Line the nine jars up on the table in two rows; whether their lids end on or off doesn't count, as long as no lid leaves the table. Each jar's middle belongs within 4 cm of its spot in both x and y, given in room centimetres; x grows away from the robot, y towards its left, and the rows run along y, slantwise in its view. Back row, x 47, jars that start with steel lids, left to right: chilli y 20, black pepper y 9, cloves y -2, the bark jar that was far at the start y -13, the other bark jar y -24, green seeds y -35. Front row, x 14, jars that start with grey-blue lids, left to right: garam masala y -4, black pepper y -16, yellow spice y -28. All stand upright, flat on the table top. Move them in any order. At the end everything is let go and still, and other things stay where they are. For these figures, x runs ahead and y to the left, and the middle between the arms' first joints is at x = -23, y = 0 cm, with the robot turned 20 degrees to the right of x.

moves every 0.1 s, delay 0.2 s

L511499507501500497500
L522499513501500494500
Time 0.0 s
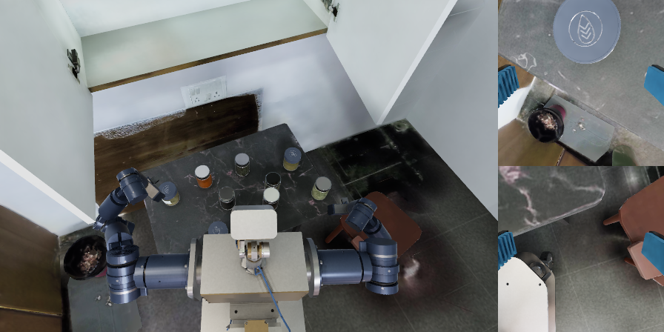C559 R604813377497595531600502503092e638793325 L393789395500596529576519438092e356766350

L537499521502500491500e504491509
L548498528503499489500e507491512
L550501530503499489500
L552504532503499488500
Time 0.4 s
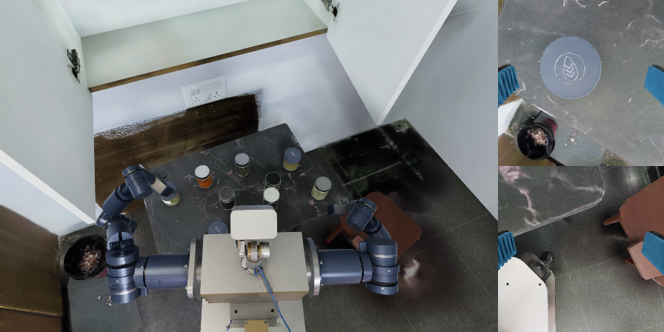C559 R604813377497595531600502503092e638793325 L406788403510594532578512439092e359766353

L547513531503499489500
L543521530502499491500
L528523521501499495500
L515521514
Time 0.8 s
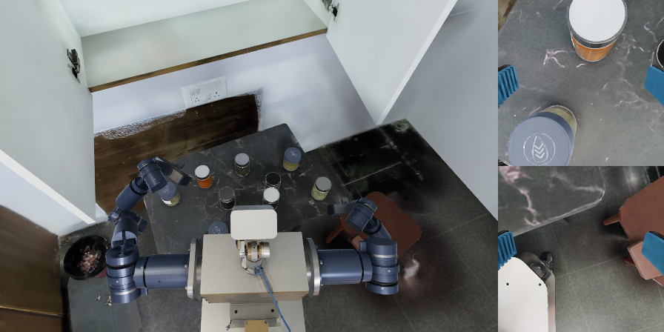C559 R604813377497595531600502503092e638793325 L427791417524589538580503440092e368769357

L506513507
L500504501
L498501500
L499502500
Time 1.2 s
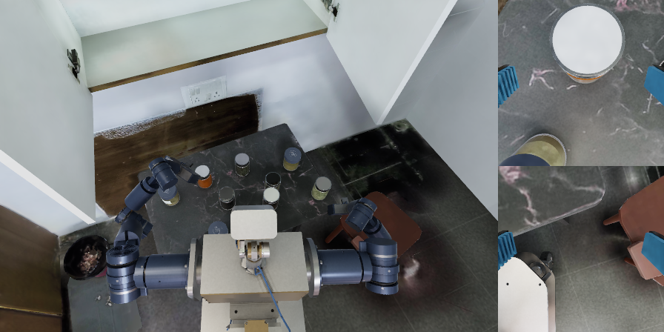C559 R604813377497595531600502503092e638793325 L433797423526588538581502441092e373773357

L499502500
L498501500
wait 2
L504513504500500499500
L509524508
L512533511
L514539514
L512534512
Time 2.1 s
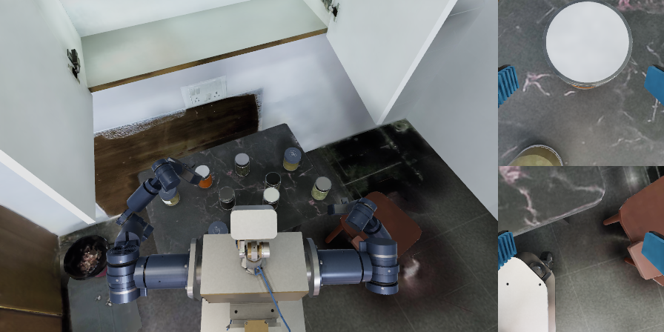C559 R604813377497595531600502503092e638793325 L435805425527588539581501441092e374775355

L509526510
L506517508
L504511504
L501505502500500500470
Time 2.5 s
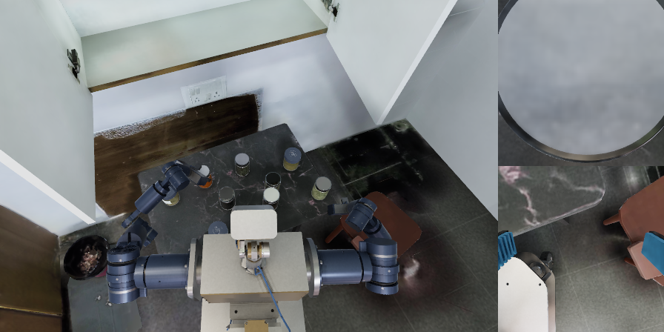C559 R604813377497595531600502503092e638793325 L440818430527588539581501441092e378780354

L500501501500500500470
L500500500499500500483
L500500500499500500483
L499500500500500500483
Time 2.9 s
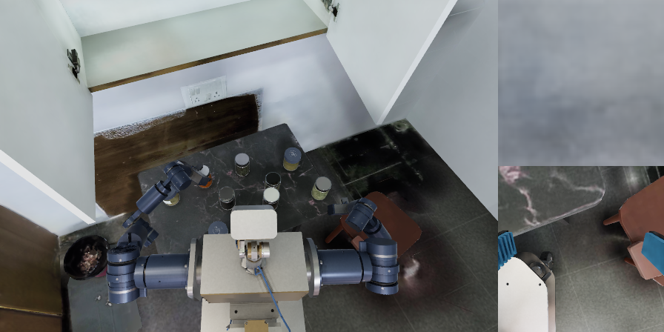C559 R604813377497595531600502503092e638793325 L441820431527588538581501441080e379780354

L499495500
L500490500
L500481500
L500473500
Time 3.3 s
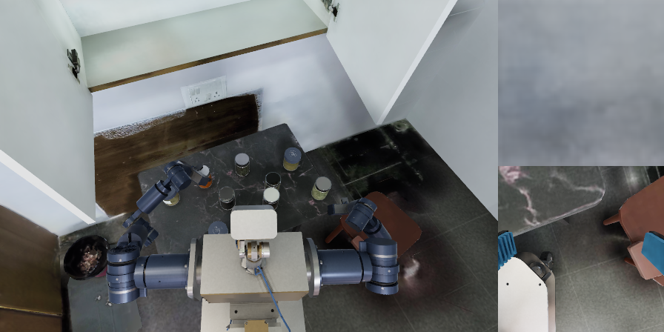C559 R604813377497595531600502503092e638793325 L440819431527589538580500440080e379780354

L500484501
L500496501
hold
hold
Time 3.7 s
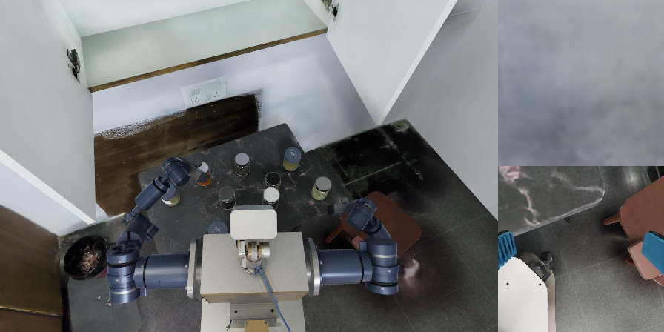C559 R604813377497595531600502503092e638793325 L440812431527589538580501440080e378776357

L485498503500497500490
L470497506500494500490
L452494510500490500490
L438491512500488500490
L434495513500487500490
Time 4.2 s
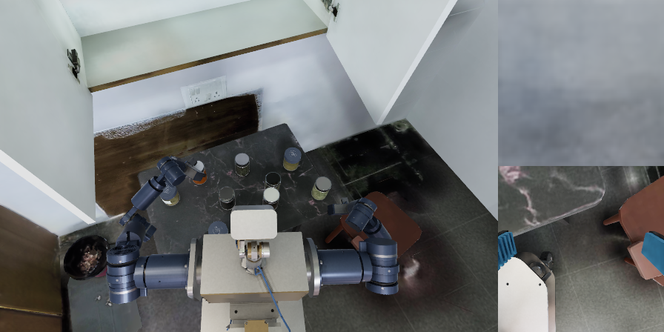C559 R604813377497595531600502503092e638793325 L435811432526588539583501444080e376776356

L433499514500487500490
L446511511500489500490
L458521508500491500490
L477523504500496500490
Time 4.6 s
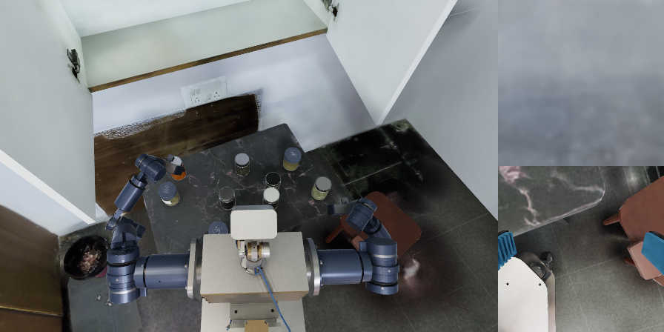C559 R604813377497595531600502503092e638793325 L404809438517588544593500463080e364774350

L492520501
L497514500
L499509500
L500505500500499500514
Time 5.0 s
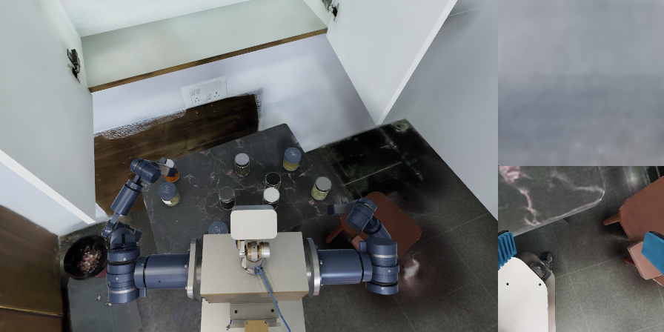C559 R604813377497595531600502503092e638793325 L395818439515588545595500468080e360777346

L500502500500499500513
hold
hold
hold
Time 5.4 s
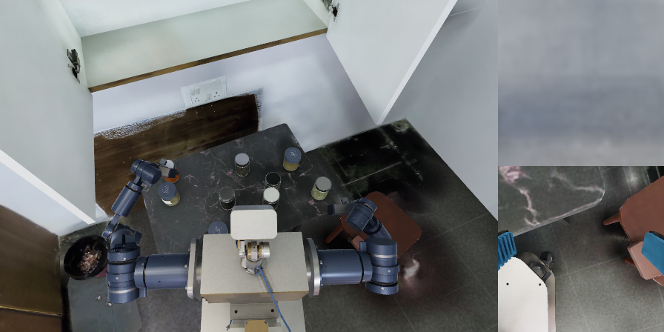C559 R604813377497595531600502503092e638793325 L395820440514588545595501469094e360777345

hold
L498490495
L497481490
L497470486
L497462482501501500500
L513463483504504500500
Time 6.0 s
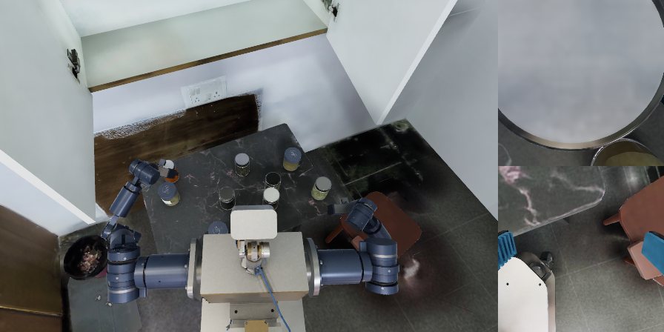C559 R604813377497595531600502503092e638793325 L395815436515588544595500468094e359777344

L529466485506506499500
L547478490507508498500
L561487495508510497500
L567494498508511495500
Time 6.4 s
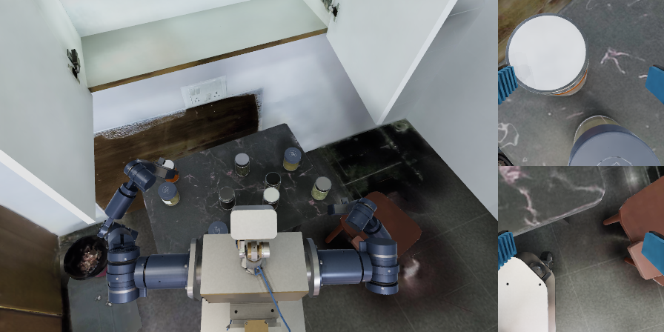C559 R604813377497595531600502503092e638793325 L403800430518585549593502463094e358775345

L569500500508510495500
L569503502508510495500
L569504503508510494500
L568505503507510494500
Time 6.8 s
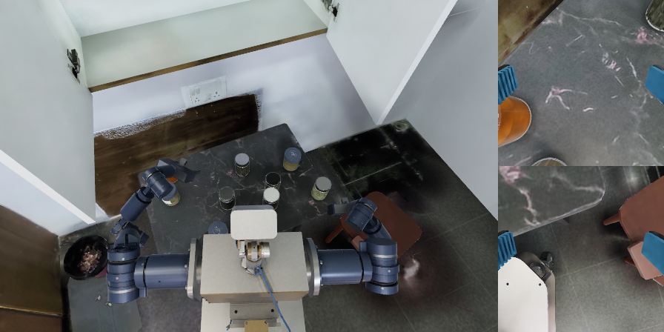C559 R604813377497595531600502503092e638793325 L432797430532576556586502449094e370781348

L568506504507510494500
L564507505506509494500
L560508505505509494500
L542508506503506496500
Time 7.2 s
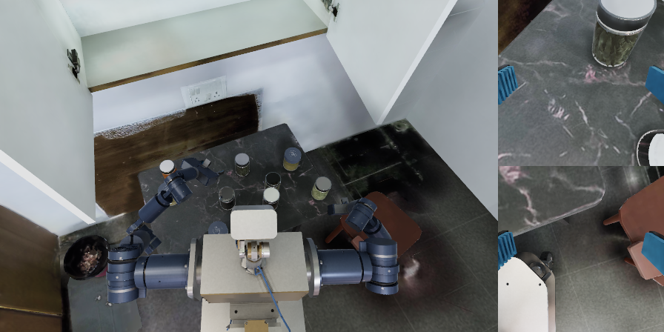C559 R604813377497595531600502503092e638793325 L461799432547566558577501437094e383787349

L525509508502502498500
L512505505
L503501500
hold
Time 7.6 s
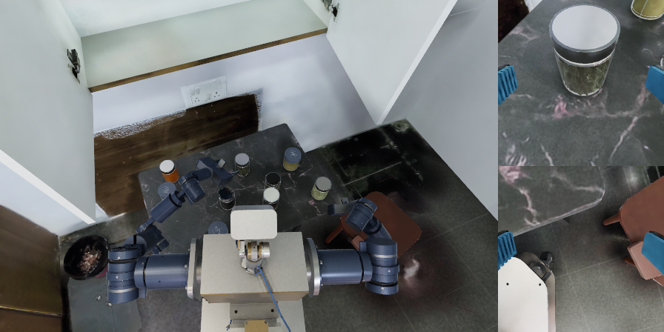C559 R604813377497595531600502503092e638793325 L477803435554562557573500431094e391789349

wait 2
L508508508
L517515515
L522521520
L525525523
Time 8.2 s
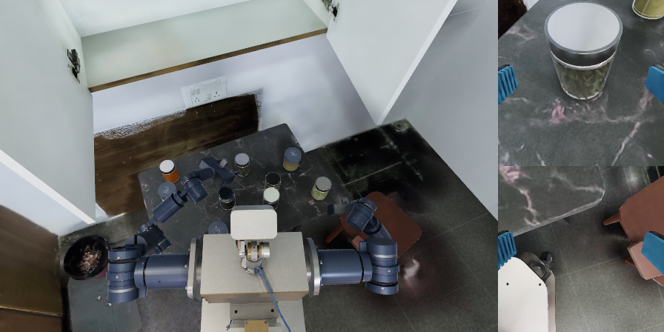C559 R604813377497595531600502503092e638793325 L480807438554562557573500431094e394789349

L522521520
L518517517
L512511512
L508506507
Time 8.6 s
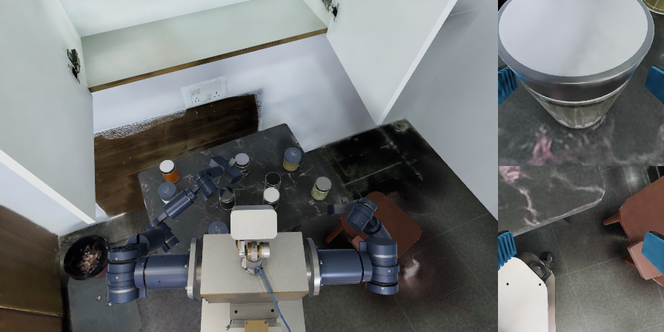C559 R604813377497595531600502503092e638793325 L490817446554562557572500431094e402787352

L504502503500500500469
L501501500500500500469
L500500500500500500483
L500500500500500500483
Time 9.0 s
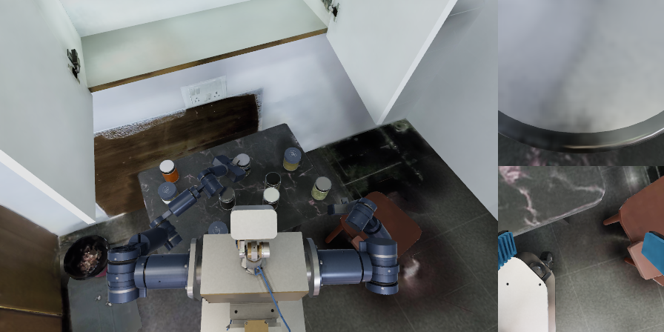C559 R604813377497595531600502503092e638793325 L492819449554562557572500431080e405786353

L500500500500500500483
L500495500
L500489500
L500481500
L500474500
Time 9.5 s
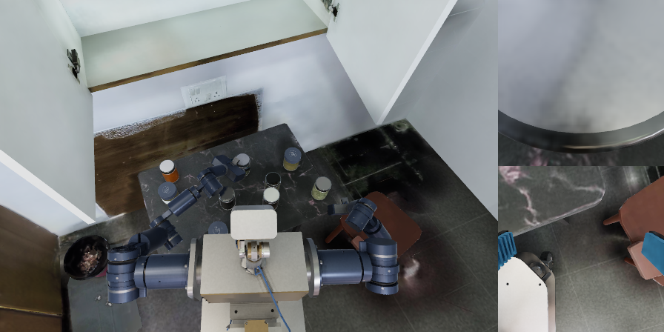C559 R604813377497595531600502503092e638793325 L492819449554562557572500431080e405786353

L500484501
L500496501
hold
hold
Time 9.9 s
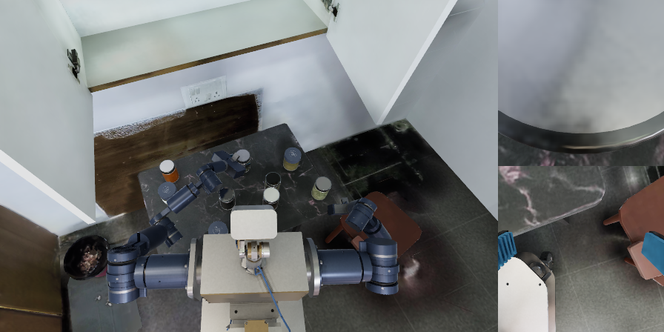C559 R604813377497595531600502503092e638793325 L493810449554562557572501431080e405783356

L490498510
L480495521
L469495533
L461497542
L467507535
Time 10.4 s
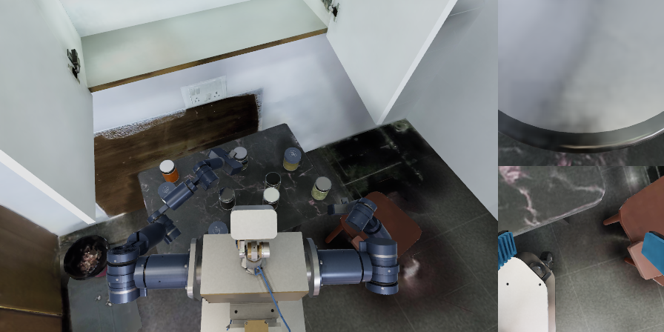C559 R604813377497595531600502503092e638793325 L487810455555562556572500430080e403780358

L476517526499498499490
L487518514
L496515505
L500512501
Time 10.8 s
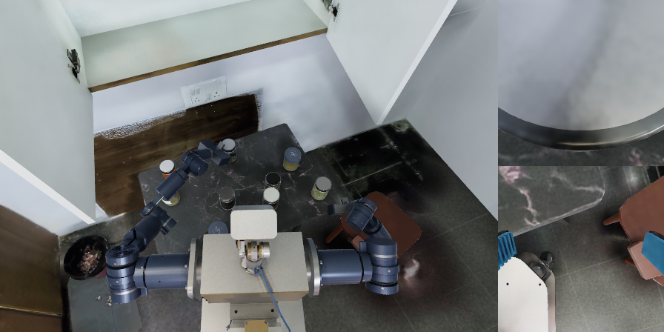C559 R604813377497595531600502503092e638793325 L473815468553562557573500432080e398773363

L500508500
L500505500500500500514
L500502500500500500514
hold
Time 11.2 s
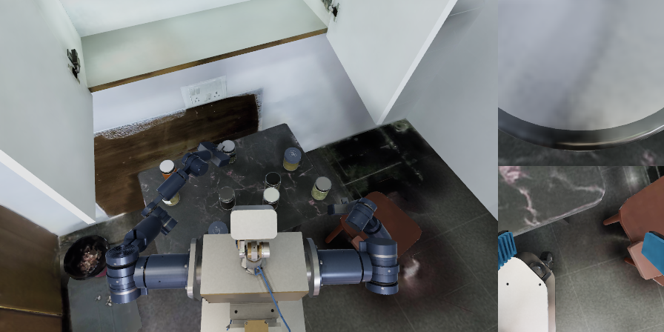C559 R604813377497595531600502503092e638793325 L473818469554562557573500432084e398773363

hold
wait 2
L495494494
L489488489
L482482482
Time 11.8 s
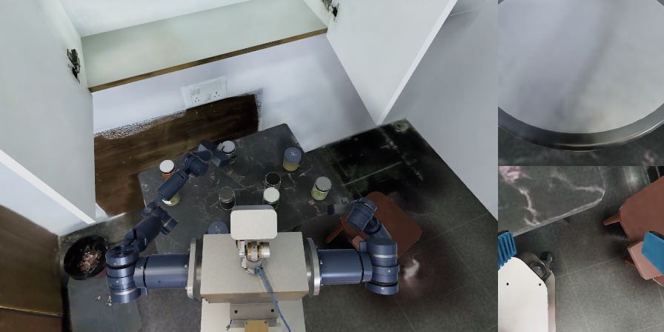C559 R604813377497595531600502503092e638793325 L473818469554562557573500432094e399773363

L479477476
L486472465502501502500
L496467456504502503500
L507475449504503502500
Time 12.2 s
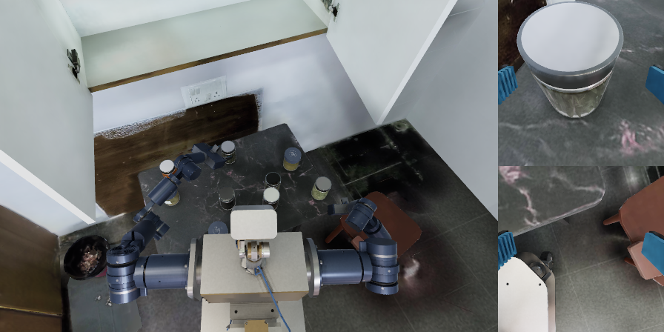C559 R604813377497595531600502503092e638793325 L467808459554561558573500431094e389778358

L517482445503503500500
L524491443503502498500
L528498443503503497500
L530503444502503497500
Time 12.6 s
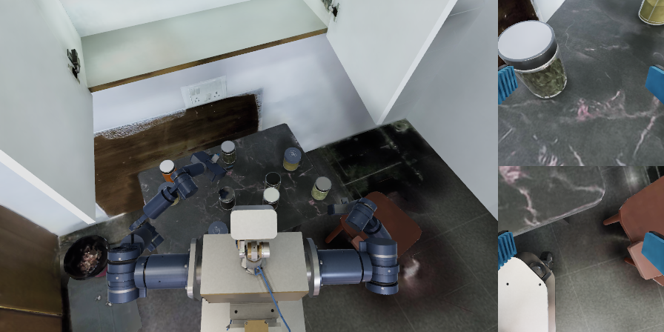C559 R604813377497595531600502503092e638793325 L471797437555559559571505429094e385787349

L531506444502502496500
L533508445502503496500e530533452
L534510445502503496500e535531445
L536511445501502494500
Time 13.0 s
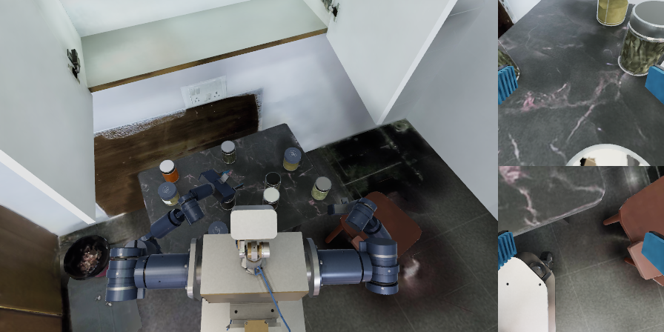C559 R604813377497595531600502503092e638793325 L483798416560554559568505427094e390797338

L535512447501502495500
L532511455501502496500e527513441
L529510462501502496500e531508436
L522509479500501497500
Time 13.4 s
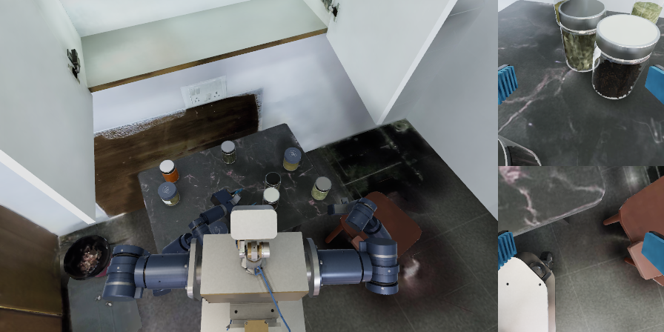C559 R604813377497595531600502503092e638793325 L501803390567547558565502424094e404808313

L515508494
L506504500e511499487
Le508499488
hold
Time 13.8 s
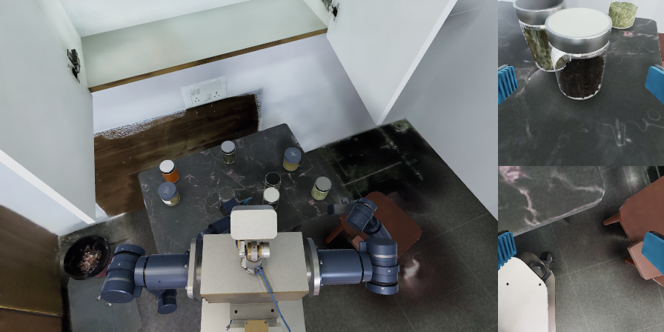C559 R604813377497595531600502503092e638793325 L509807383569544557563501423094e412810299

hold
hold
hold
hold
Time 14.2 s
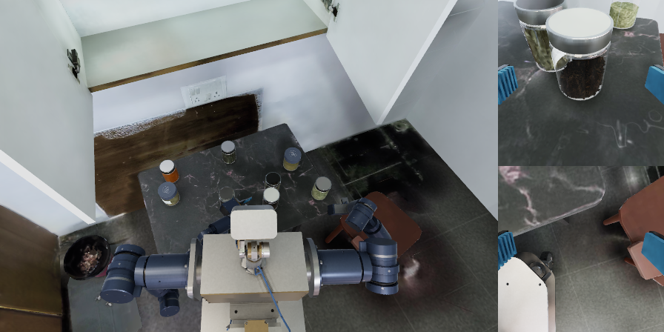C559 R604813377497595531600502503092e638793325 L509807383569544557564501423094e415810297

L510505508
L519511517
L525515523e524494504
L529517526500499499500e529493504
L526515521
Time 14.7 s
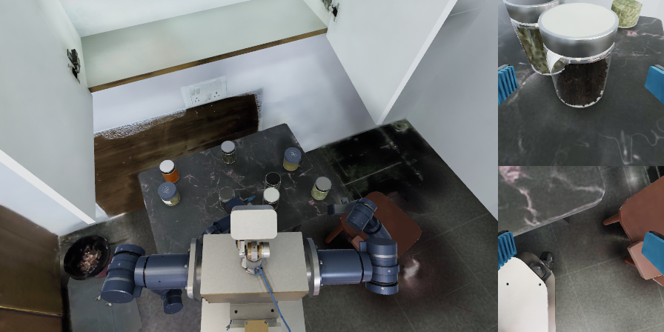C559 R604813377497595531600502503092e638793325 L515810387569545557563501423094e418809299

L521512517
L514508512
L509504508
L505502504500500500469
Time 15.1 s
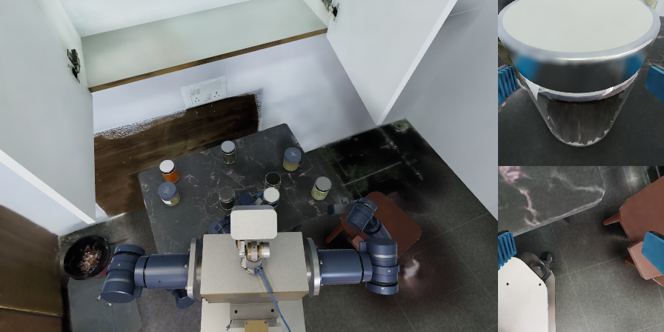C559 R604813377497595531600502503092e638793325 L525817396569544558564500423094e427806302

L501500501500500500469
L500500500500500500483
L500500500500500500483
L500500500500500500483
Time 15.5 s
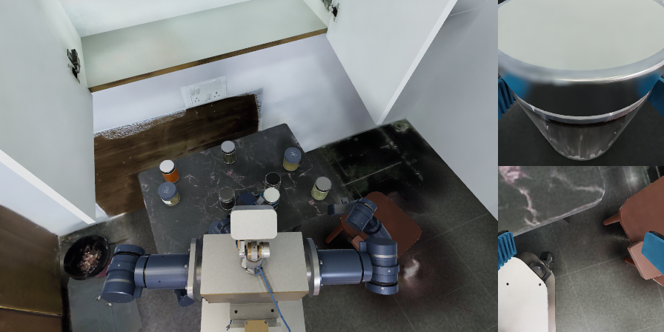C559 R604813377497595531600502503092e638793325 L527818397569544558564500423080e428806304

L500495500
L500489500
L500481500
L500474500
L500484500
L500497500
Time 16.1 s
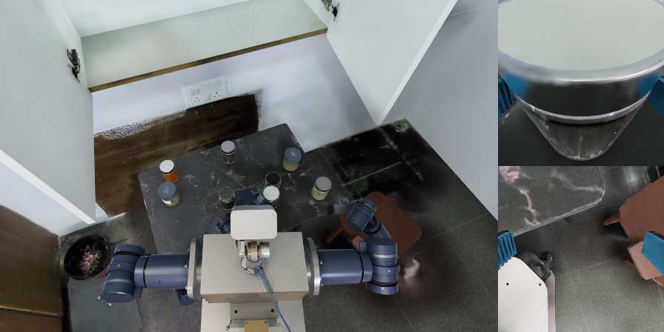C559 R604813377497595531600502503092e638793325 L526812398568545558565500424080e429805305

hold
hold
L487498503499498501490
L473496505497496502490
L459492516495493503490
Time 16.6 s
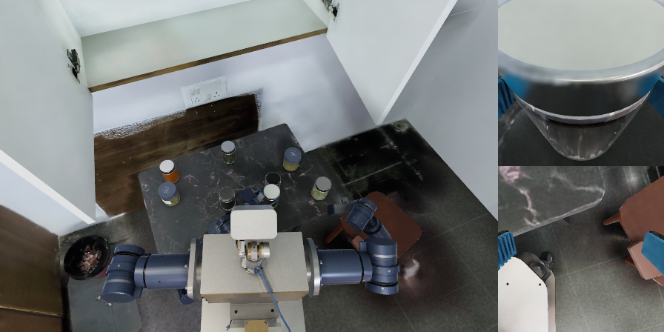C559 R604813377497595531600502503092e638793325 L525809398568545558565500424080e430804306

L450488526494491503490
L449491535496491501490
L451495541498491500490e479500528
L452499543500491500490e472501528
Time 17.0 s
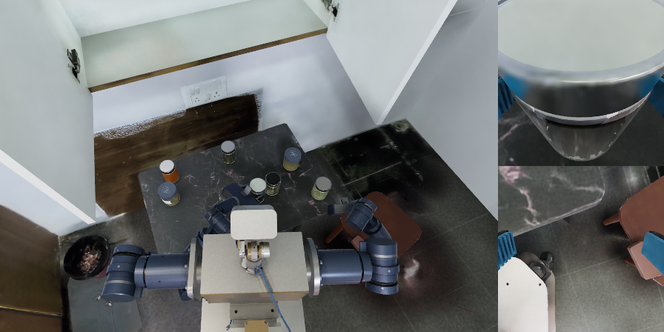C559 R604813377497595531600502503092e638793325 L507805406560551562573497432080e428805310

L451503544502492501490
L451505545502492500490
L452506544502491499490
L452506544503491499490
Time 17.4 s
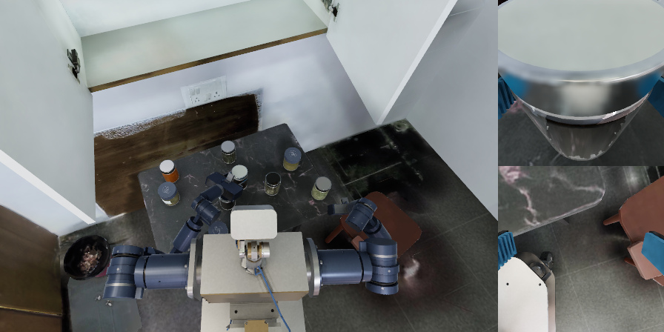C559 R604813377497595531600502503092e638793325 L488805422552551568580497441080e419805319

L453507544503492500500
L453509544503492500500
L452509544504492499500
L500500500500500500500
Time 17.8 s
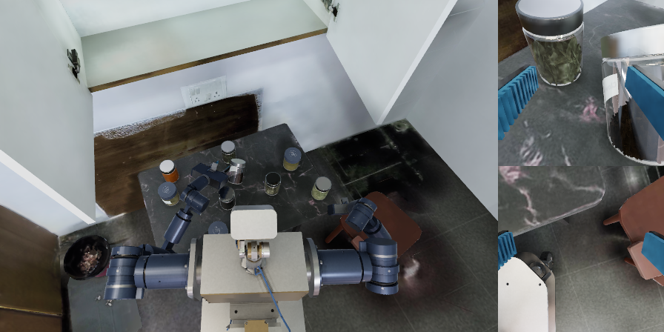C559 R604813377497595531600502503092e638793325 L467808441543548576587498451064e410804325

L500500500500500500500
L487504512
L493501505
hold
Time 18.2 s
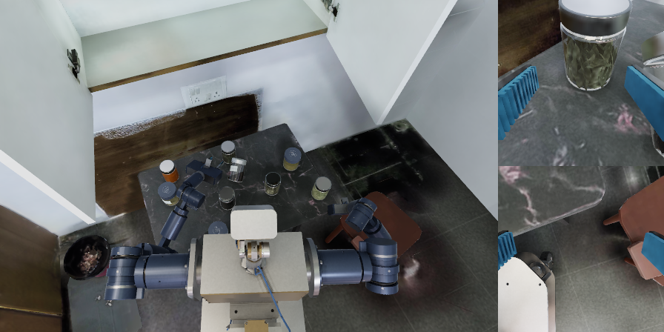C559 R604813377497595531600502503092e638793325 L457811450539546580590499457063e407803327

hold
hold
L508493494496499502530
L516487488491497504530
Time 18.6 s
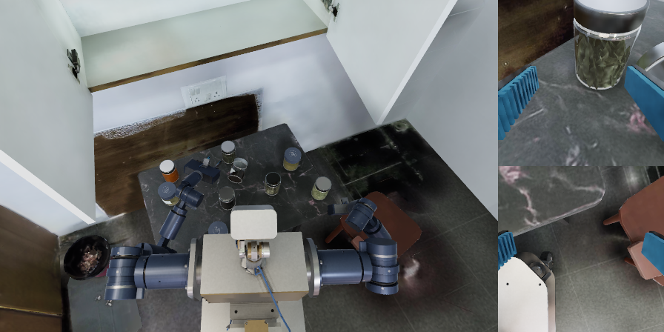C559 R604813377497595531600502503092e638793325 L455812451538546580591499457063e407802328

L529485478484495508511
L539487469478494511500
L542492468477494510500
L542500468476494509500e537456536
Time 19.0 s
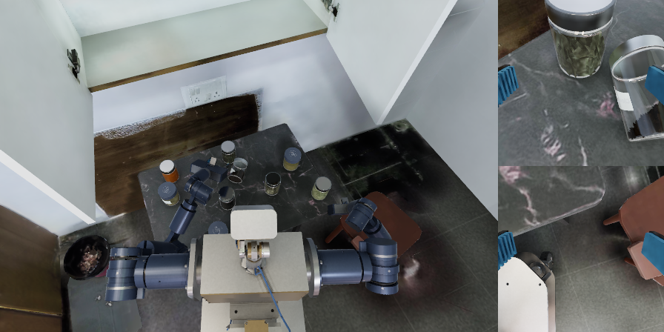C559 R604813377497595531600502503092e638793325 L462808445531560574592499462093e417799333

L532505479483495507500e516465531
L519507490490497505500
L509505495495499502500
L503501498e498497504
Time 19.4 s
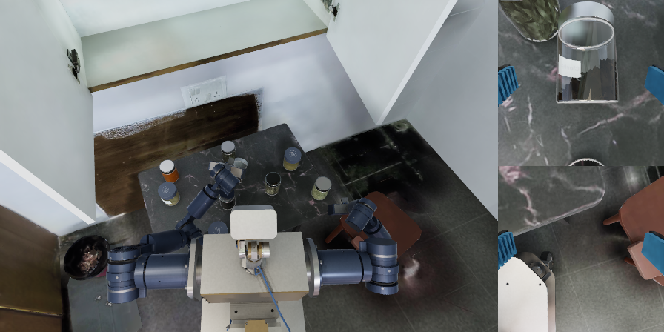C559 R604813377497595531600502503092e638793325 L480806433516583553596500470093e434782348

Le496499503
hold
hold
hold
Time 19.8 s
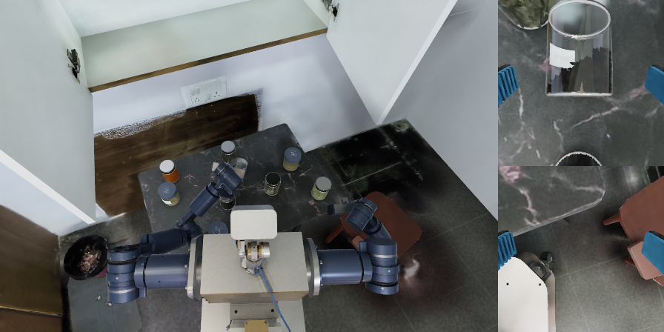C559 R604813377497595531600502503092e638793325 L482809431514587548596500472093e435779349

L501510507
L502519513
L504526517e485496512
L505531519e483493515
L502527517
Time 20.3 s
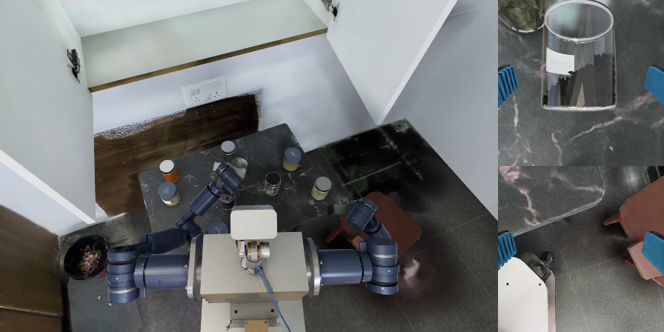C559 R604813377497595531600502503092e638793325 L483815435514586548596500471093e433779350

L503522513
L503515508
L502508505e492493509
L501503503500500500469e492495509
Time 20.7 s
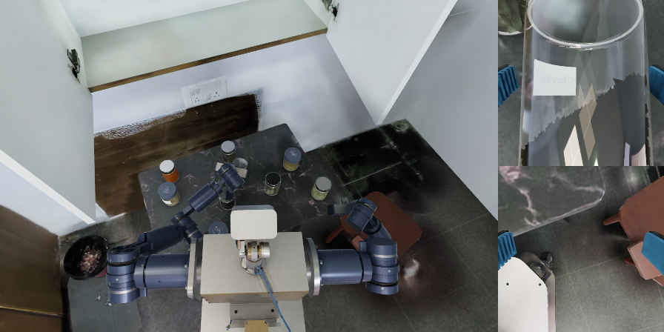C559 R604813377497595531600502503092e638793325 L484826442514587548596501471093e429777354

L499501502500500500469
L500500500500500500484
L500500500500500500484
L500500500500500500484
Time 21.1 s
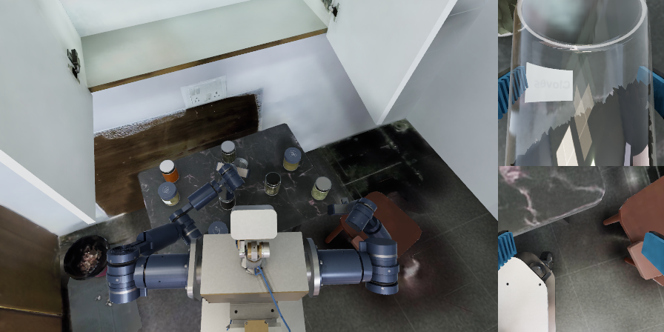C559 R604813377497595531600502503092e638793325 L485827443514587548596500471079e428776356

L499495500
L500489500
L500481500
L500474500e494487512
L500484500e494490510
L499496501
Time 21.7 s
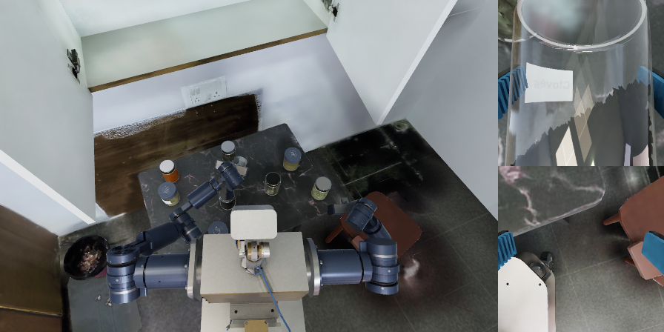C559 R604813377497595531600502503092e638793325 L485821442514587548596500472079e427774357

hold
hold
L497495496500507500490
L494489492500515500490
L484489490500522500490
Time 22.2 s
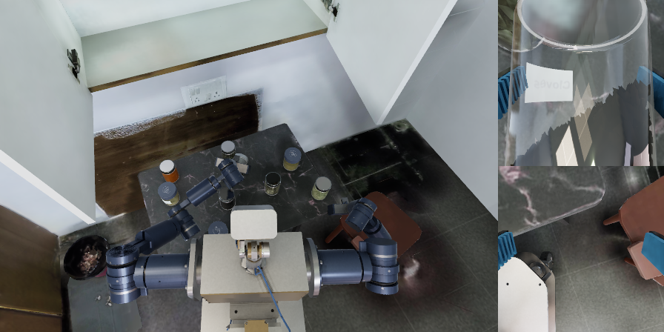C559 R604813377497595531600502503092e638793325 L485818443514586549596500471079e426772360

L476490487500527500490
L469493486499528500490
L465494486499528500490
L460497484499527499490
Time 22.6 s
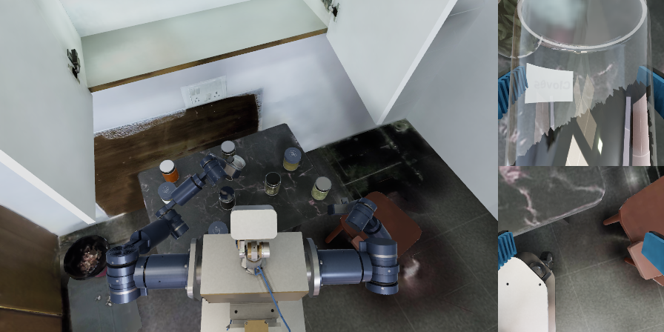C559 R604813377497595531600502503092e638793325 L478813437531587539577501436079e410775361

L457498482500528499490
L451502479500528500490e448492497
L446506477499527500490e450490495
L446511476499524500490
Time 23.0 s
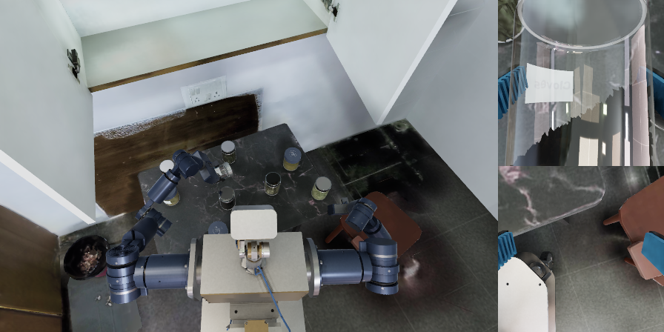C559 R604813377497595531600502503092e638793325 L460813429545587521541501409079e390774361

L449516475499520500490
L462521481499513500490
L474524487499507500490
L486520492500504500490
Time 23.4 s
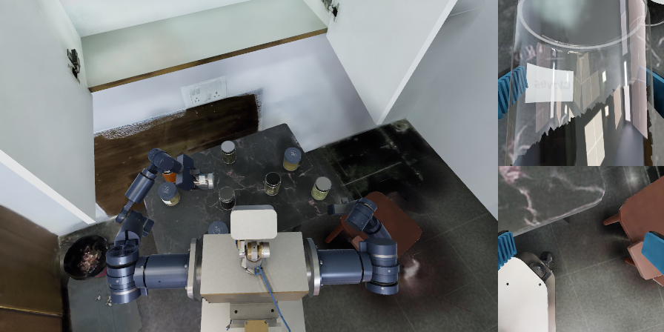C559 R604813377497595531600502503092e638793325 L438817419549587504507501400079e373772357

L494516497
L498512499
L500508499
L500504500500500500514
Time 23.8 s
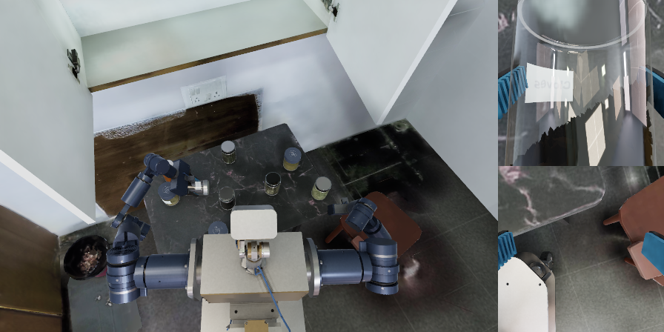C559 R604813377497595531600502503092e638793325 L433825416550587501501500400079e369774353

L500501500500500500514
hold
hold
hold
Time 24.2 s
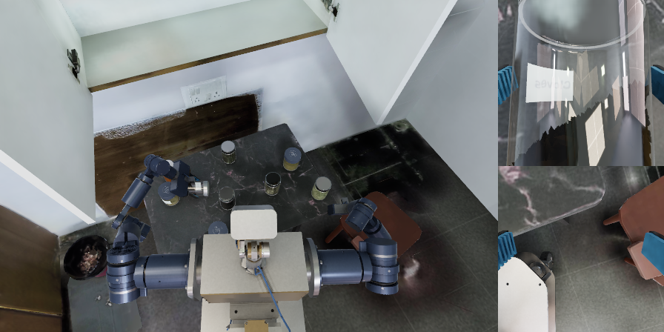C559 R604813377497595531600502503092e638793325 L433827416550587501501500400093e369775353

hold
L501501500500500508500
L502501500500500517500
L503499501500501523500
L503499501500501527500
L504499501501501529500
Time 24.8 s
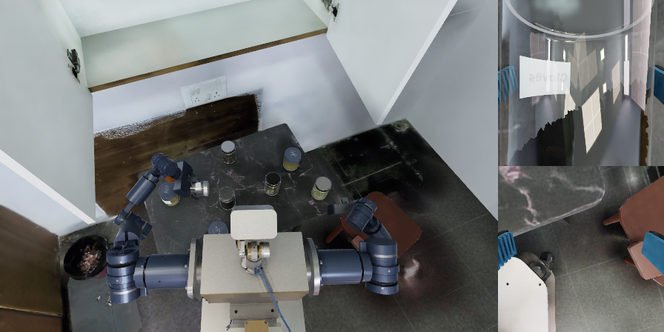C559 R604813377497595531600502503092e638793325 L432828415534594500502499400093e374772357

L505498501501501529500
L506498501500501528500
L505498501500501528500e568488508
L505497501501501523500e561494499
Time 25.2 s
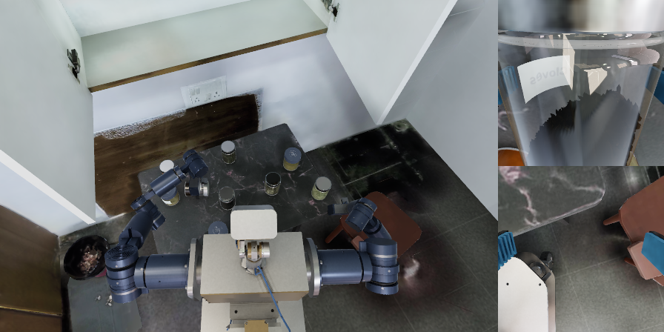C559 R604813377497595531600502503092e638793325 L434828415490599499502499400093e393764368

L505498499500501517500
L502499500500500509500
L503499501
hold
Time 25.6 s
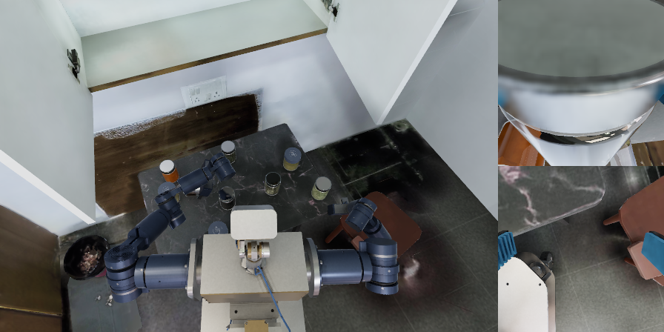C559 R604813377497595531600502503092e638793325 L435828415460592499501499400093e415759369

hold
hold
L500499500500500500469
L500500500500500500469
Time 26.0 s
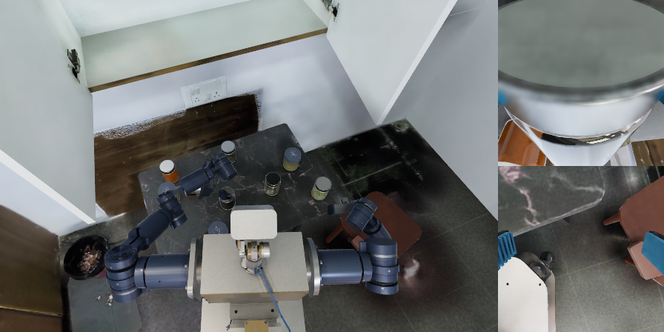C559 R604813377497595531600502503092e638793325 L436828415459591499501500400093e417759369

L500500500500500500484
L500500500500500500484
L500500500500500500484
L500494500
L500489501
L499481501
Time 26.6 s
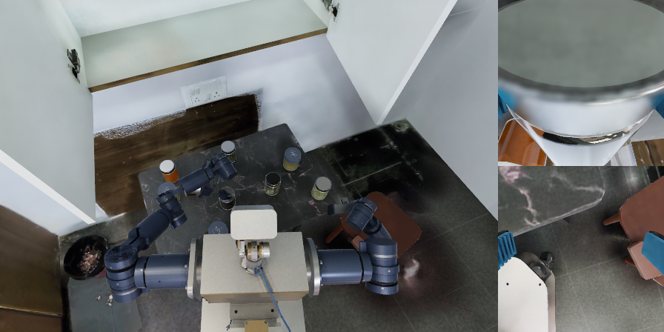C559 R604813377497595531600502503092e638793325 L436827415459591499501500400079e417758369

L500474500e505500499
L500484500e506503497
L501498499
L500500500
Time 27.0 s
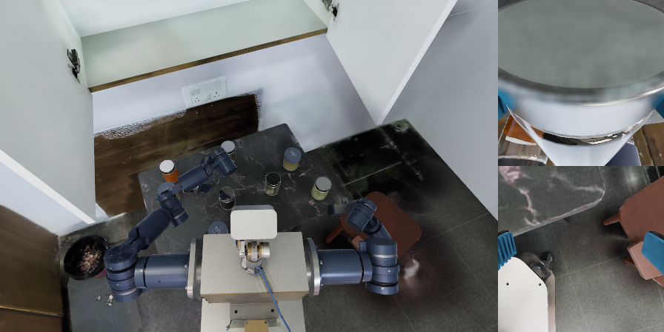C559 R604813377497595531600502503092e638793325 L435818416459591500502501400079e417757370

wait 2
L501494503500498492490
L502487505500496484490
L502484510501492477490
L504484513502489473490
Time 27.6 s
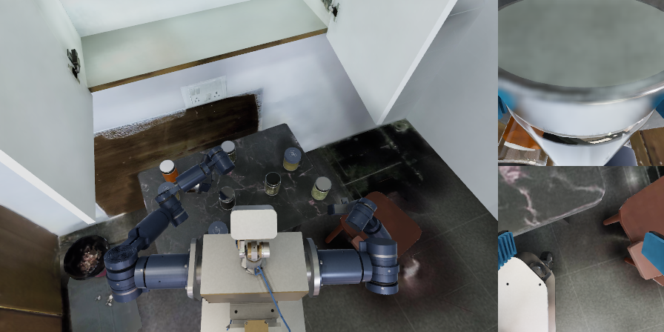C559 R604813377497595531600502503092e638793325 L436817416467595499503500400079e414758370

L505486516504487473490
L505488518505486473490
L505490519506485474490
L504492520507483475490
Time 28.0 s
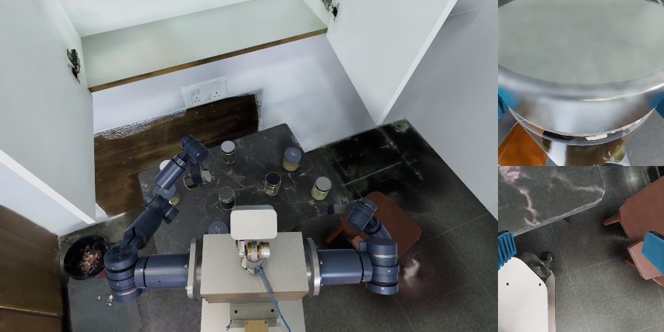C559 R604813377497595531600502503092e638793325 L439809423507600503520501402079e401762369

L506495522509483476490
L506497524510483477490
L506498525511482479490
L506499526512480480490
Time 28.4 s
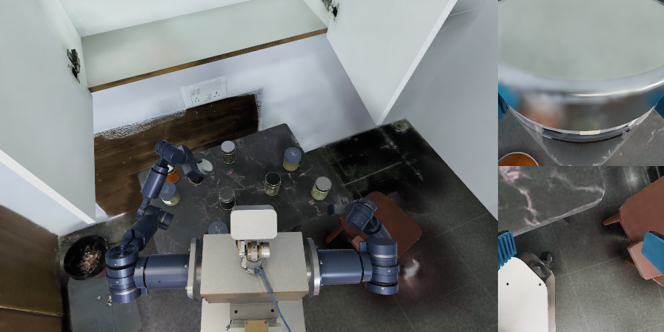C559 R604813377497595531600502503092e638793325 L442806433541589521545501411079e393775360

L507502527514480482490
L508503529515480483490
L508506530515479485490
L507510530515478487490
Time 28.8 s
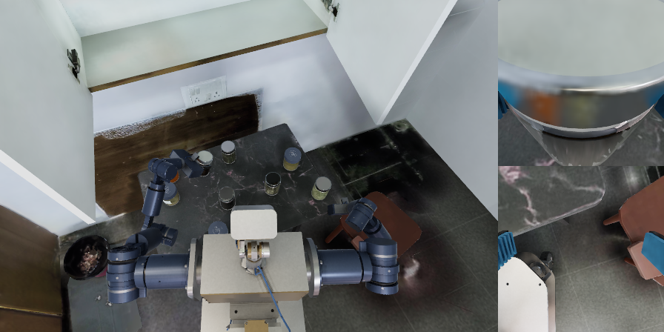C559 R604813377497595531600502503092e638793325 L444805445553566553570501428079e396790346

L506515525512482491490
L505520519509487494490
L503519511505493497490
L502518503
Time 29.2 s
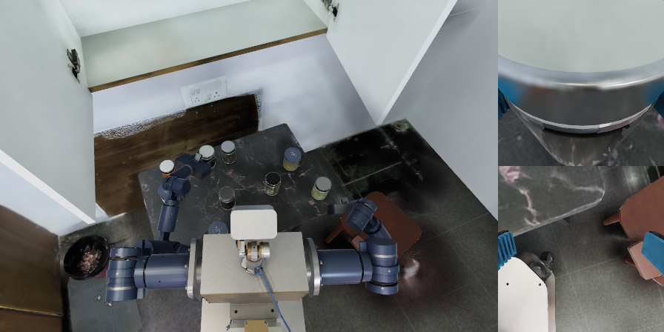C559 R604813377497595531600502503092e638793325 L446810457543544579588501452079e410800331

L501512501
L500508500
L500505500500499500514
L500502500500499500514
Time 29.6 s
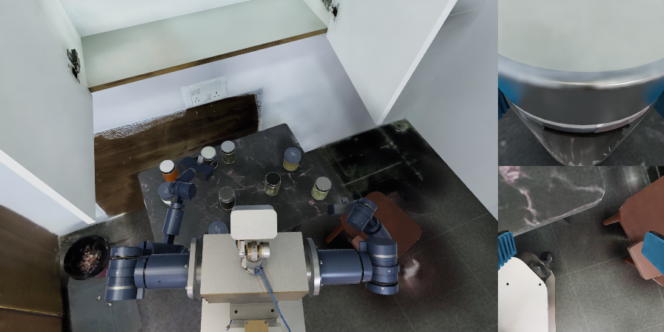C559 R604813377497595531600502503092e638793325 L448816459541541582589500455079e414801328

Le493501500
Le493501501
hold
hold
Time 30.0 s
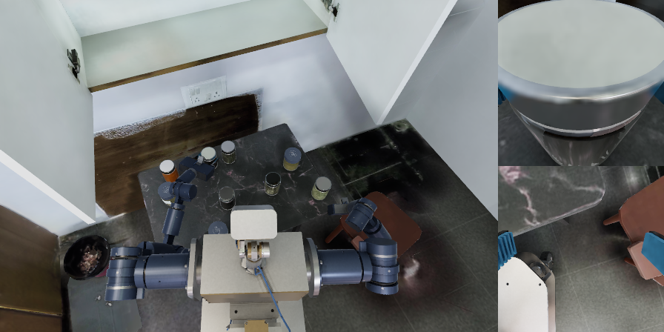C559 R604813377497595531600502503092e638793325 L447817460540541582590500456094e413801328

hold
hold
L495496492
L491492483
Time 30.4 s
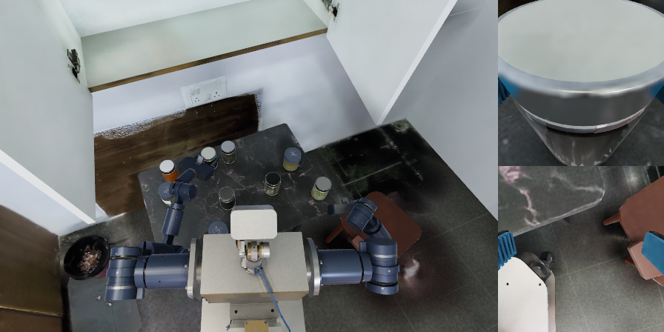C559 R604813377497595531600502503092e638793325 L447817460540541582590500456093e413802327

L490489475499502500500
L489486471499503501500
L496482463494509504500
L503478456489515506500
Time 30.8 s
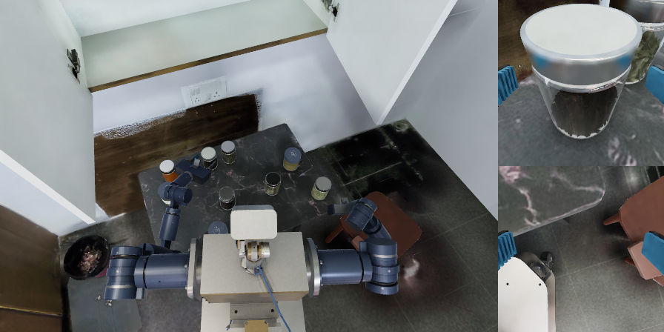C559 R604813377497595531600502503092e638793325 L443813451541541581589500455093e409803324

L506472451488520510500
L509469445487524512500
L510469444488525514500
L510471446489525515500
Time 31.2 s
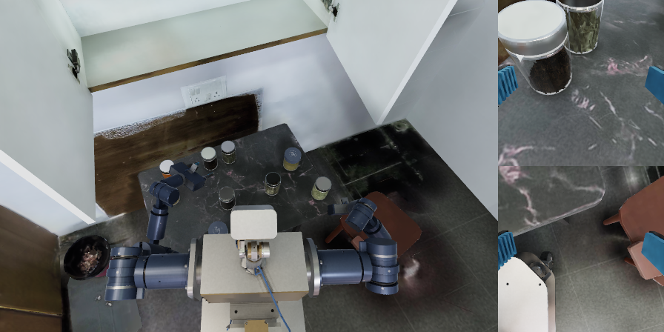C559 R604813377497595531600502503092e638793325 L445803430554559560575500434093e398801330

L513476449490524516500e490462547
L516481451492524517500e499462542
L519496461494521515500
L523509470496517512500
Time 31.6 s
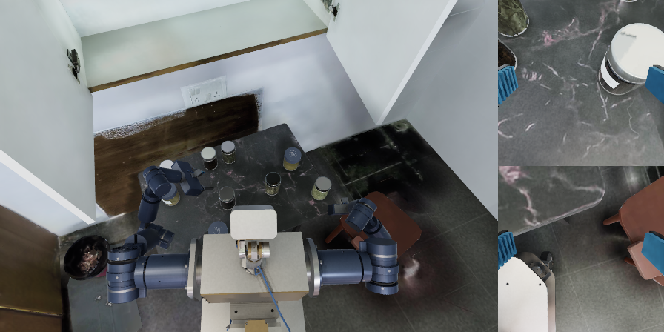C559 R604813377497595531600502503092e638793325 L451792407554579527545500411093e392788349

L520517483498510507500
L516521495499504503500
L508513499e497502498
L501504499e494499501
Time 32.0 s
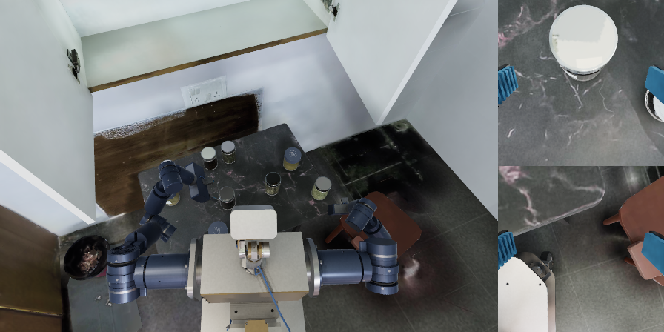C559 R604813377497595531600502503092e638793325 L460795396546588513525501403093e396781357

hold
hold
hold
L506512502
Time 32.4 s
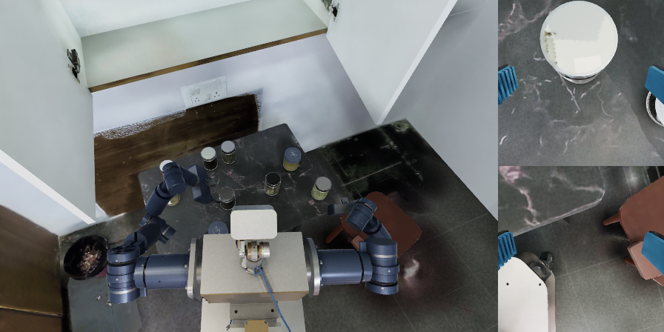C559 R604813377497595531600502503092e638793325 L462798396546588511525500403093e395783355

L512524504
L516533505
L519538506
L516533504
L513527502
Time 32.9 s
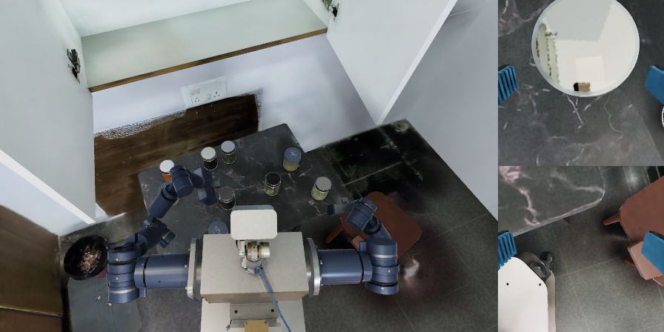C559 R604813377497595531600502503092e638793325 L467809399546588512525500403093e396786352

L509518502
L506511501
L503505500501500500469
L500502500501500500469
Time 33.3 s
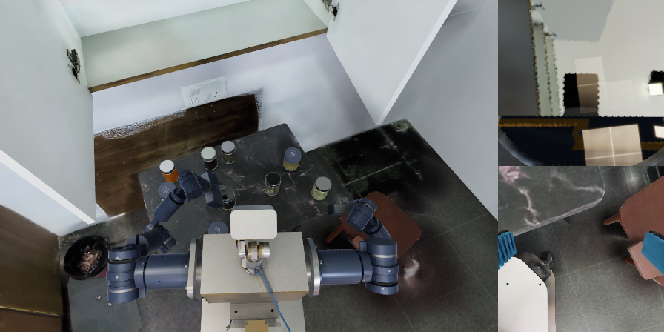C559 R604813377497595531600502503092e638793325 L472819400546588512525500403093e398789349

L500501500500500501483
L500500500500500501483
L500500500500500500483
L500495500
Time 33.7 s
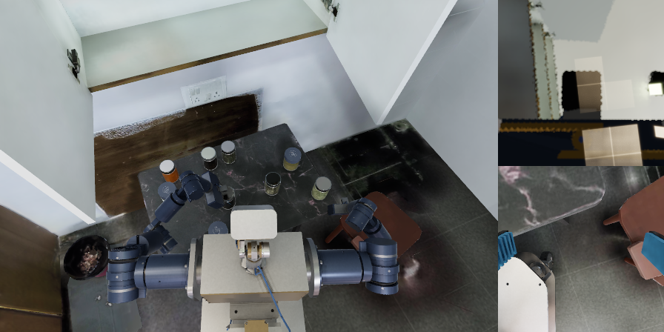C559 R604813377497595531600502503092e638793325 L472820400545588512525501403080e398790349

L500489500
L500480500
L500474500
L500484500
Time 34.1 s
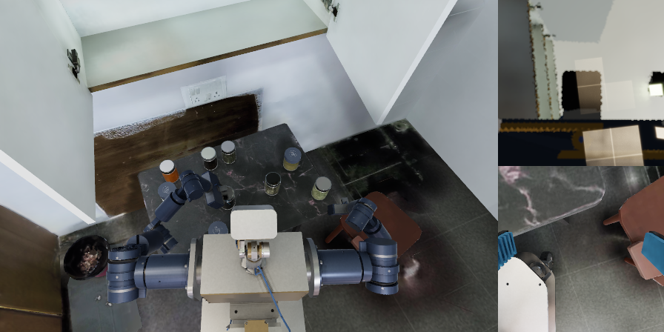C559 R604813377497595531600502503092e638793325 L472818399545589512525500403080e399789350

L500496500
hold
hold
L491503509
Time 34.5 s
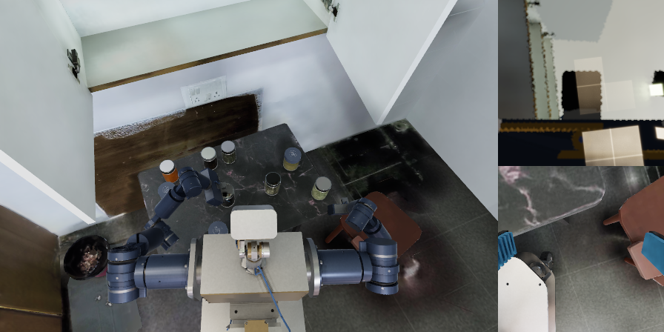C559 R604813377497595531600502503092e638793325 L472812400545589512524501403080e400786352

L481506518499499500490
L478504521499497500490
L479502520
L475501524501497500490
L471500529500495500490
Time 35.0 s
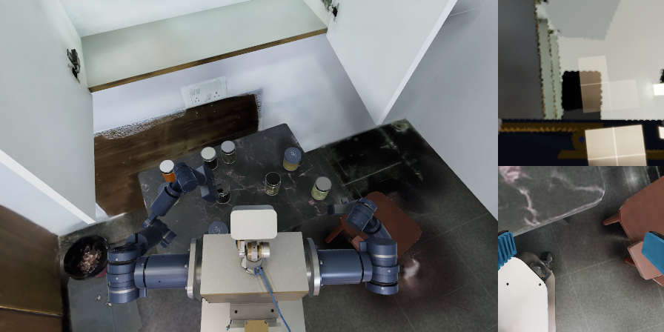C559 R604813377497595531600502503092e638793325 L465814406545588512526500403080e395785353

L464500537500495500490
L458499543500494500490
L456500544500493500490
L457500544500494500490
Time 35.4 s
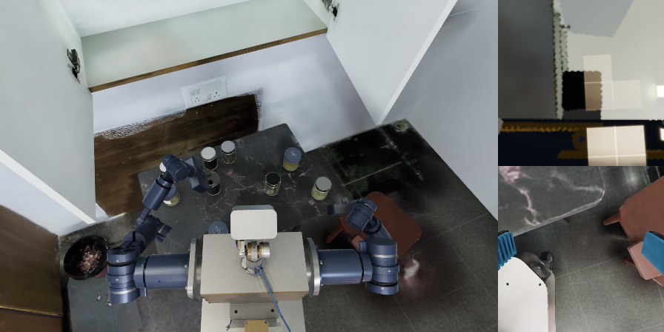C559 R604813377497595531600502503092e638793325 L451814420544588515532500405080e389780356

L457502543500494500490
L458501543501494500490
L466503534500495500490
L474503527500496500490
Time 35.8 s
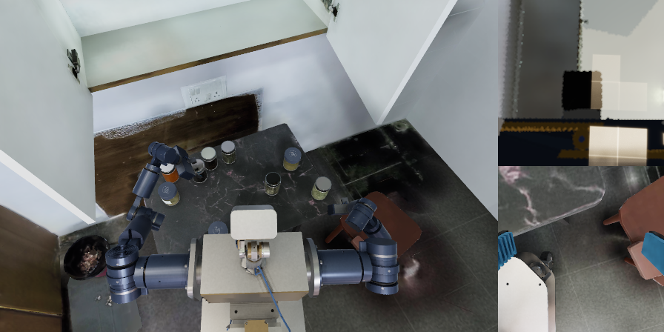C559 R604813377497595531600502503092e638793325 L432816439542589519540500408080e383771361

L485506516
L494509507
L498509502
L500507500
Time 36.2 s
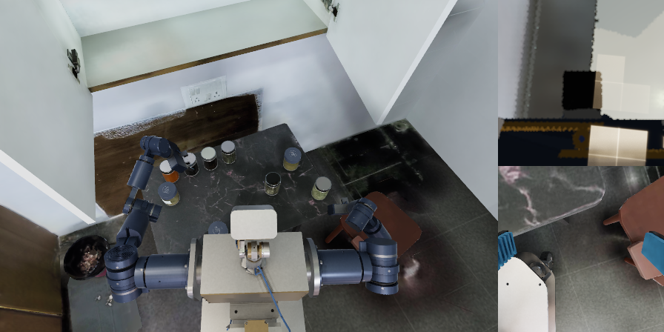C559 R604813377497595531600502503092e638793325 L421818448541589521544500410080e381764365

L500504500500499500514
L500502500500499500514
hold
hold
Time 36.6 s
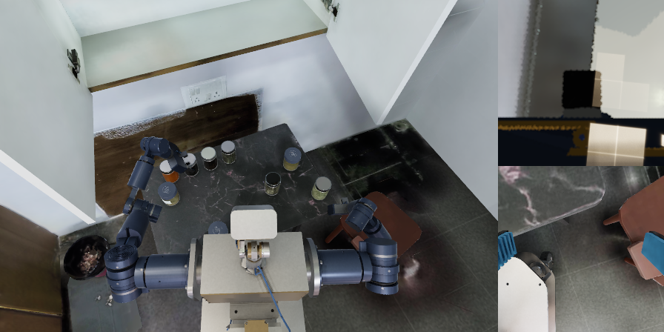C559 R604813377497595531600502503092e638793325 L421820449541589521545501411091e381764365

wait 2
L496491498
L491482496
L485472492
L481463489
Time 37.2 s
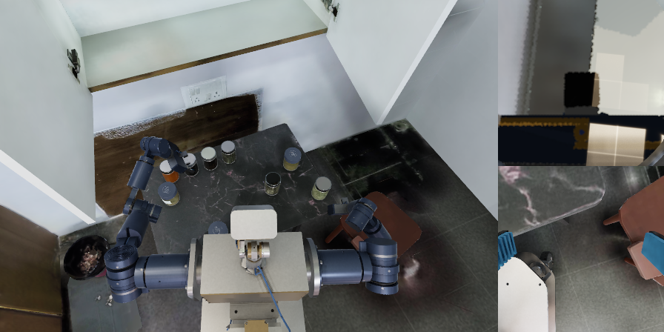C559 R604813377497595531600502503092e638793325 L421818448541589521545500411094e380764364

L472461479502501498500
L465461469503501497500
L461470461502499497500
L460478456502499497500
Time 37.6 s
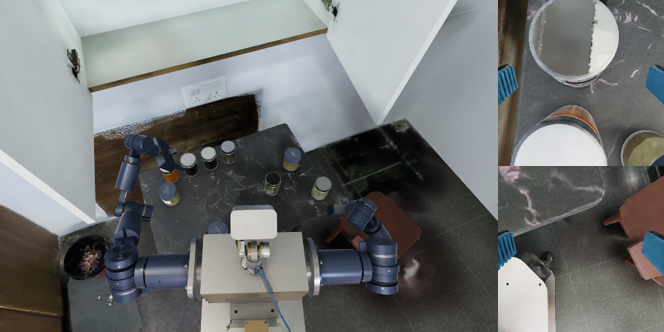C559 R604813377497595531600502503092e638793325 L411801441543587523544502410094e371764361

L461486452502500496500
L461492450502499495500
L465503449502499494500
L469511450502499494500
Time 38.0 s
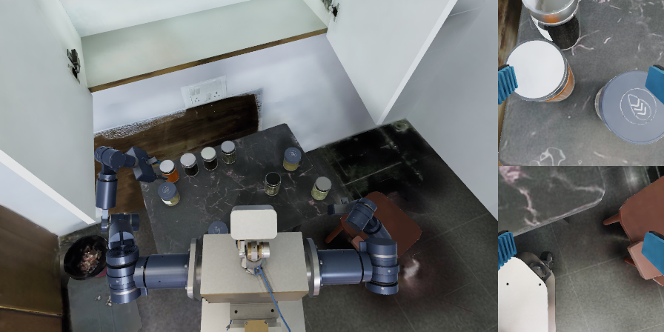C559 R604813377497595531600502503092e638793325 L394792421549583527546502411094e358771347

L482524459501499495500
L493533468501499496500
L503530483500499497500
L509525496
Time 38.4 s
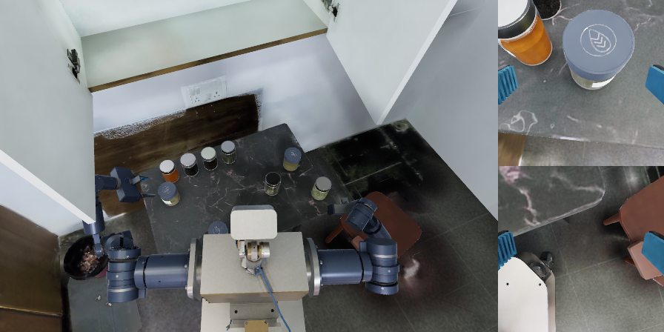C559 R604813377497595531600502503092e638793325 L383798402554578530547501412094e353781329

L506513500
L501503499
hold
hold
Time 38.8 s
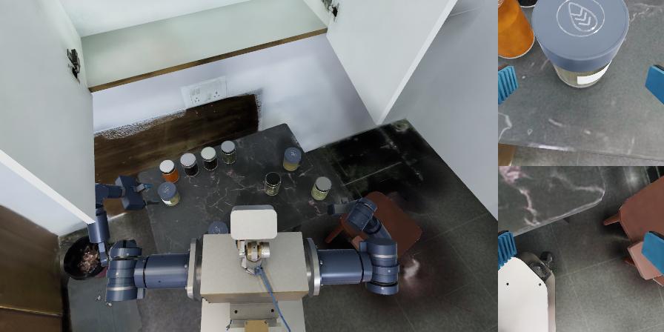C559 R604813377497595531600502503092e638793325 L386807399556577530548500412094e356788323

L508511505
L516521509
L521528511
L524533513
L522528511
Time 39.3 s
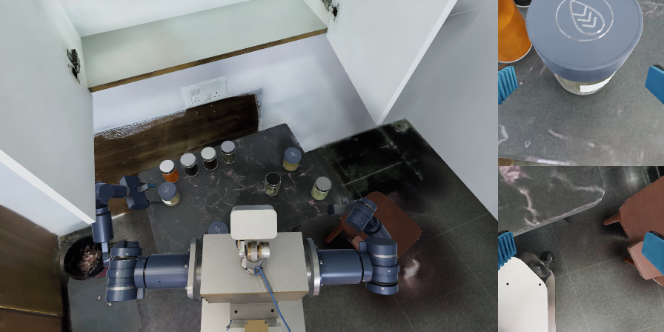C559 R604813377497595531600502503092e638793325 L389810401556577531548501412094e358790323

L518523509
L512516506
L507509503
L503504501500500499474
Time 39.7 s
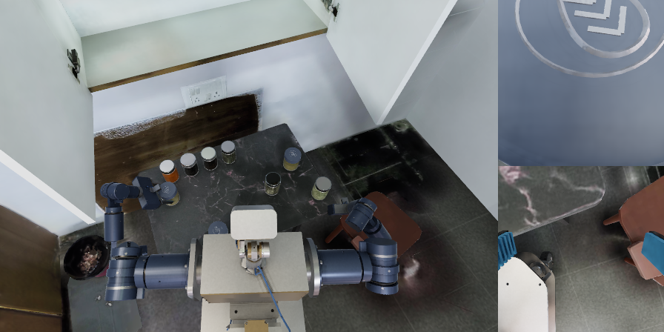C559 R604813377497595531600502503092e638793325 L398823407556577531548501412094e365794322

L501501500500500499474
L500500500500500500483
L500500500500500500483
L500501500500500500483
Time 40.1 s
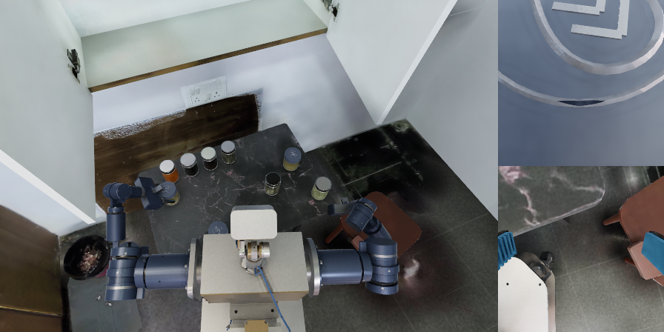C559 R604813377497595531600502503092e638793325 L399825407556577531548500412085e366795322

L500495500
L500489500
L500481500
L500474500
L500484501
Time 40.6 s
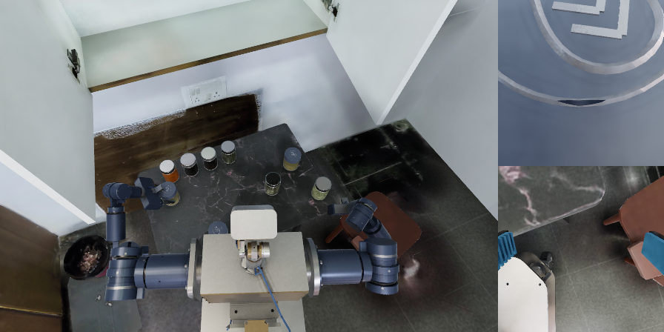C559 R604813377497595531600502503092e638793325 L400824406557577530548499412085e366795323

L500496501
hold
hold
L513501497500503500490
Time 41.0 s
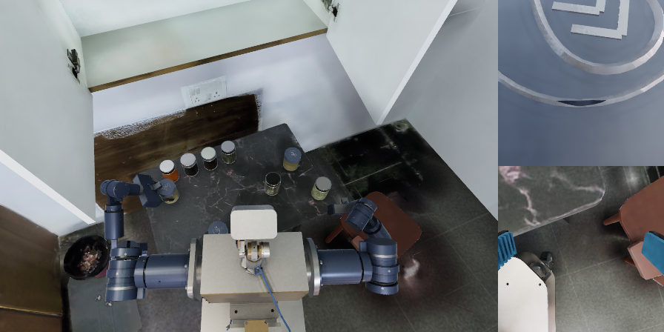C559 R604813377497595531600502503092e638793325 L400818407557577530548499412085e365793325

L525501493500506500490
L538501490500509500490
L547502488500512500490
L555502486500514500490
L560501485500516500490
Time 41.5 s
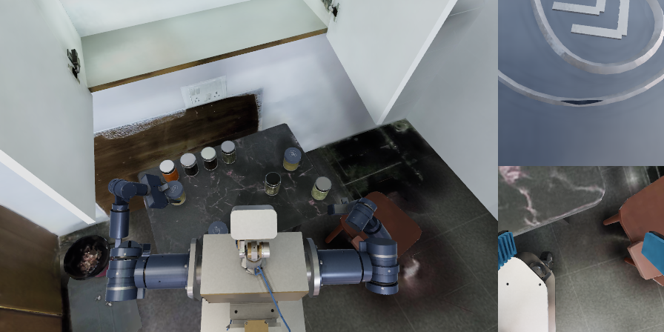C559 R604813377497595531600502503092e638793325 L412818404559577524538500408085e369794327

L561502485501516500490
L561502485501515500490
L562502485500516500490
L562502485500516500490
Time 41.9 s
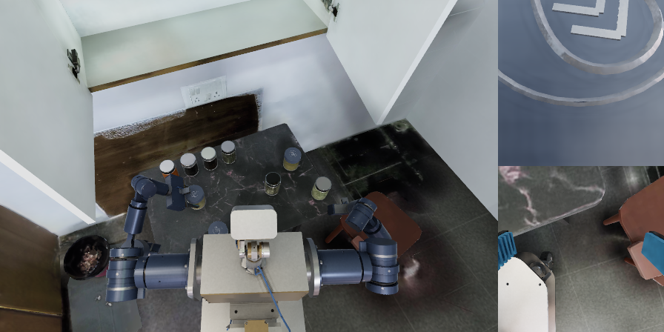C559 R604813377497595531600502503092e638793325 L438819397563577510515500401085e378796333

L560502485500515500490
L559503485500515500490
L548504488500512500490
L537505491500509500490
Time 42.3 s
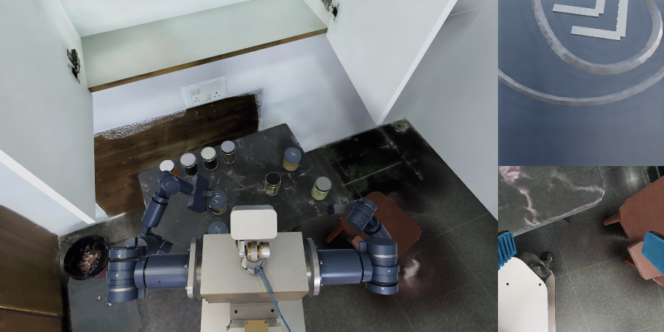C559 R604813377497595531600502503092e638793325 L465820391563577494491500400085e391795341

L522507495500506500490
L510509498
L503509500
L501508500
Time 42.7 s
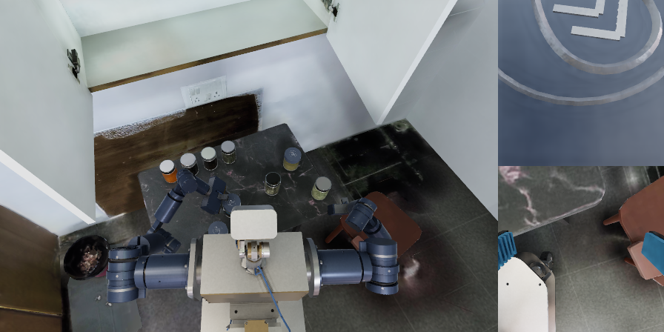C559 R604813377497595531600502503092e638793325 L479823388562577487479500402085e400793345

L500505500500500500514
L500502500500500500508
hold
hold
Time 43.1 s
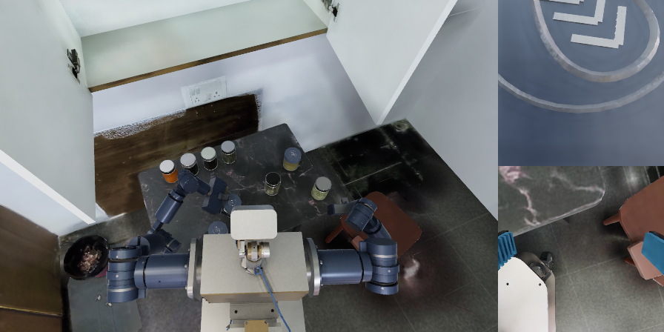C559 R604813377497595531600502503092e638793326 L480825389563577487479500402093e400793344

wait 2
R487504502499497501500 L493492502
R475507503499493501500 L486484503
R458510503500488502500e495498509 L477472505
R444513504500486503500e491498512 L469461507
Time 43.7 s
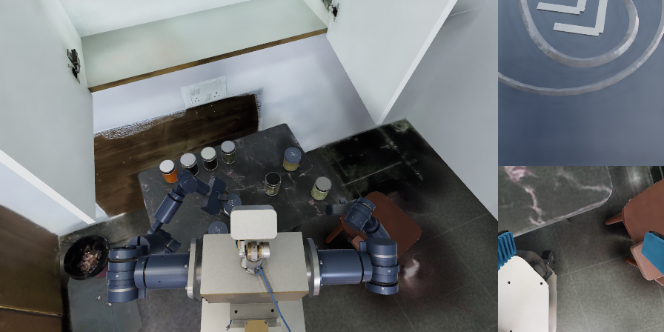C559 R601814377495595530600503506092e637793326 L478824388562577486479500402094e398792345

R440512501503485503500 L461456503
R437510498506484503500 L457454497
R437512497508484504500 L466465495
R437514497510484506500 L476475496
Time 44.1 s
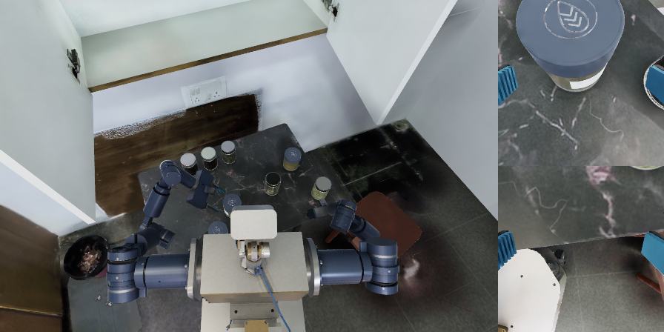C559 R577819378485594530596506528092e631794329 L463807389562577486479499402094e392787350

R438511492512484508500 L488488498
R438508488513485509500 L498498500
R439501482513486508500 L500500500
R441495478513487508500
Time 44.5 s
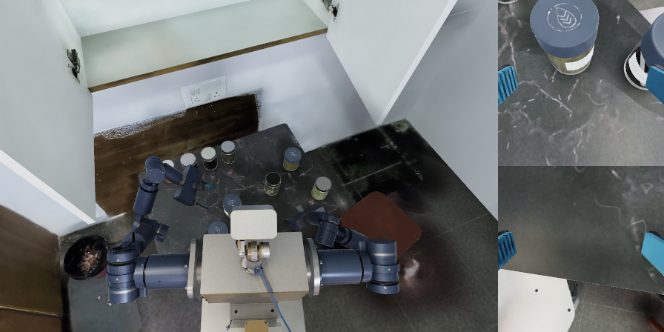C559 R552824376470587538587508549092e626798325 L454797388563577487479500402094e386784352

R442490475512488509500e483511474
R444487472512488508500e481511474
R444486470511489509500
R444485470511489509500
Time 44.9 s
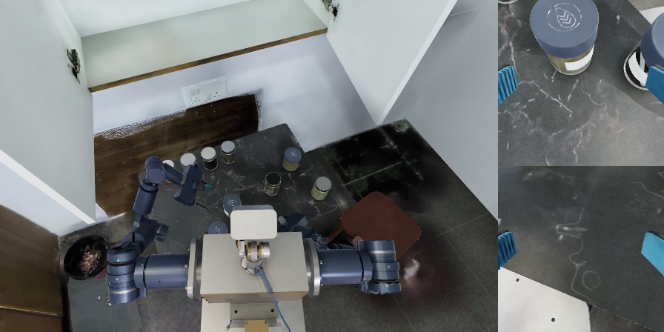C559 R523821365448572547572507569092e620803314 L454797388562577487479500402094e386784352

R444484470511489509500
R445484470510489509500
R451486475509490508500
R456487479508492508500
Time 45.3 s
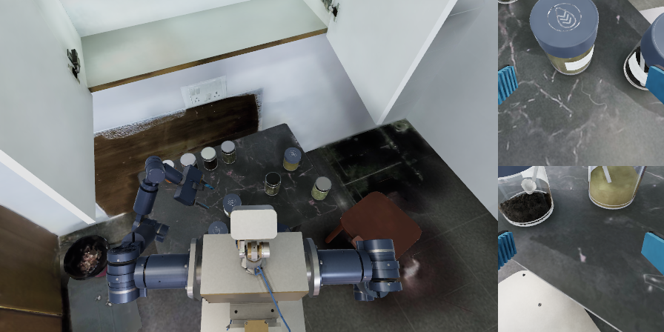C559 R499815352431555547558503581092e613805308 L454797388562577487479500402094e386784352

R469494489504495505500
R481501498502497502500
R491501501
R498500501
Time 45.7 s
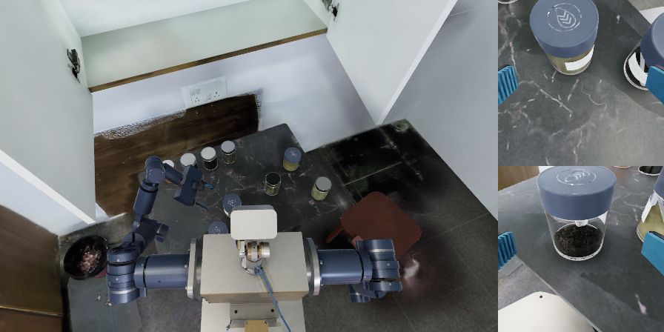C559 R483812344422544544549500587092e607806307 L454797388562577487479500402094e386784352

hold
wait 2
R489505506
R478510512
R470514516
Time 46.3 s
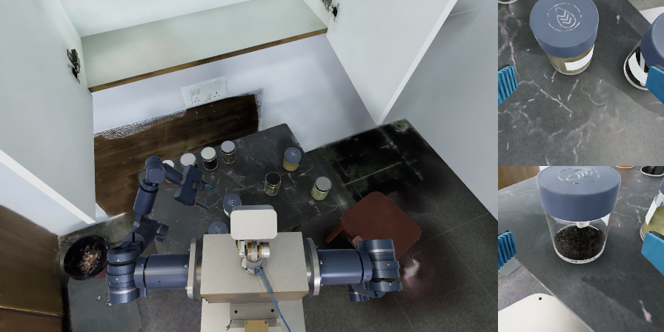C559 R480813345422544544549500587092e605806308 L454797388562577487479500402094e386784352

R466518519
R470515517
R476512514
R484508509
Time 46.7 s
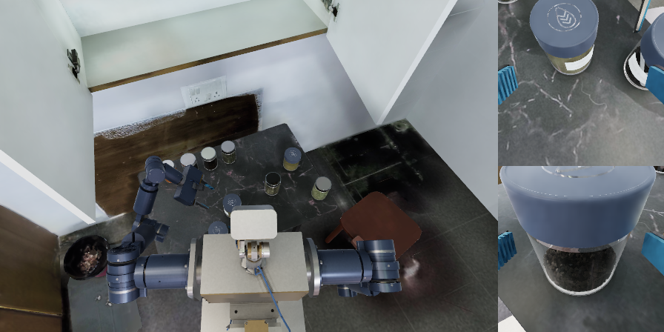C559 R469819351422544544549500587092e596805312 L454797388562577487479500402094e386784352

R490504505
R495502503500500500476
R499500501500500500476
R500500500500500500483
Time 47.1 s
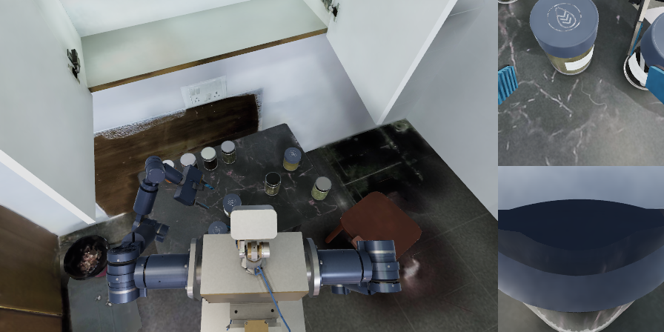C559 R461823355421544544549500587089e590804315 L454797388562577487479500402094e386784352

R500500500500500500483
R500500500500501500483
R500494500
R500488500
R500481500
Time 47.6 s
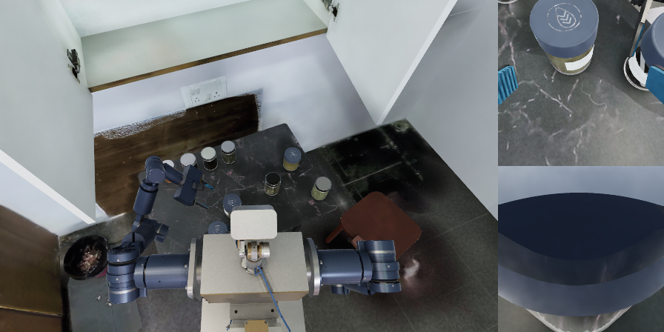C559 R461822355422544544549500587085e590804315 L454797388562577487479500402094e386784352

R500475500
R500485500
R500497500
hold
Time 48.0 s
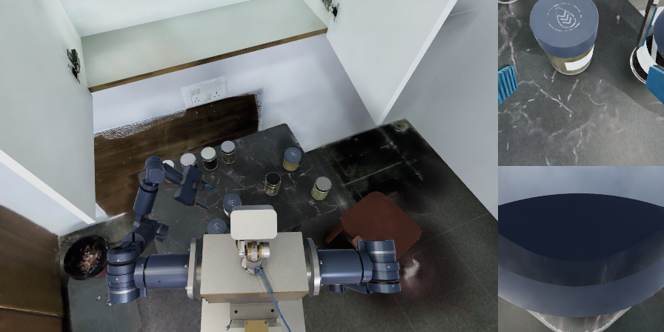C559 R461814355422544544549500587085e588803317 L454797388562577487479500402094e386784352

hold
R507499502
R515498503
R534497508499502500490
R550496512
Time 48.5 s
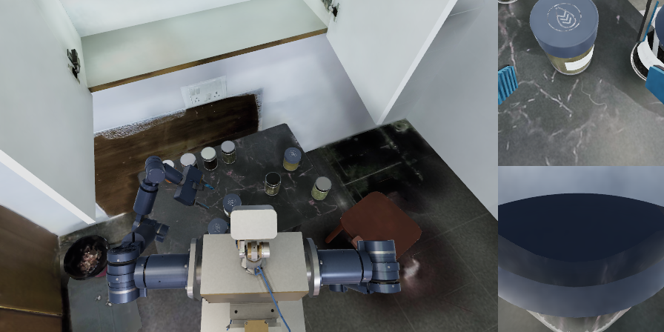C559 R463813355421543544549500587085e590804317 L454797388562577487479500402094e386784352

R558495519500504499490
R562494525500505499490
R556494536500505500490
R550495545500505500490
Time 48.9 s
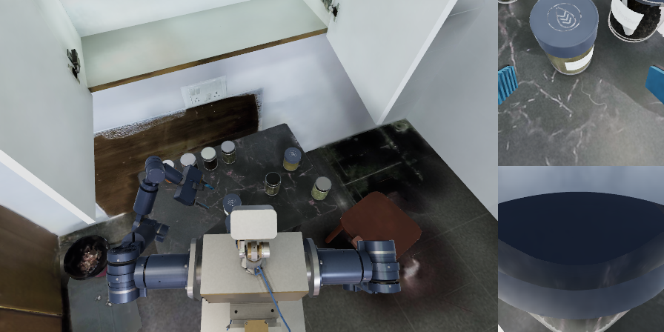C559 R484811362424544547553501585085e607804318 L454797388562577487479500402094e386784352

R536501551500505500490
R524507555500505499490
R508516546501504500490
R497524538
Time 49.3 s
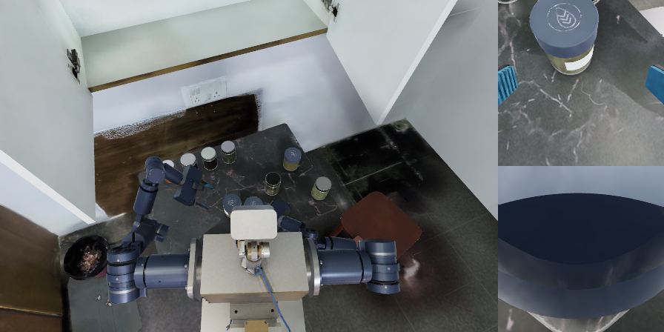C559 R503810383427544553559501581085e622799324 L454797388562577487479500402094e386784352

R496523521
R498518508
R499513502
R499509500
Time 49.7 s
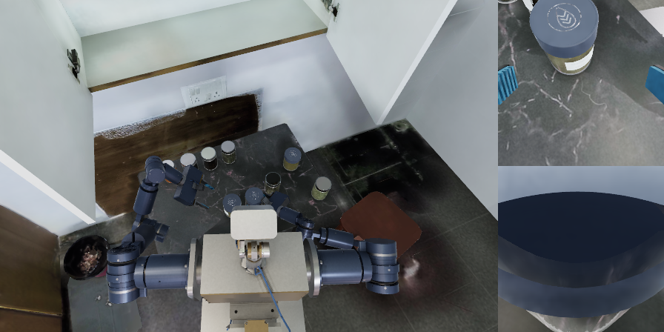C559 R503818396429544555561500579085e622798328 L454797388562577487479500402094e386784352

R499505500500501500514
R500502499500501500508
hold
hold
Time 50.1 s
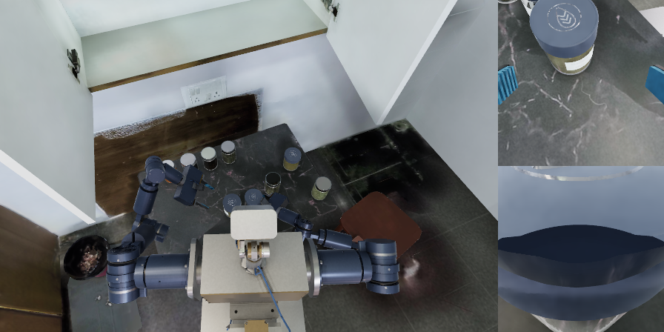C559 R502822397429543555562500579090e621799326 L454797388562577487479500402094e386784352

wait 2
R508496494
R515491488
R525486481
R532481475
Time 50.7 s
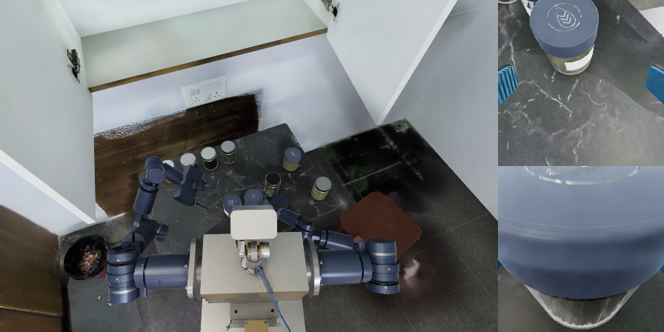C559 R504820395429543555562501579094e624799324 L454797388562577487479500402094e386784352

R542480481500502500500
R550478487500504501500
R556479500500508501500
R560480511500512501500
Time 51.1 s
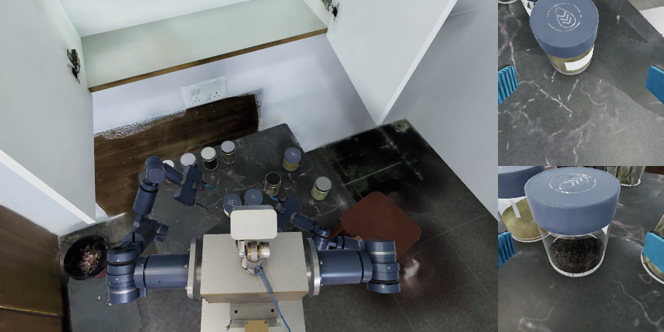C559 R520811386430542557563501578094e637795317 L454797388562577487479500402094e386784352

R546488523500512499500
R531496533499512497500
R511502530499508498500
R496506524500503499500
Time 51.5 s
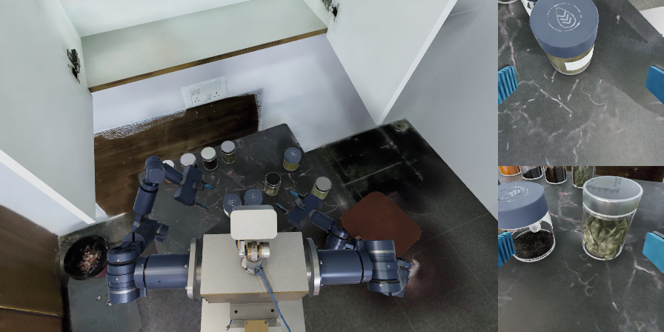C559 R541805393440543568575501566094e648791310 L454797388562577487479500402094e386784352

R496504512
R498500502e495504499
hold
hold
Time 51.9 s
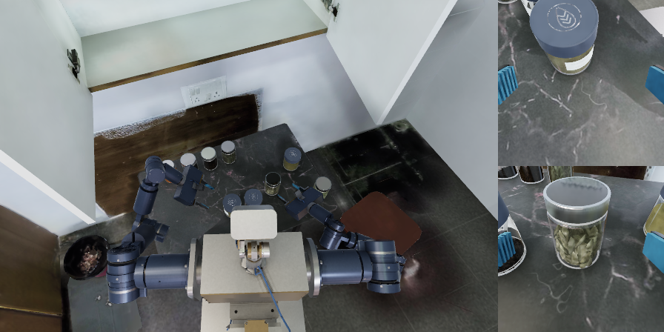C559 R542806402445544571579499561094e644792315 L454797388562577487479500402094e386784352

hold
hold
R493506510
R486512520
R480516526
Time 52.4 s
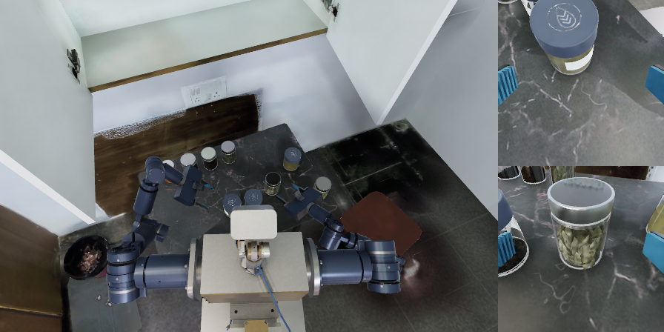C559 R542807403445544571579500561094e642793316 L454797388562577487479500402094e386784352

R476518530
R479515526
R483512521
R488507514
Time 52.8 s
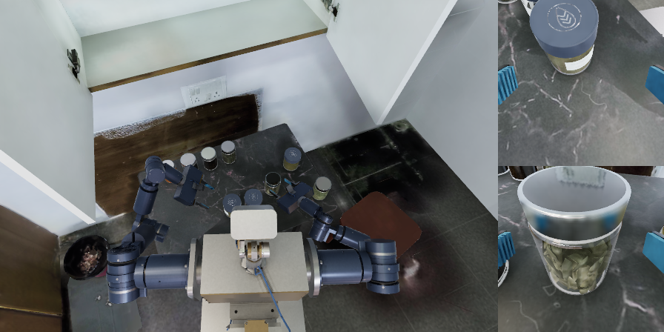C559 R534814414445544571579500561094e634795323 L454797388562577487479500402094e386784352

R493505509
R496502505500501501468
R498500501500501501468
R500500500500500500483
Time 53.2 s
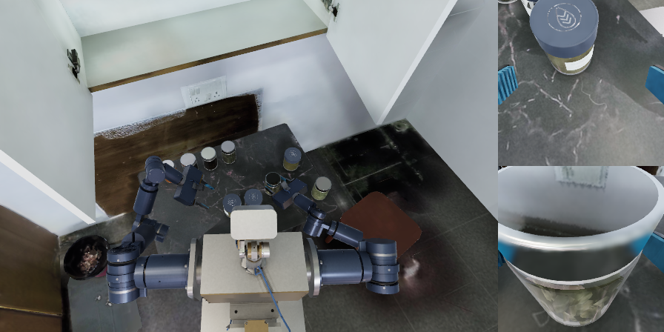C559 R529817420445544571579500561087e629796326 L454797388562577487479500402094e386784352

R500500500500500500483
R500500500500500500483
R500494499
R500489500
R500481501
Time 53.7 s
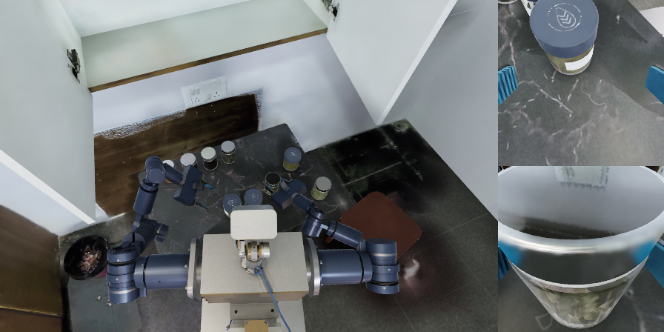C559 R528817419445544571579501561080e628796327 L454797388562577487479500402094e386784352

R500474500
R500484500
R500497500
hold
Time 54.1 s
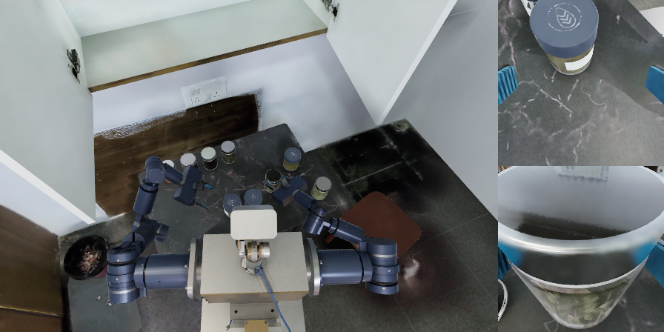C559 R528809420445543571579501561080e629794330 L454797388562577487479500402094e386784352

hold
R495499512
R489499525500501500490
R481496539500502500490
R475494549500503500490
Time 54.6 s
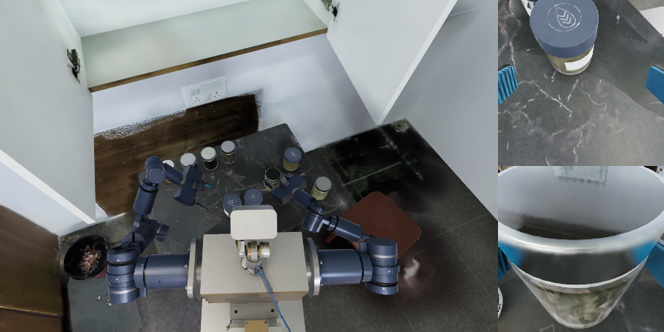C559 R527809423446544571580500560080e626793334 L454797388562577487479500402094e386784352

R472491553500504500490
R471490554500503501490
R471489554501503501490
R471491553501504500490
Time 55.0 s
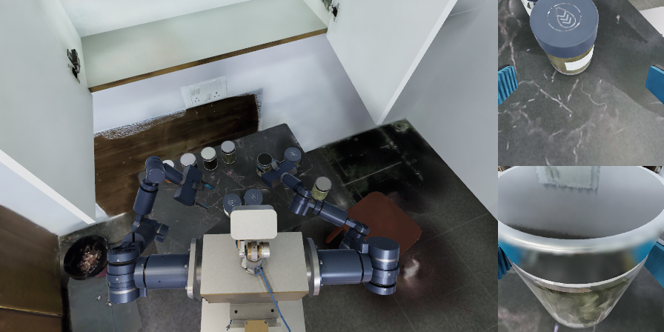C559 R517807445450545574583501556080e612788348 L454797388562577487479500402094e386784352

R472499548500503500490
R474505543500502500490
R481509531501502500490
R485510520
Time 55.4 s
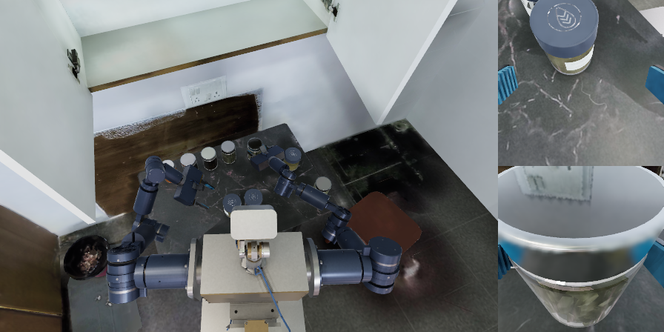C559 R506807467454545577586501551080e592777358 L454797388562577487479500402094e386784352

R491512512500501500490
R494511508
R495512504
R498513502
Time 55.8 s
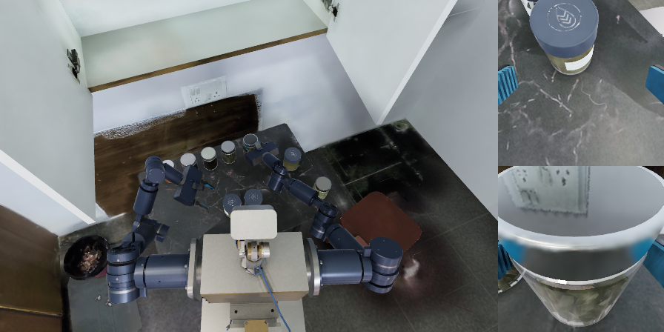C559 R501812476456544578587501549080e578771360 L454797388562577487479500402094e386784352

R498510500
R498507499
R499504499
hold
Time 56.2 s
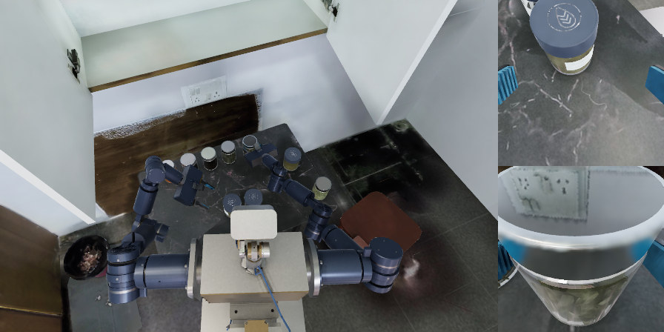C559 R500817477456544578587501549080e572769358 L454797388562577487479500402094e386784352

R500501500500500500514
R500501500500500500513
hold
hold
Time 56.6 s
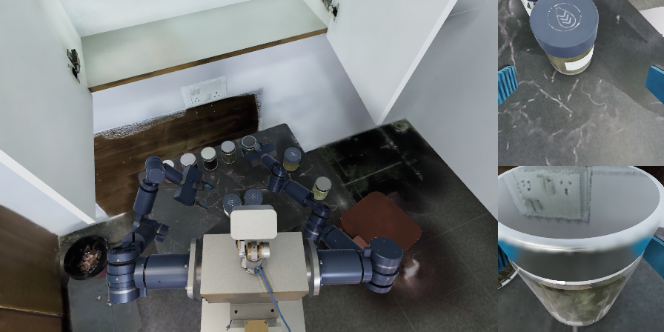C559 R500817477455544578587501549091e571769358 L454797388562577487479500402094e386784352

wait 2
R502498497
R503496493
R507496490
R508495489
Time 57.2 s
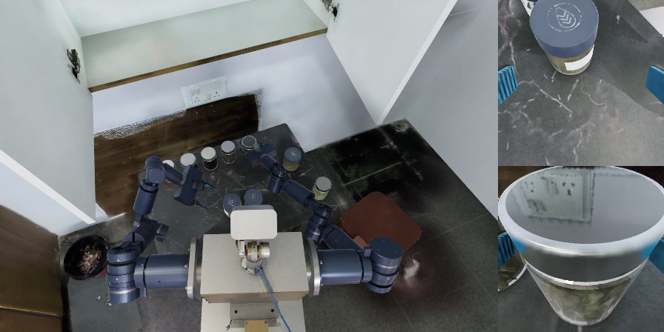C559 R499816475455544578587501550093e574771358 L454797388562577487479500402094e386784352

R512493485
R513490480
R523489470500504500500
R530486461500507500500
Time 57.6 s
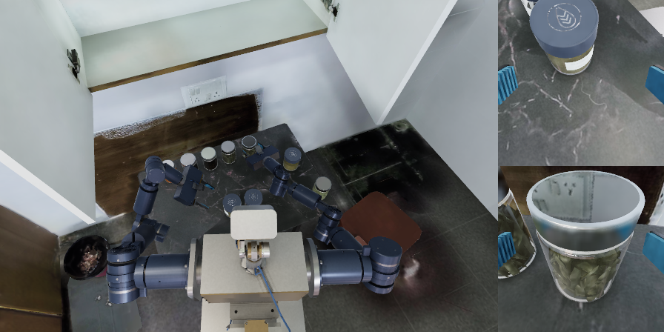C559 R503812469455544578586501550093e586778357 L454797388562577487479500402094e386784352

R538489455500511500500
R541488451500513500500
R546493450499516499500
R548495452499518500500
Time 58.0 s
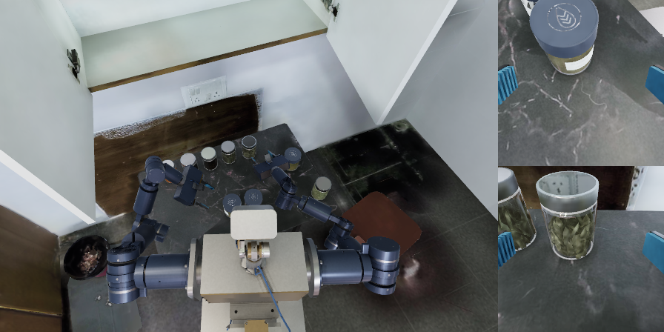C559 R516806451465543583592500539093e599789348 L454797388562577487479500402094e386784352

R549500459500519500500
R552503465500520500500
R549510483500518500500
R544517500500516500500
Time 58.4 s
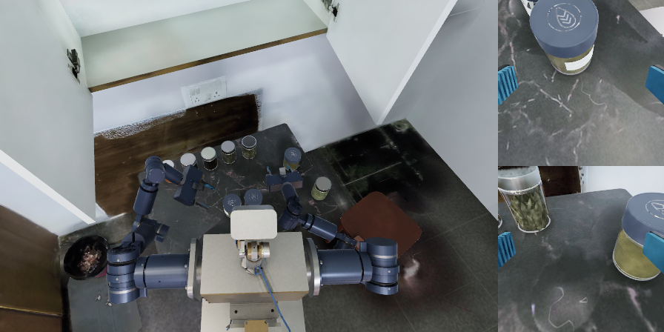C559 R538804433489544589599501512093e602798334 L454797388562577487479500402094e386784352

R529516511500510499500
R515513518500504499500
R507507511
R502501502
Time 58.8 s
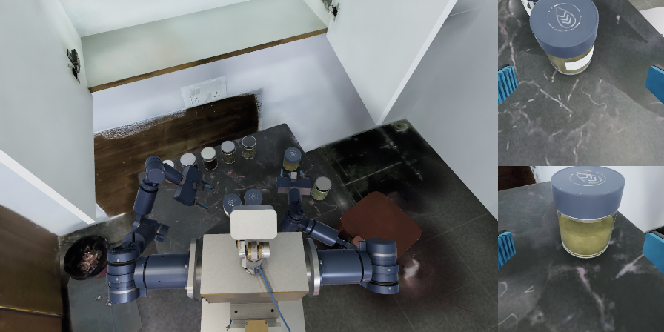C559 R554811433507544590600500492093e603801329 L454797388562577487479500402094e386784352

hold
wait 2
R501506513
R502512526
R504515534
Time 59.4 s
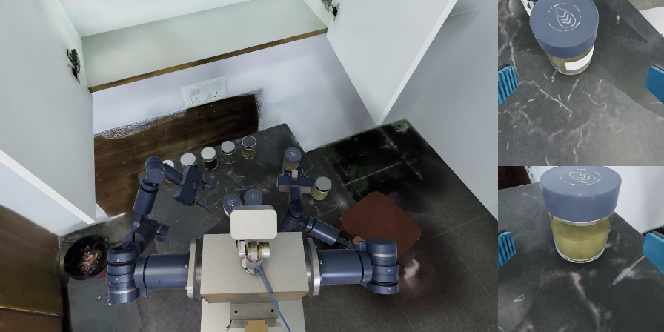C559 R555812436508544590600500491093e604800331 L454797388562577487479500402094e386784352

R505517540
R504515535
R502512528
R502508519
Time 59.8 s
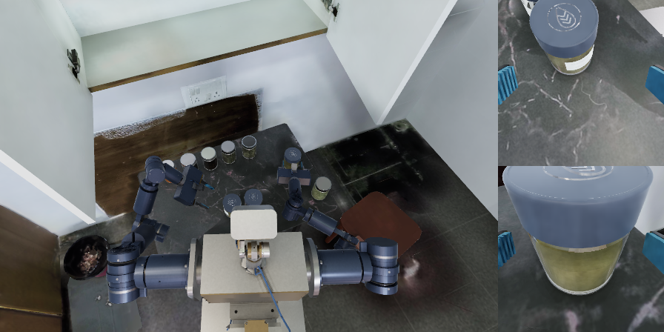C559 R557819451508544589600500491093e603796338 L454797388562577487479500402094e386784352

R501505511
R500503505500500500475
R500500501500500500475
R500500500500500500484
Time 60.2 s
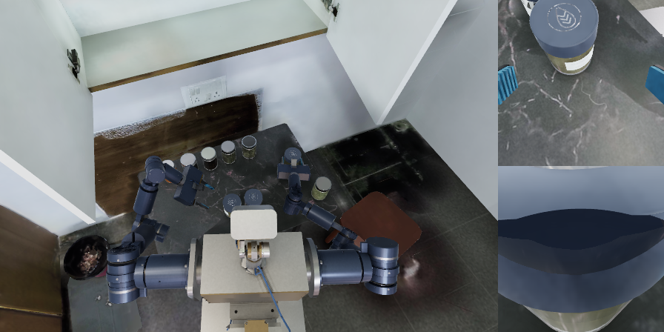C559 R558823459508544589600500491089e602794341 L454797388562577487479500402094e386784352

R500500500500500500484
R500500500500500500483
R500495500
R500489500
R500481500
R500474500
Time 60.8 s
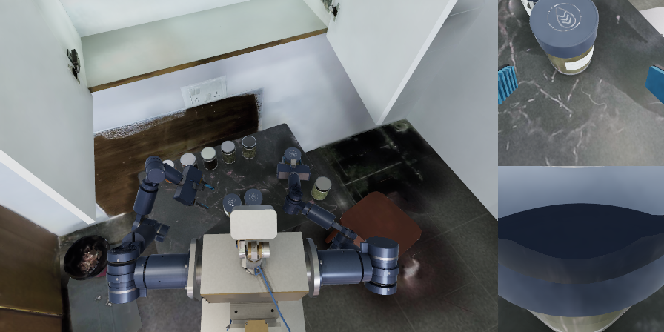C559 R557822459508544589600500491085e602794342 L454797388562577487479500402094e386784352

R500484500
R500496501
hold
hold
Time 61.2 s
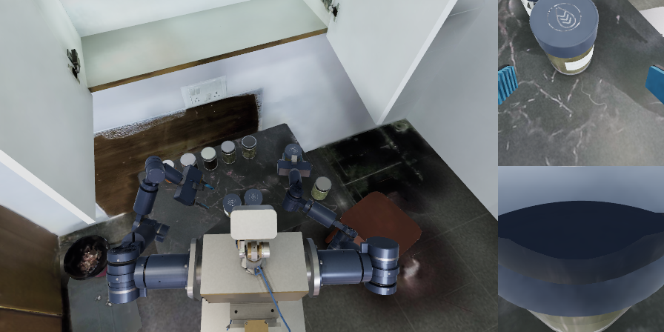C559 R557814459508544590600500491085e602793343 L454797388562577487479500402094e386784352

hold
R494500488500496500490
R489499476500492500490
R482497461500486500490
R475495448500481500490
R475495443499480500490
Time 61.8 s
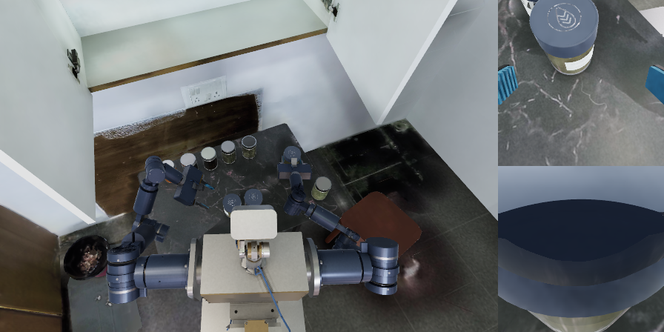C559 R554813451499544590600500500085e607795339 L454797388562577487479500402094e386784352

R474493442499479500490
R474500443500479501490
R475506444500480501490
R482517457499485499490
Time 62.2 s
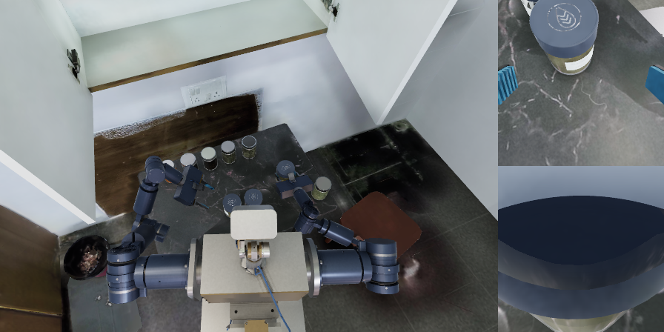C559 R542809427471544585595500532085e620799327 L454797388562577487479500402094e386784352

R487525470499490500490
R493522484500494500490
R498518494
R499513498
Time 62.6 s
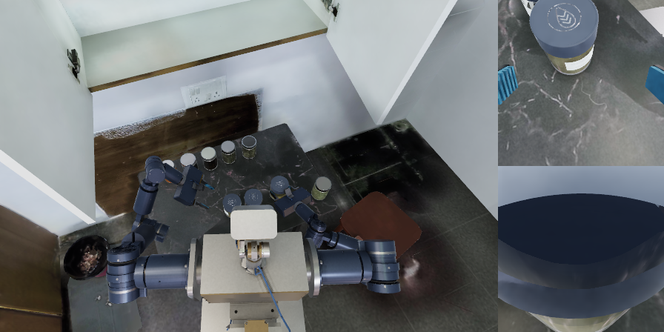C559 R534817410454544577586501551085e629799318 L454797388562577487479500402094e386784352

R500509500
R500504500500500500514
R500502500500500500508
hold
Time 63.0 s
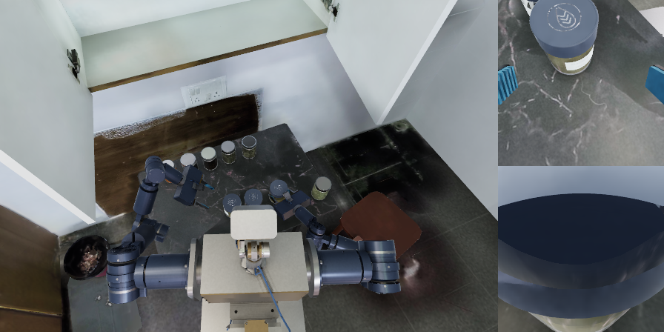C559 R534822409454544577586500552088e630799315 L454797388562577487479500402094e386784352

hold
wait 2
R505496492
R509491484
R516486473
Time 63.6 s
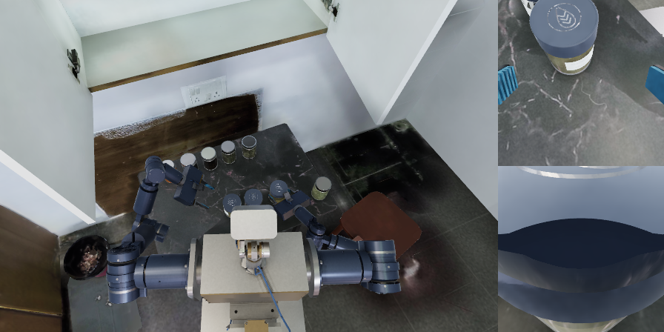C559 R534822408453544577585501552094e631799314 L454797388562577487479500402094e386784352

R521481465
R532484465503500502500
R541487466506499505500
R551489468506499505500
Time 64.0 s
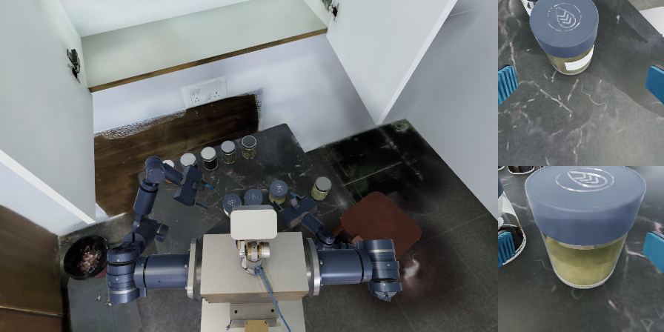C559 R542815396452542577585501552094e639796304 L454797388562577487479500402094e386784352

R557490471506500504500
R559491474505501502500
R559493477502502501500
R560492488499505499500
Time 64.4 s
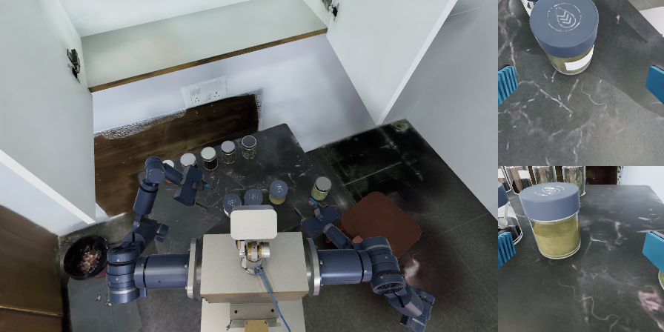C559 R565808385450530581586504551093e655781275 L454797388562577487479500402094e386784352

R560494495496508497500
R548496510493510495500
R534500522491511493500
R519504525493507494500
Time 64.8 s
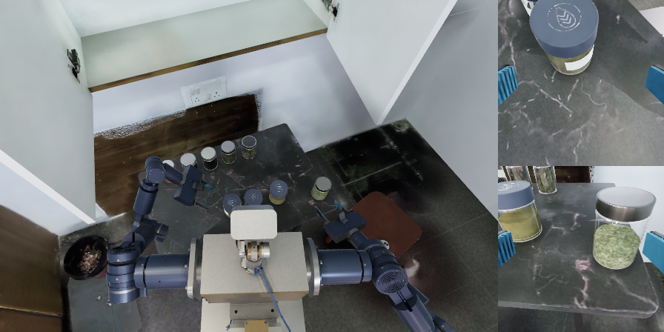C559 R591805382459534585590503543093e656767257 L454797388562577487479500402094e386784352

R506507524496504497500
R501503514
R500499504
hold
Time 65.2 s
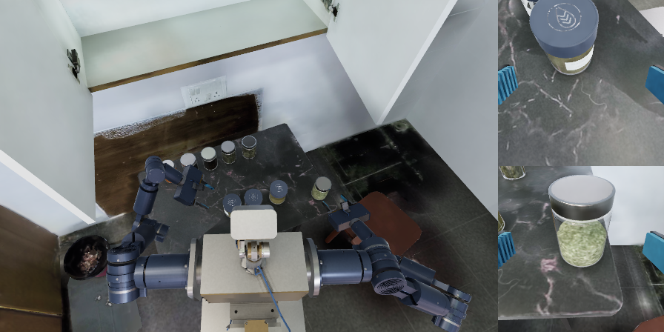C559 R597806391469543585594501534093e671759278 L454797388562577487479500402094e386784352

hold
R497506511
R493512523
R489515532
R487517537
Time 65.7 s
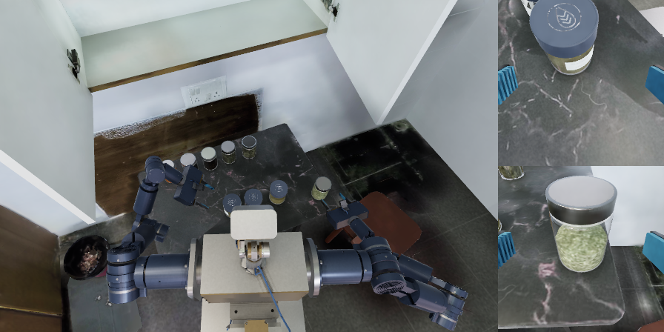C559 R597807393469543585594500534093e671761281 L454797388562577487479500402094e386784352

R489513533
R491510528
R494508518
R496504511
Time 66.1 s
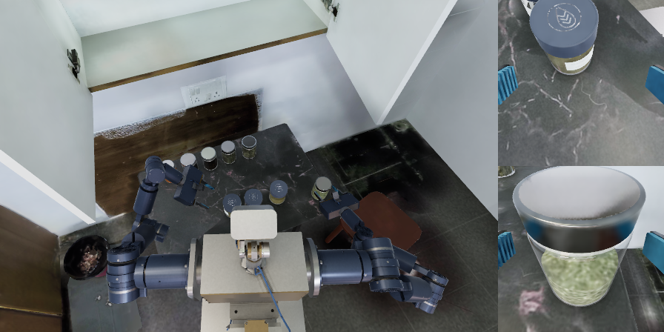C559 R592815408470543585594500533093e666773294 L454797388562577487479500402094e386784352

R498501505500500500469
R500500501500500500469
R500500500500500500483
R500500500500500500483
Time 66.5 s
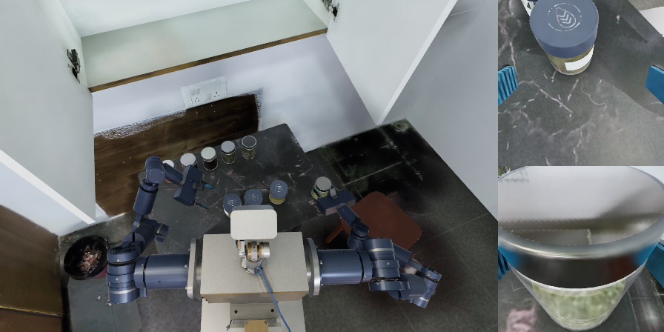C559 R590817413470543585594500533080e664776298 L454797388562577487479500402094e386784352

R500500500500500500483
R500495500
R500489500
R500481500
R500475500
R501485501
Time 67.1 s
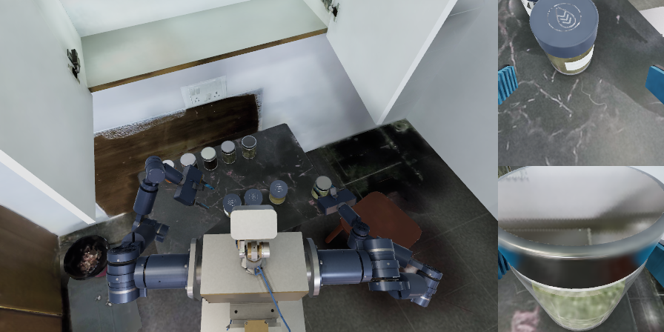C559 R590814412470543585594501533080e665775299 L454797388562577487479500402094e386784352

R501496501
hold
hold
hold
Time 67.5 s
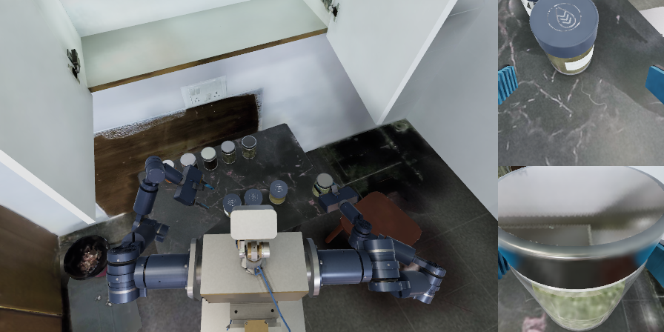C559 R590808412469543585594501533080e666773302 L454797388562577487479500402094e386784352

R491503511499499499490
R482505522
R475502531500499500490
R471503535
R468500537
R466498538500499501490
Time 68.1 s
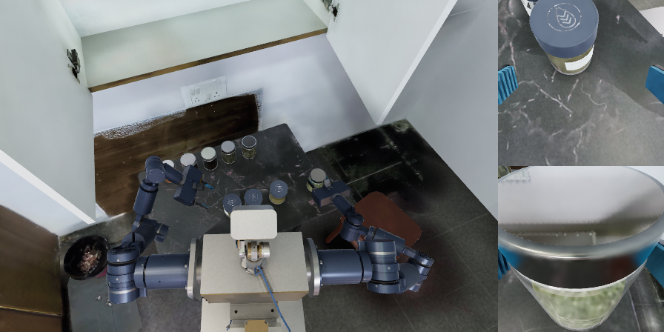C559 R582810423469545584594500535080e660778313 L454797388562577487479500402094e386784352

R462498543
R458499547
R455497549501499501490
R455497549
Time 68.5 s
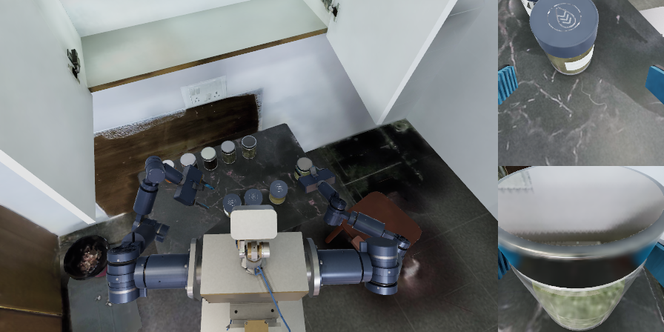C559 R567811440469545584594500535080e646783332 L454797388562577487479500402094e386784352

R456499548
R455498548501498500490
R456499548
R456499548
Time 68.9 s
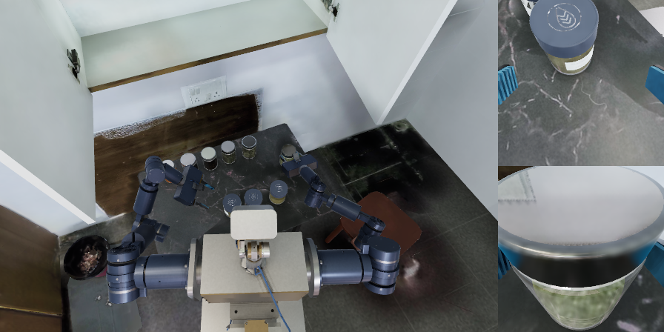C559 R551812459469545584594500535080e628782348 L454797388562577487479500402094e386784352

R462500539
R468499530
R478501521
R483501515
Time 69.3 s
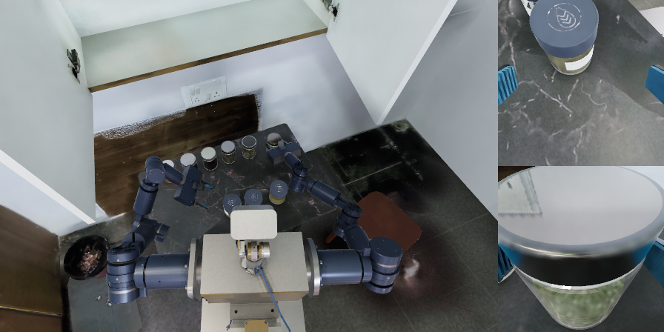C559 R532813480467544583593500537080e603775361 L454797388562577487479500402094e386784352

R490505510
R493508505
R496508502
R498507500
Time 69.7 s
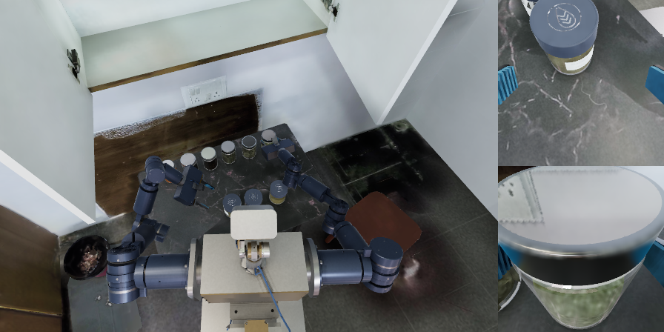C559 R526815486467544583593500537080e590771363 L454797388562577487479500402094e386784352

R499504499
hold
R500501500500499500514
R500502500500500500513
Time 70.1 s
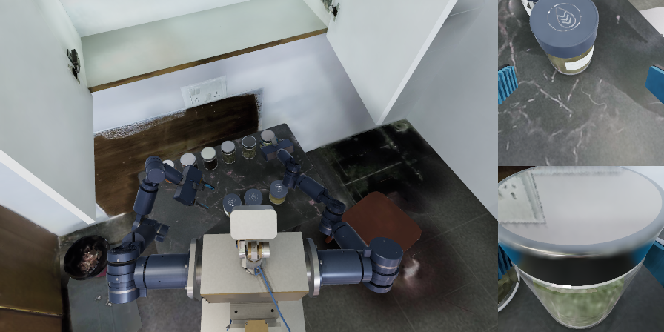C559 R525817487466544583593500537080e587771362 L454797388562577487479500402094e386784352

Re496503497
hold
hold
hold
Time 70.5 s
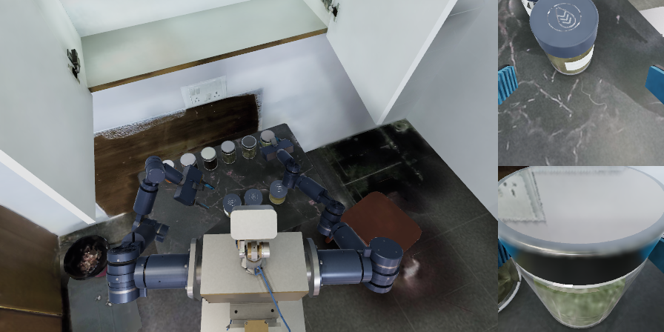C559 R525817486466544583593500538094e586771362 L454797388562577487479500402094e386784352

hold
hold
hold
hold
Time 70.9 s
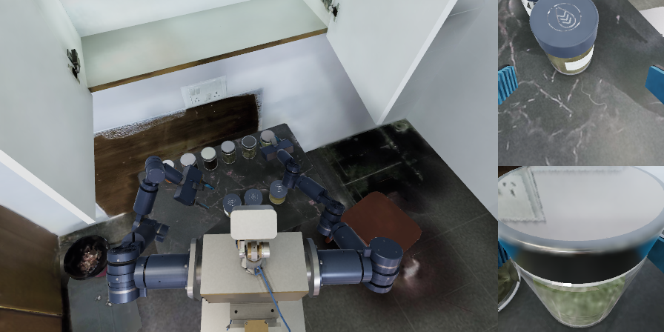C559 R525817486466544583593500537094e586771362 L454797388562577487479500402094e386784352

hold
hold
R502497495
R504495490
R508494488
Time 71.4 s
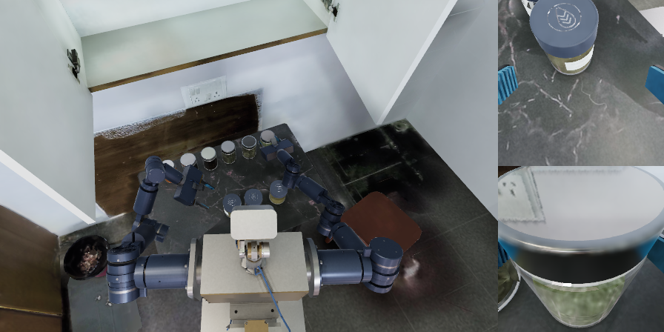C559 R525817486466544583593500538094e587772362 L454797388562577487479500402094e386784352

R506492485
R510489480
R512486475
R513474472
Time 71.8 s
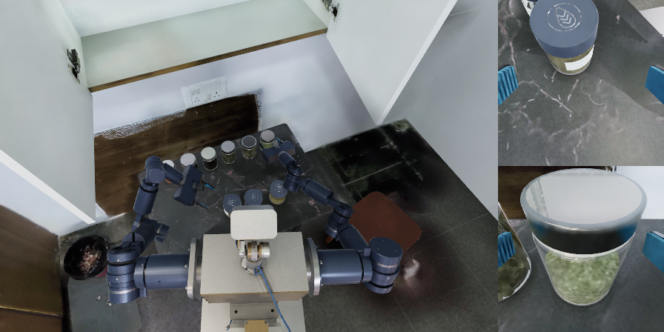C559 R527813480466543583593500538094e597775361 L454797388562577487479500402094e386784352

R513462471
R511467479
R508476487
R504488494e503502498
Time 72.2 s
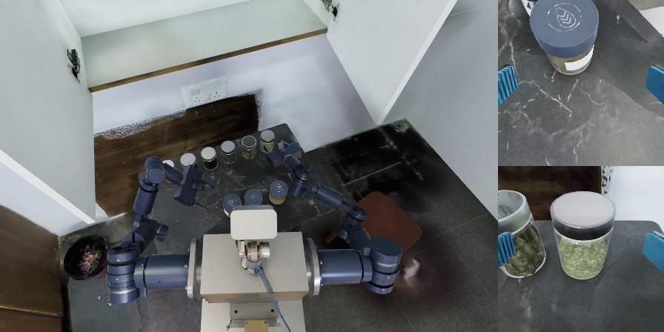C559 R532801468466544583593500538094e610778358 L454797388562577487479500402094e386784352

R501497499e498504497
hold
hold
hold
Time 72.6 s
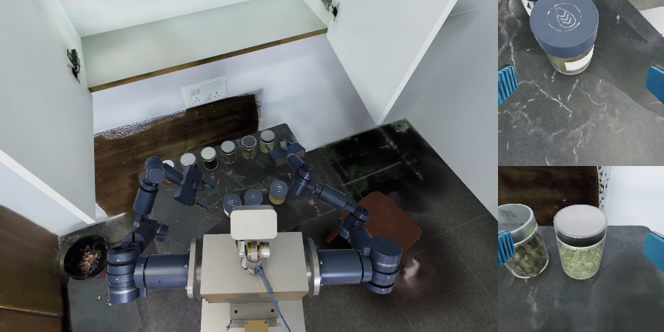C559 R533796465466544583593500537094e613777358 L454797388562577487479500402094e386784352

hold
hold
hold
hold
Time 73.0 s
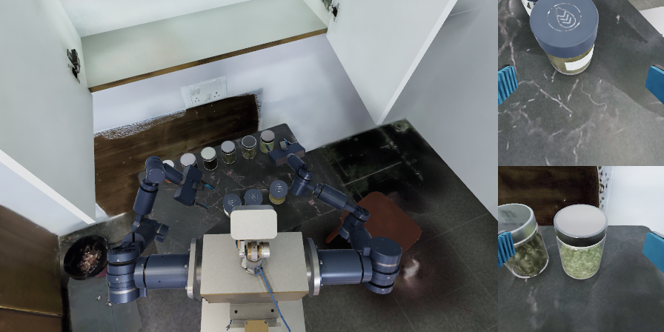C559 R533796465466544583593500538094e613777358 L454797388562577487479500402094e386784352

hold
hold
hold
hold
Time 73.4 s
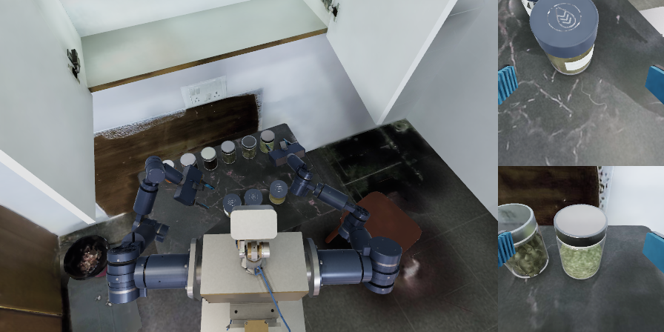C559 R533796465466544583593500538094e613777358 L454797388562577487479500402094e386784352

hold
hold
hold
hold
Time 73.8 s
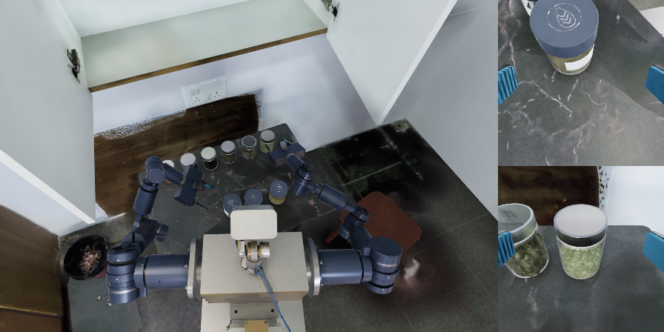C559 R533796465466544583593500538094e613777358 L454797388562577487479500402094e386784352

done
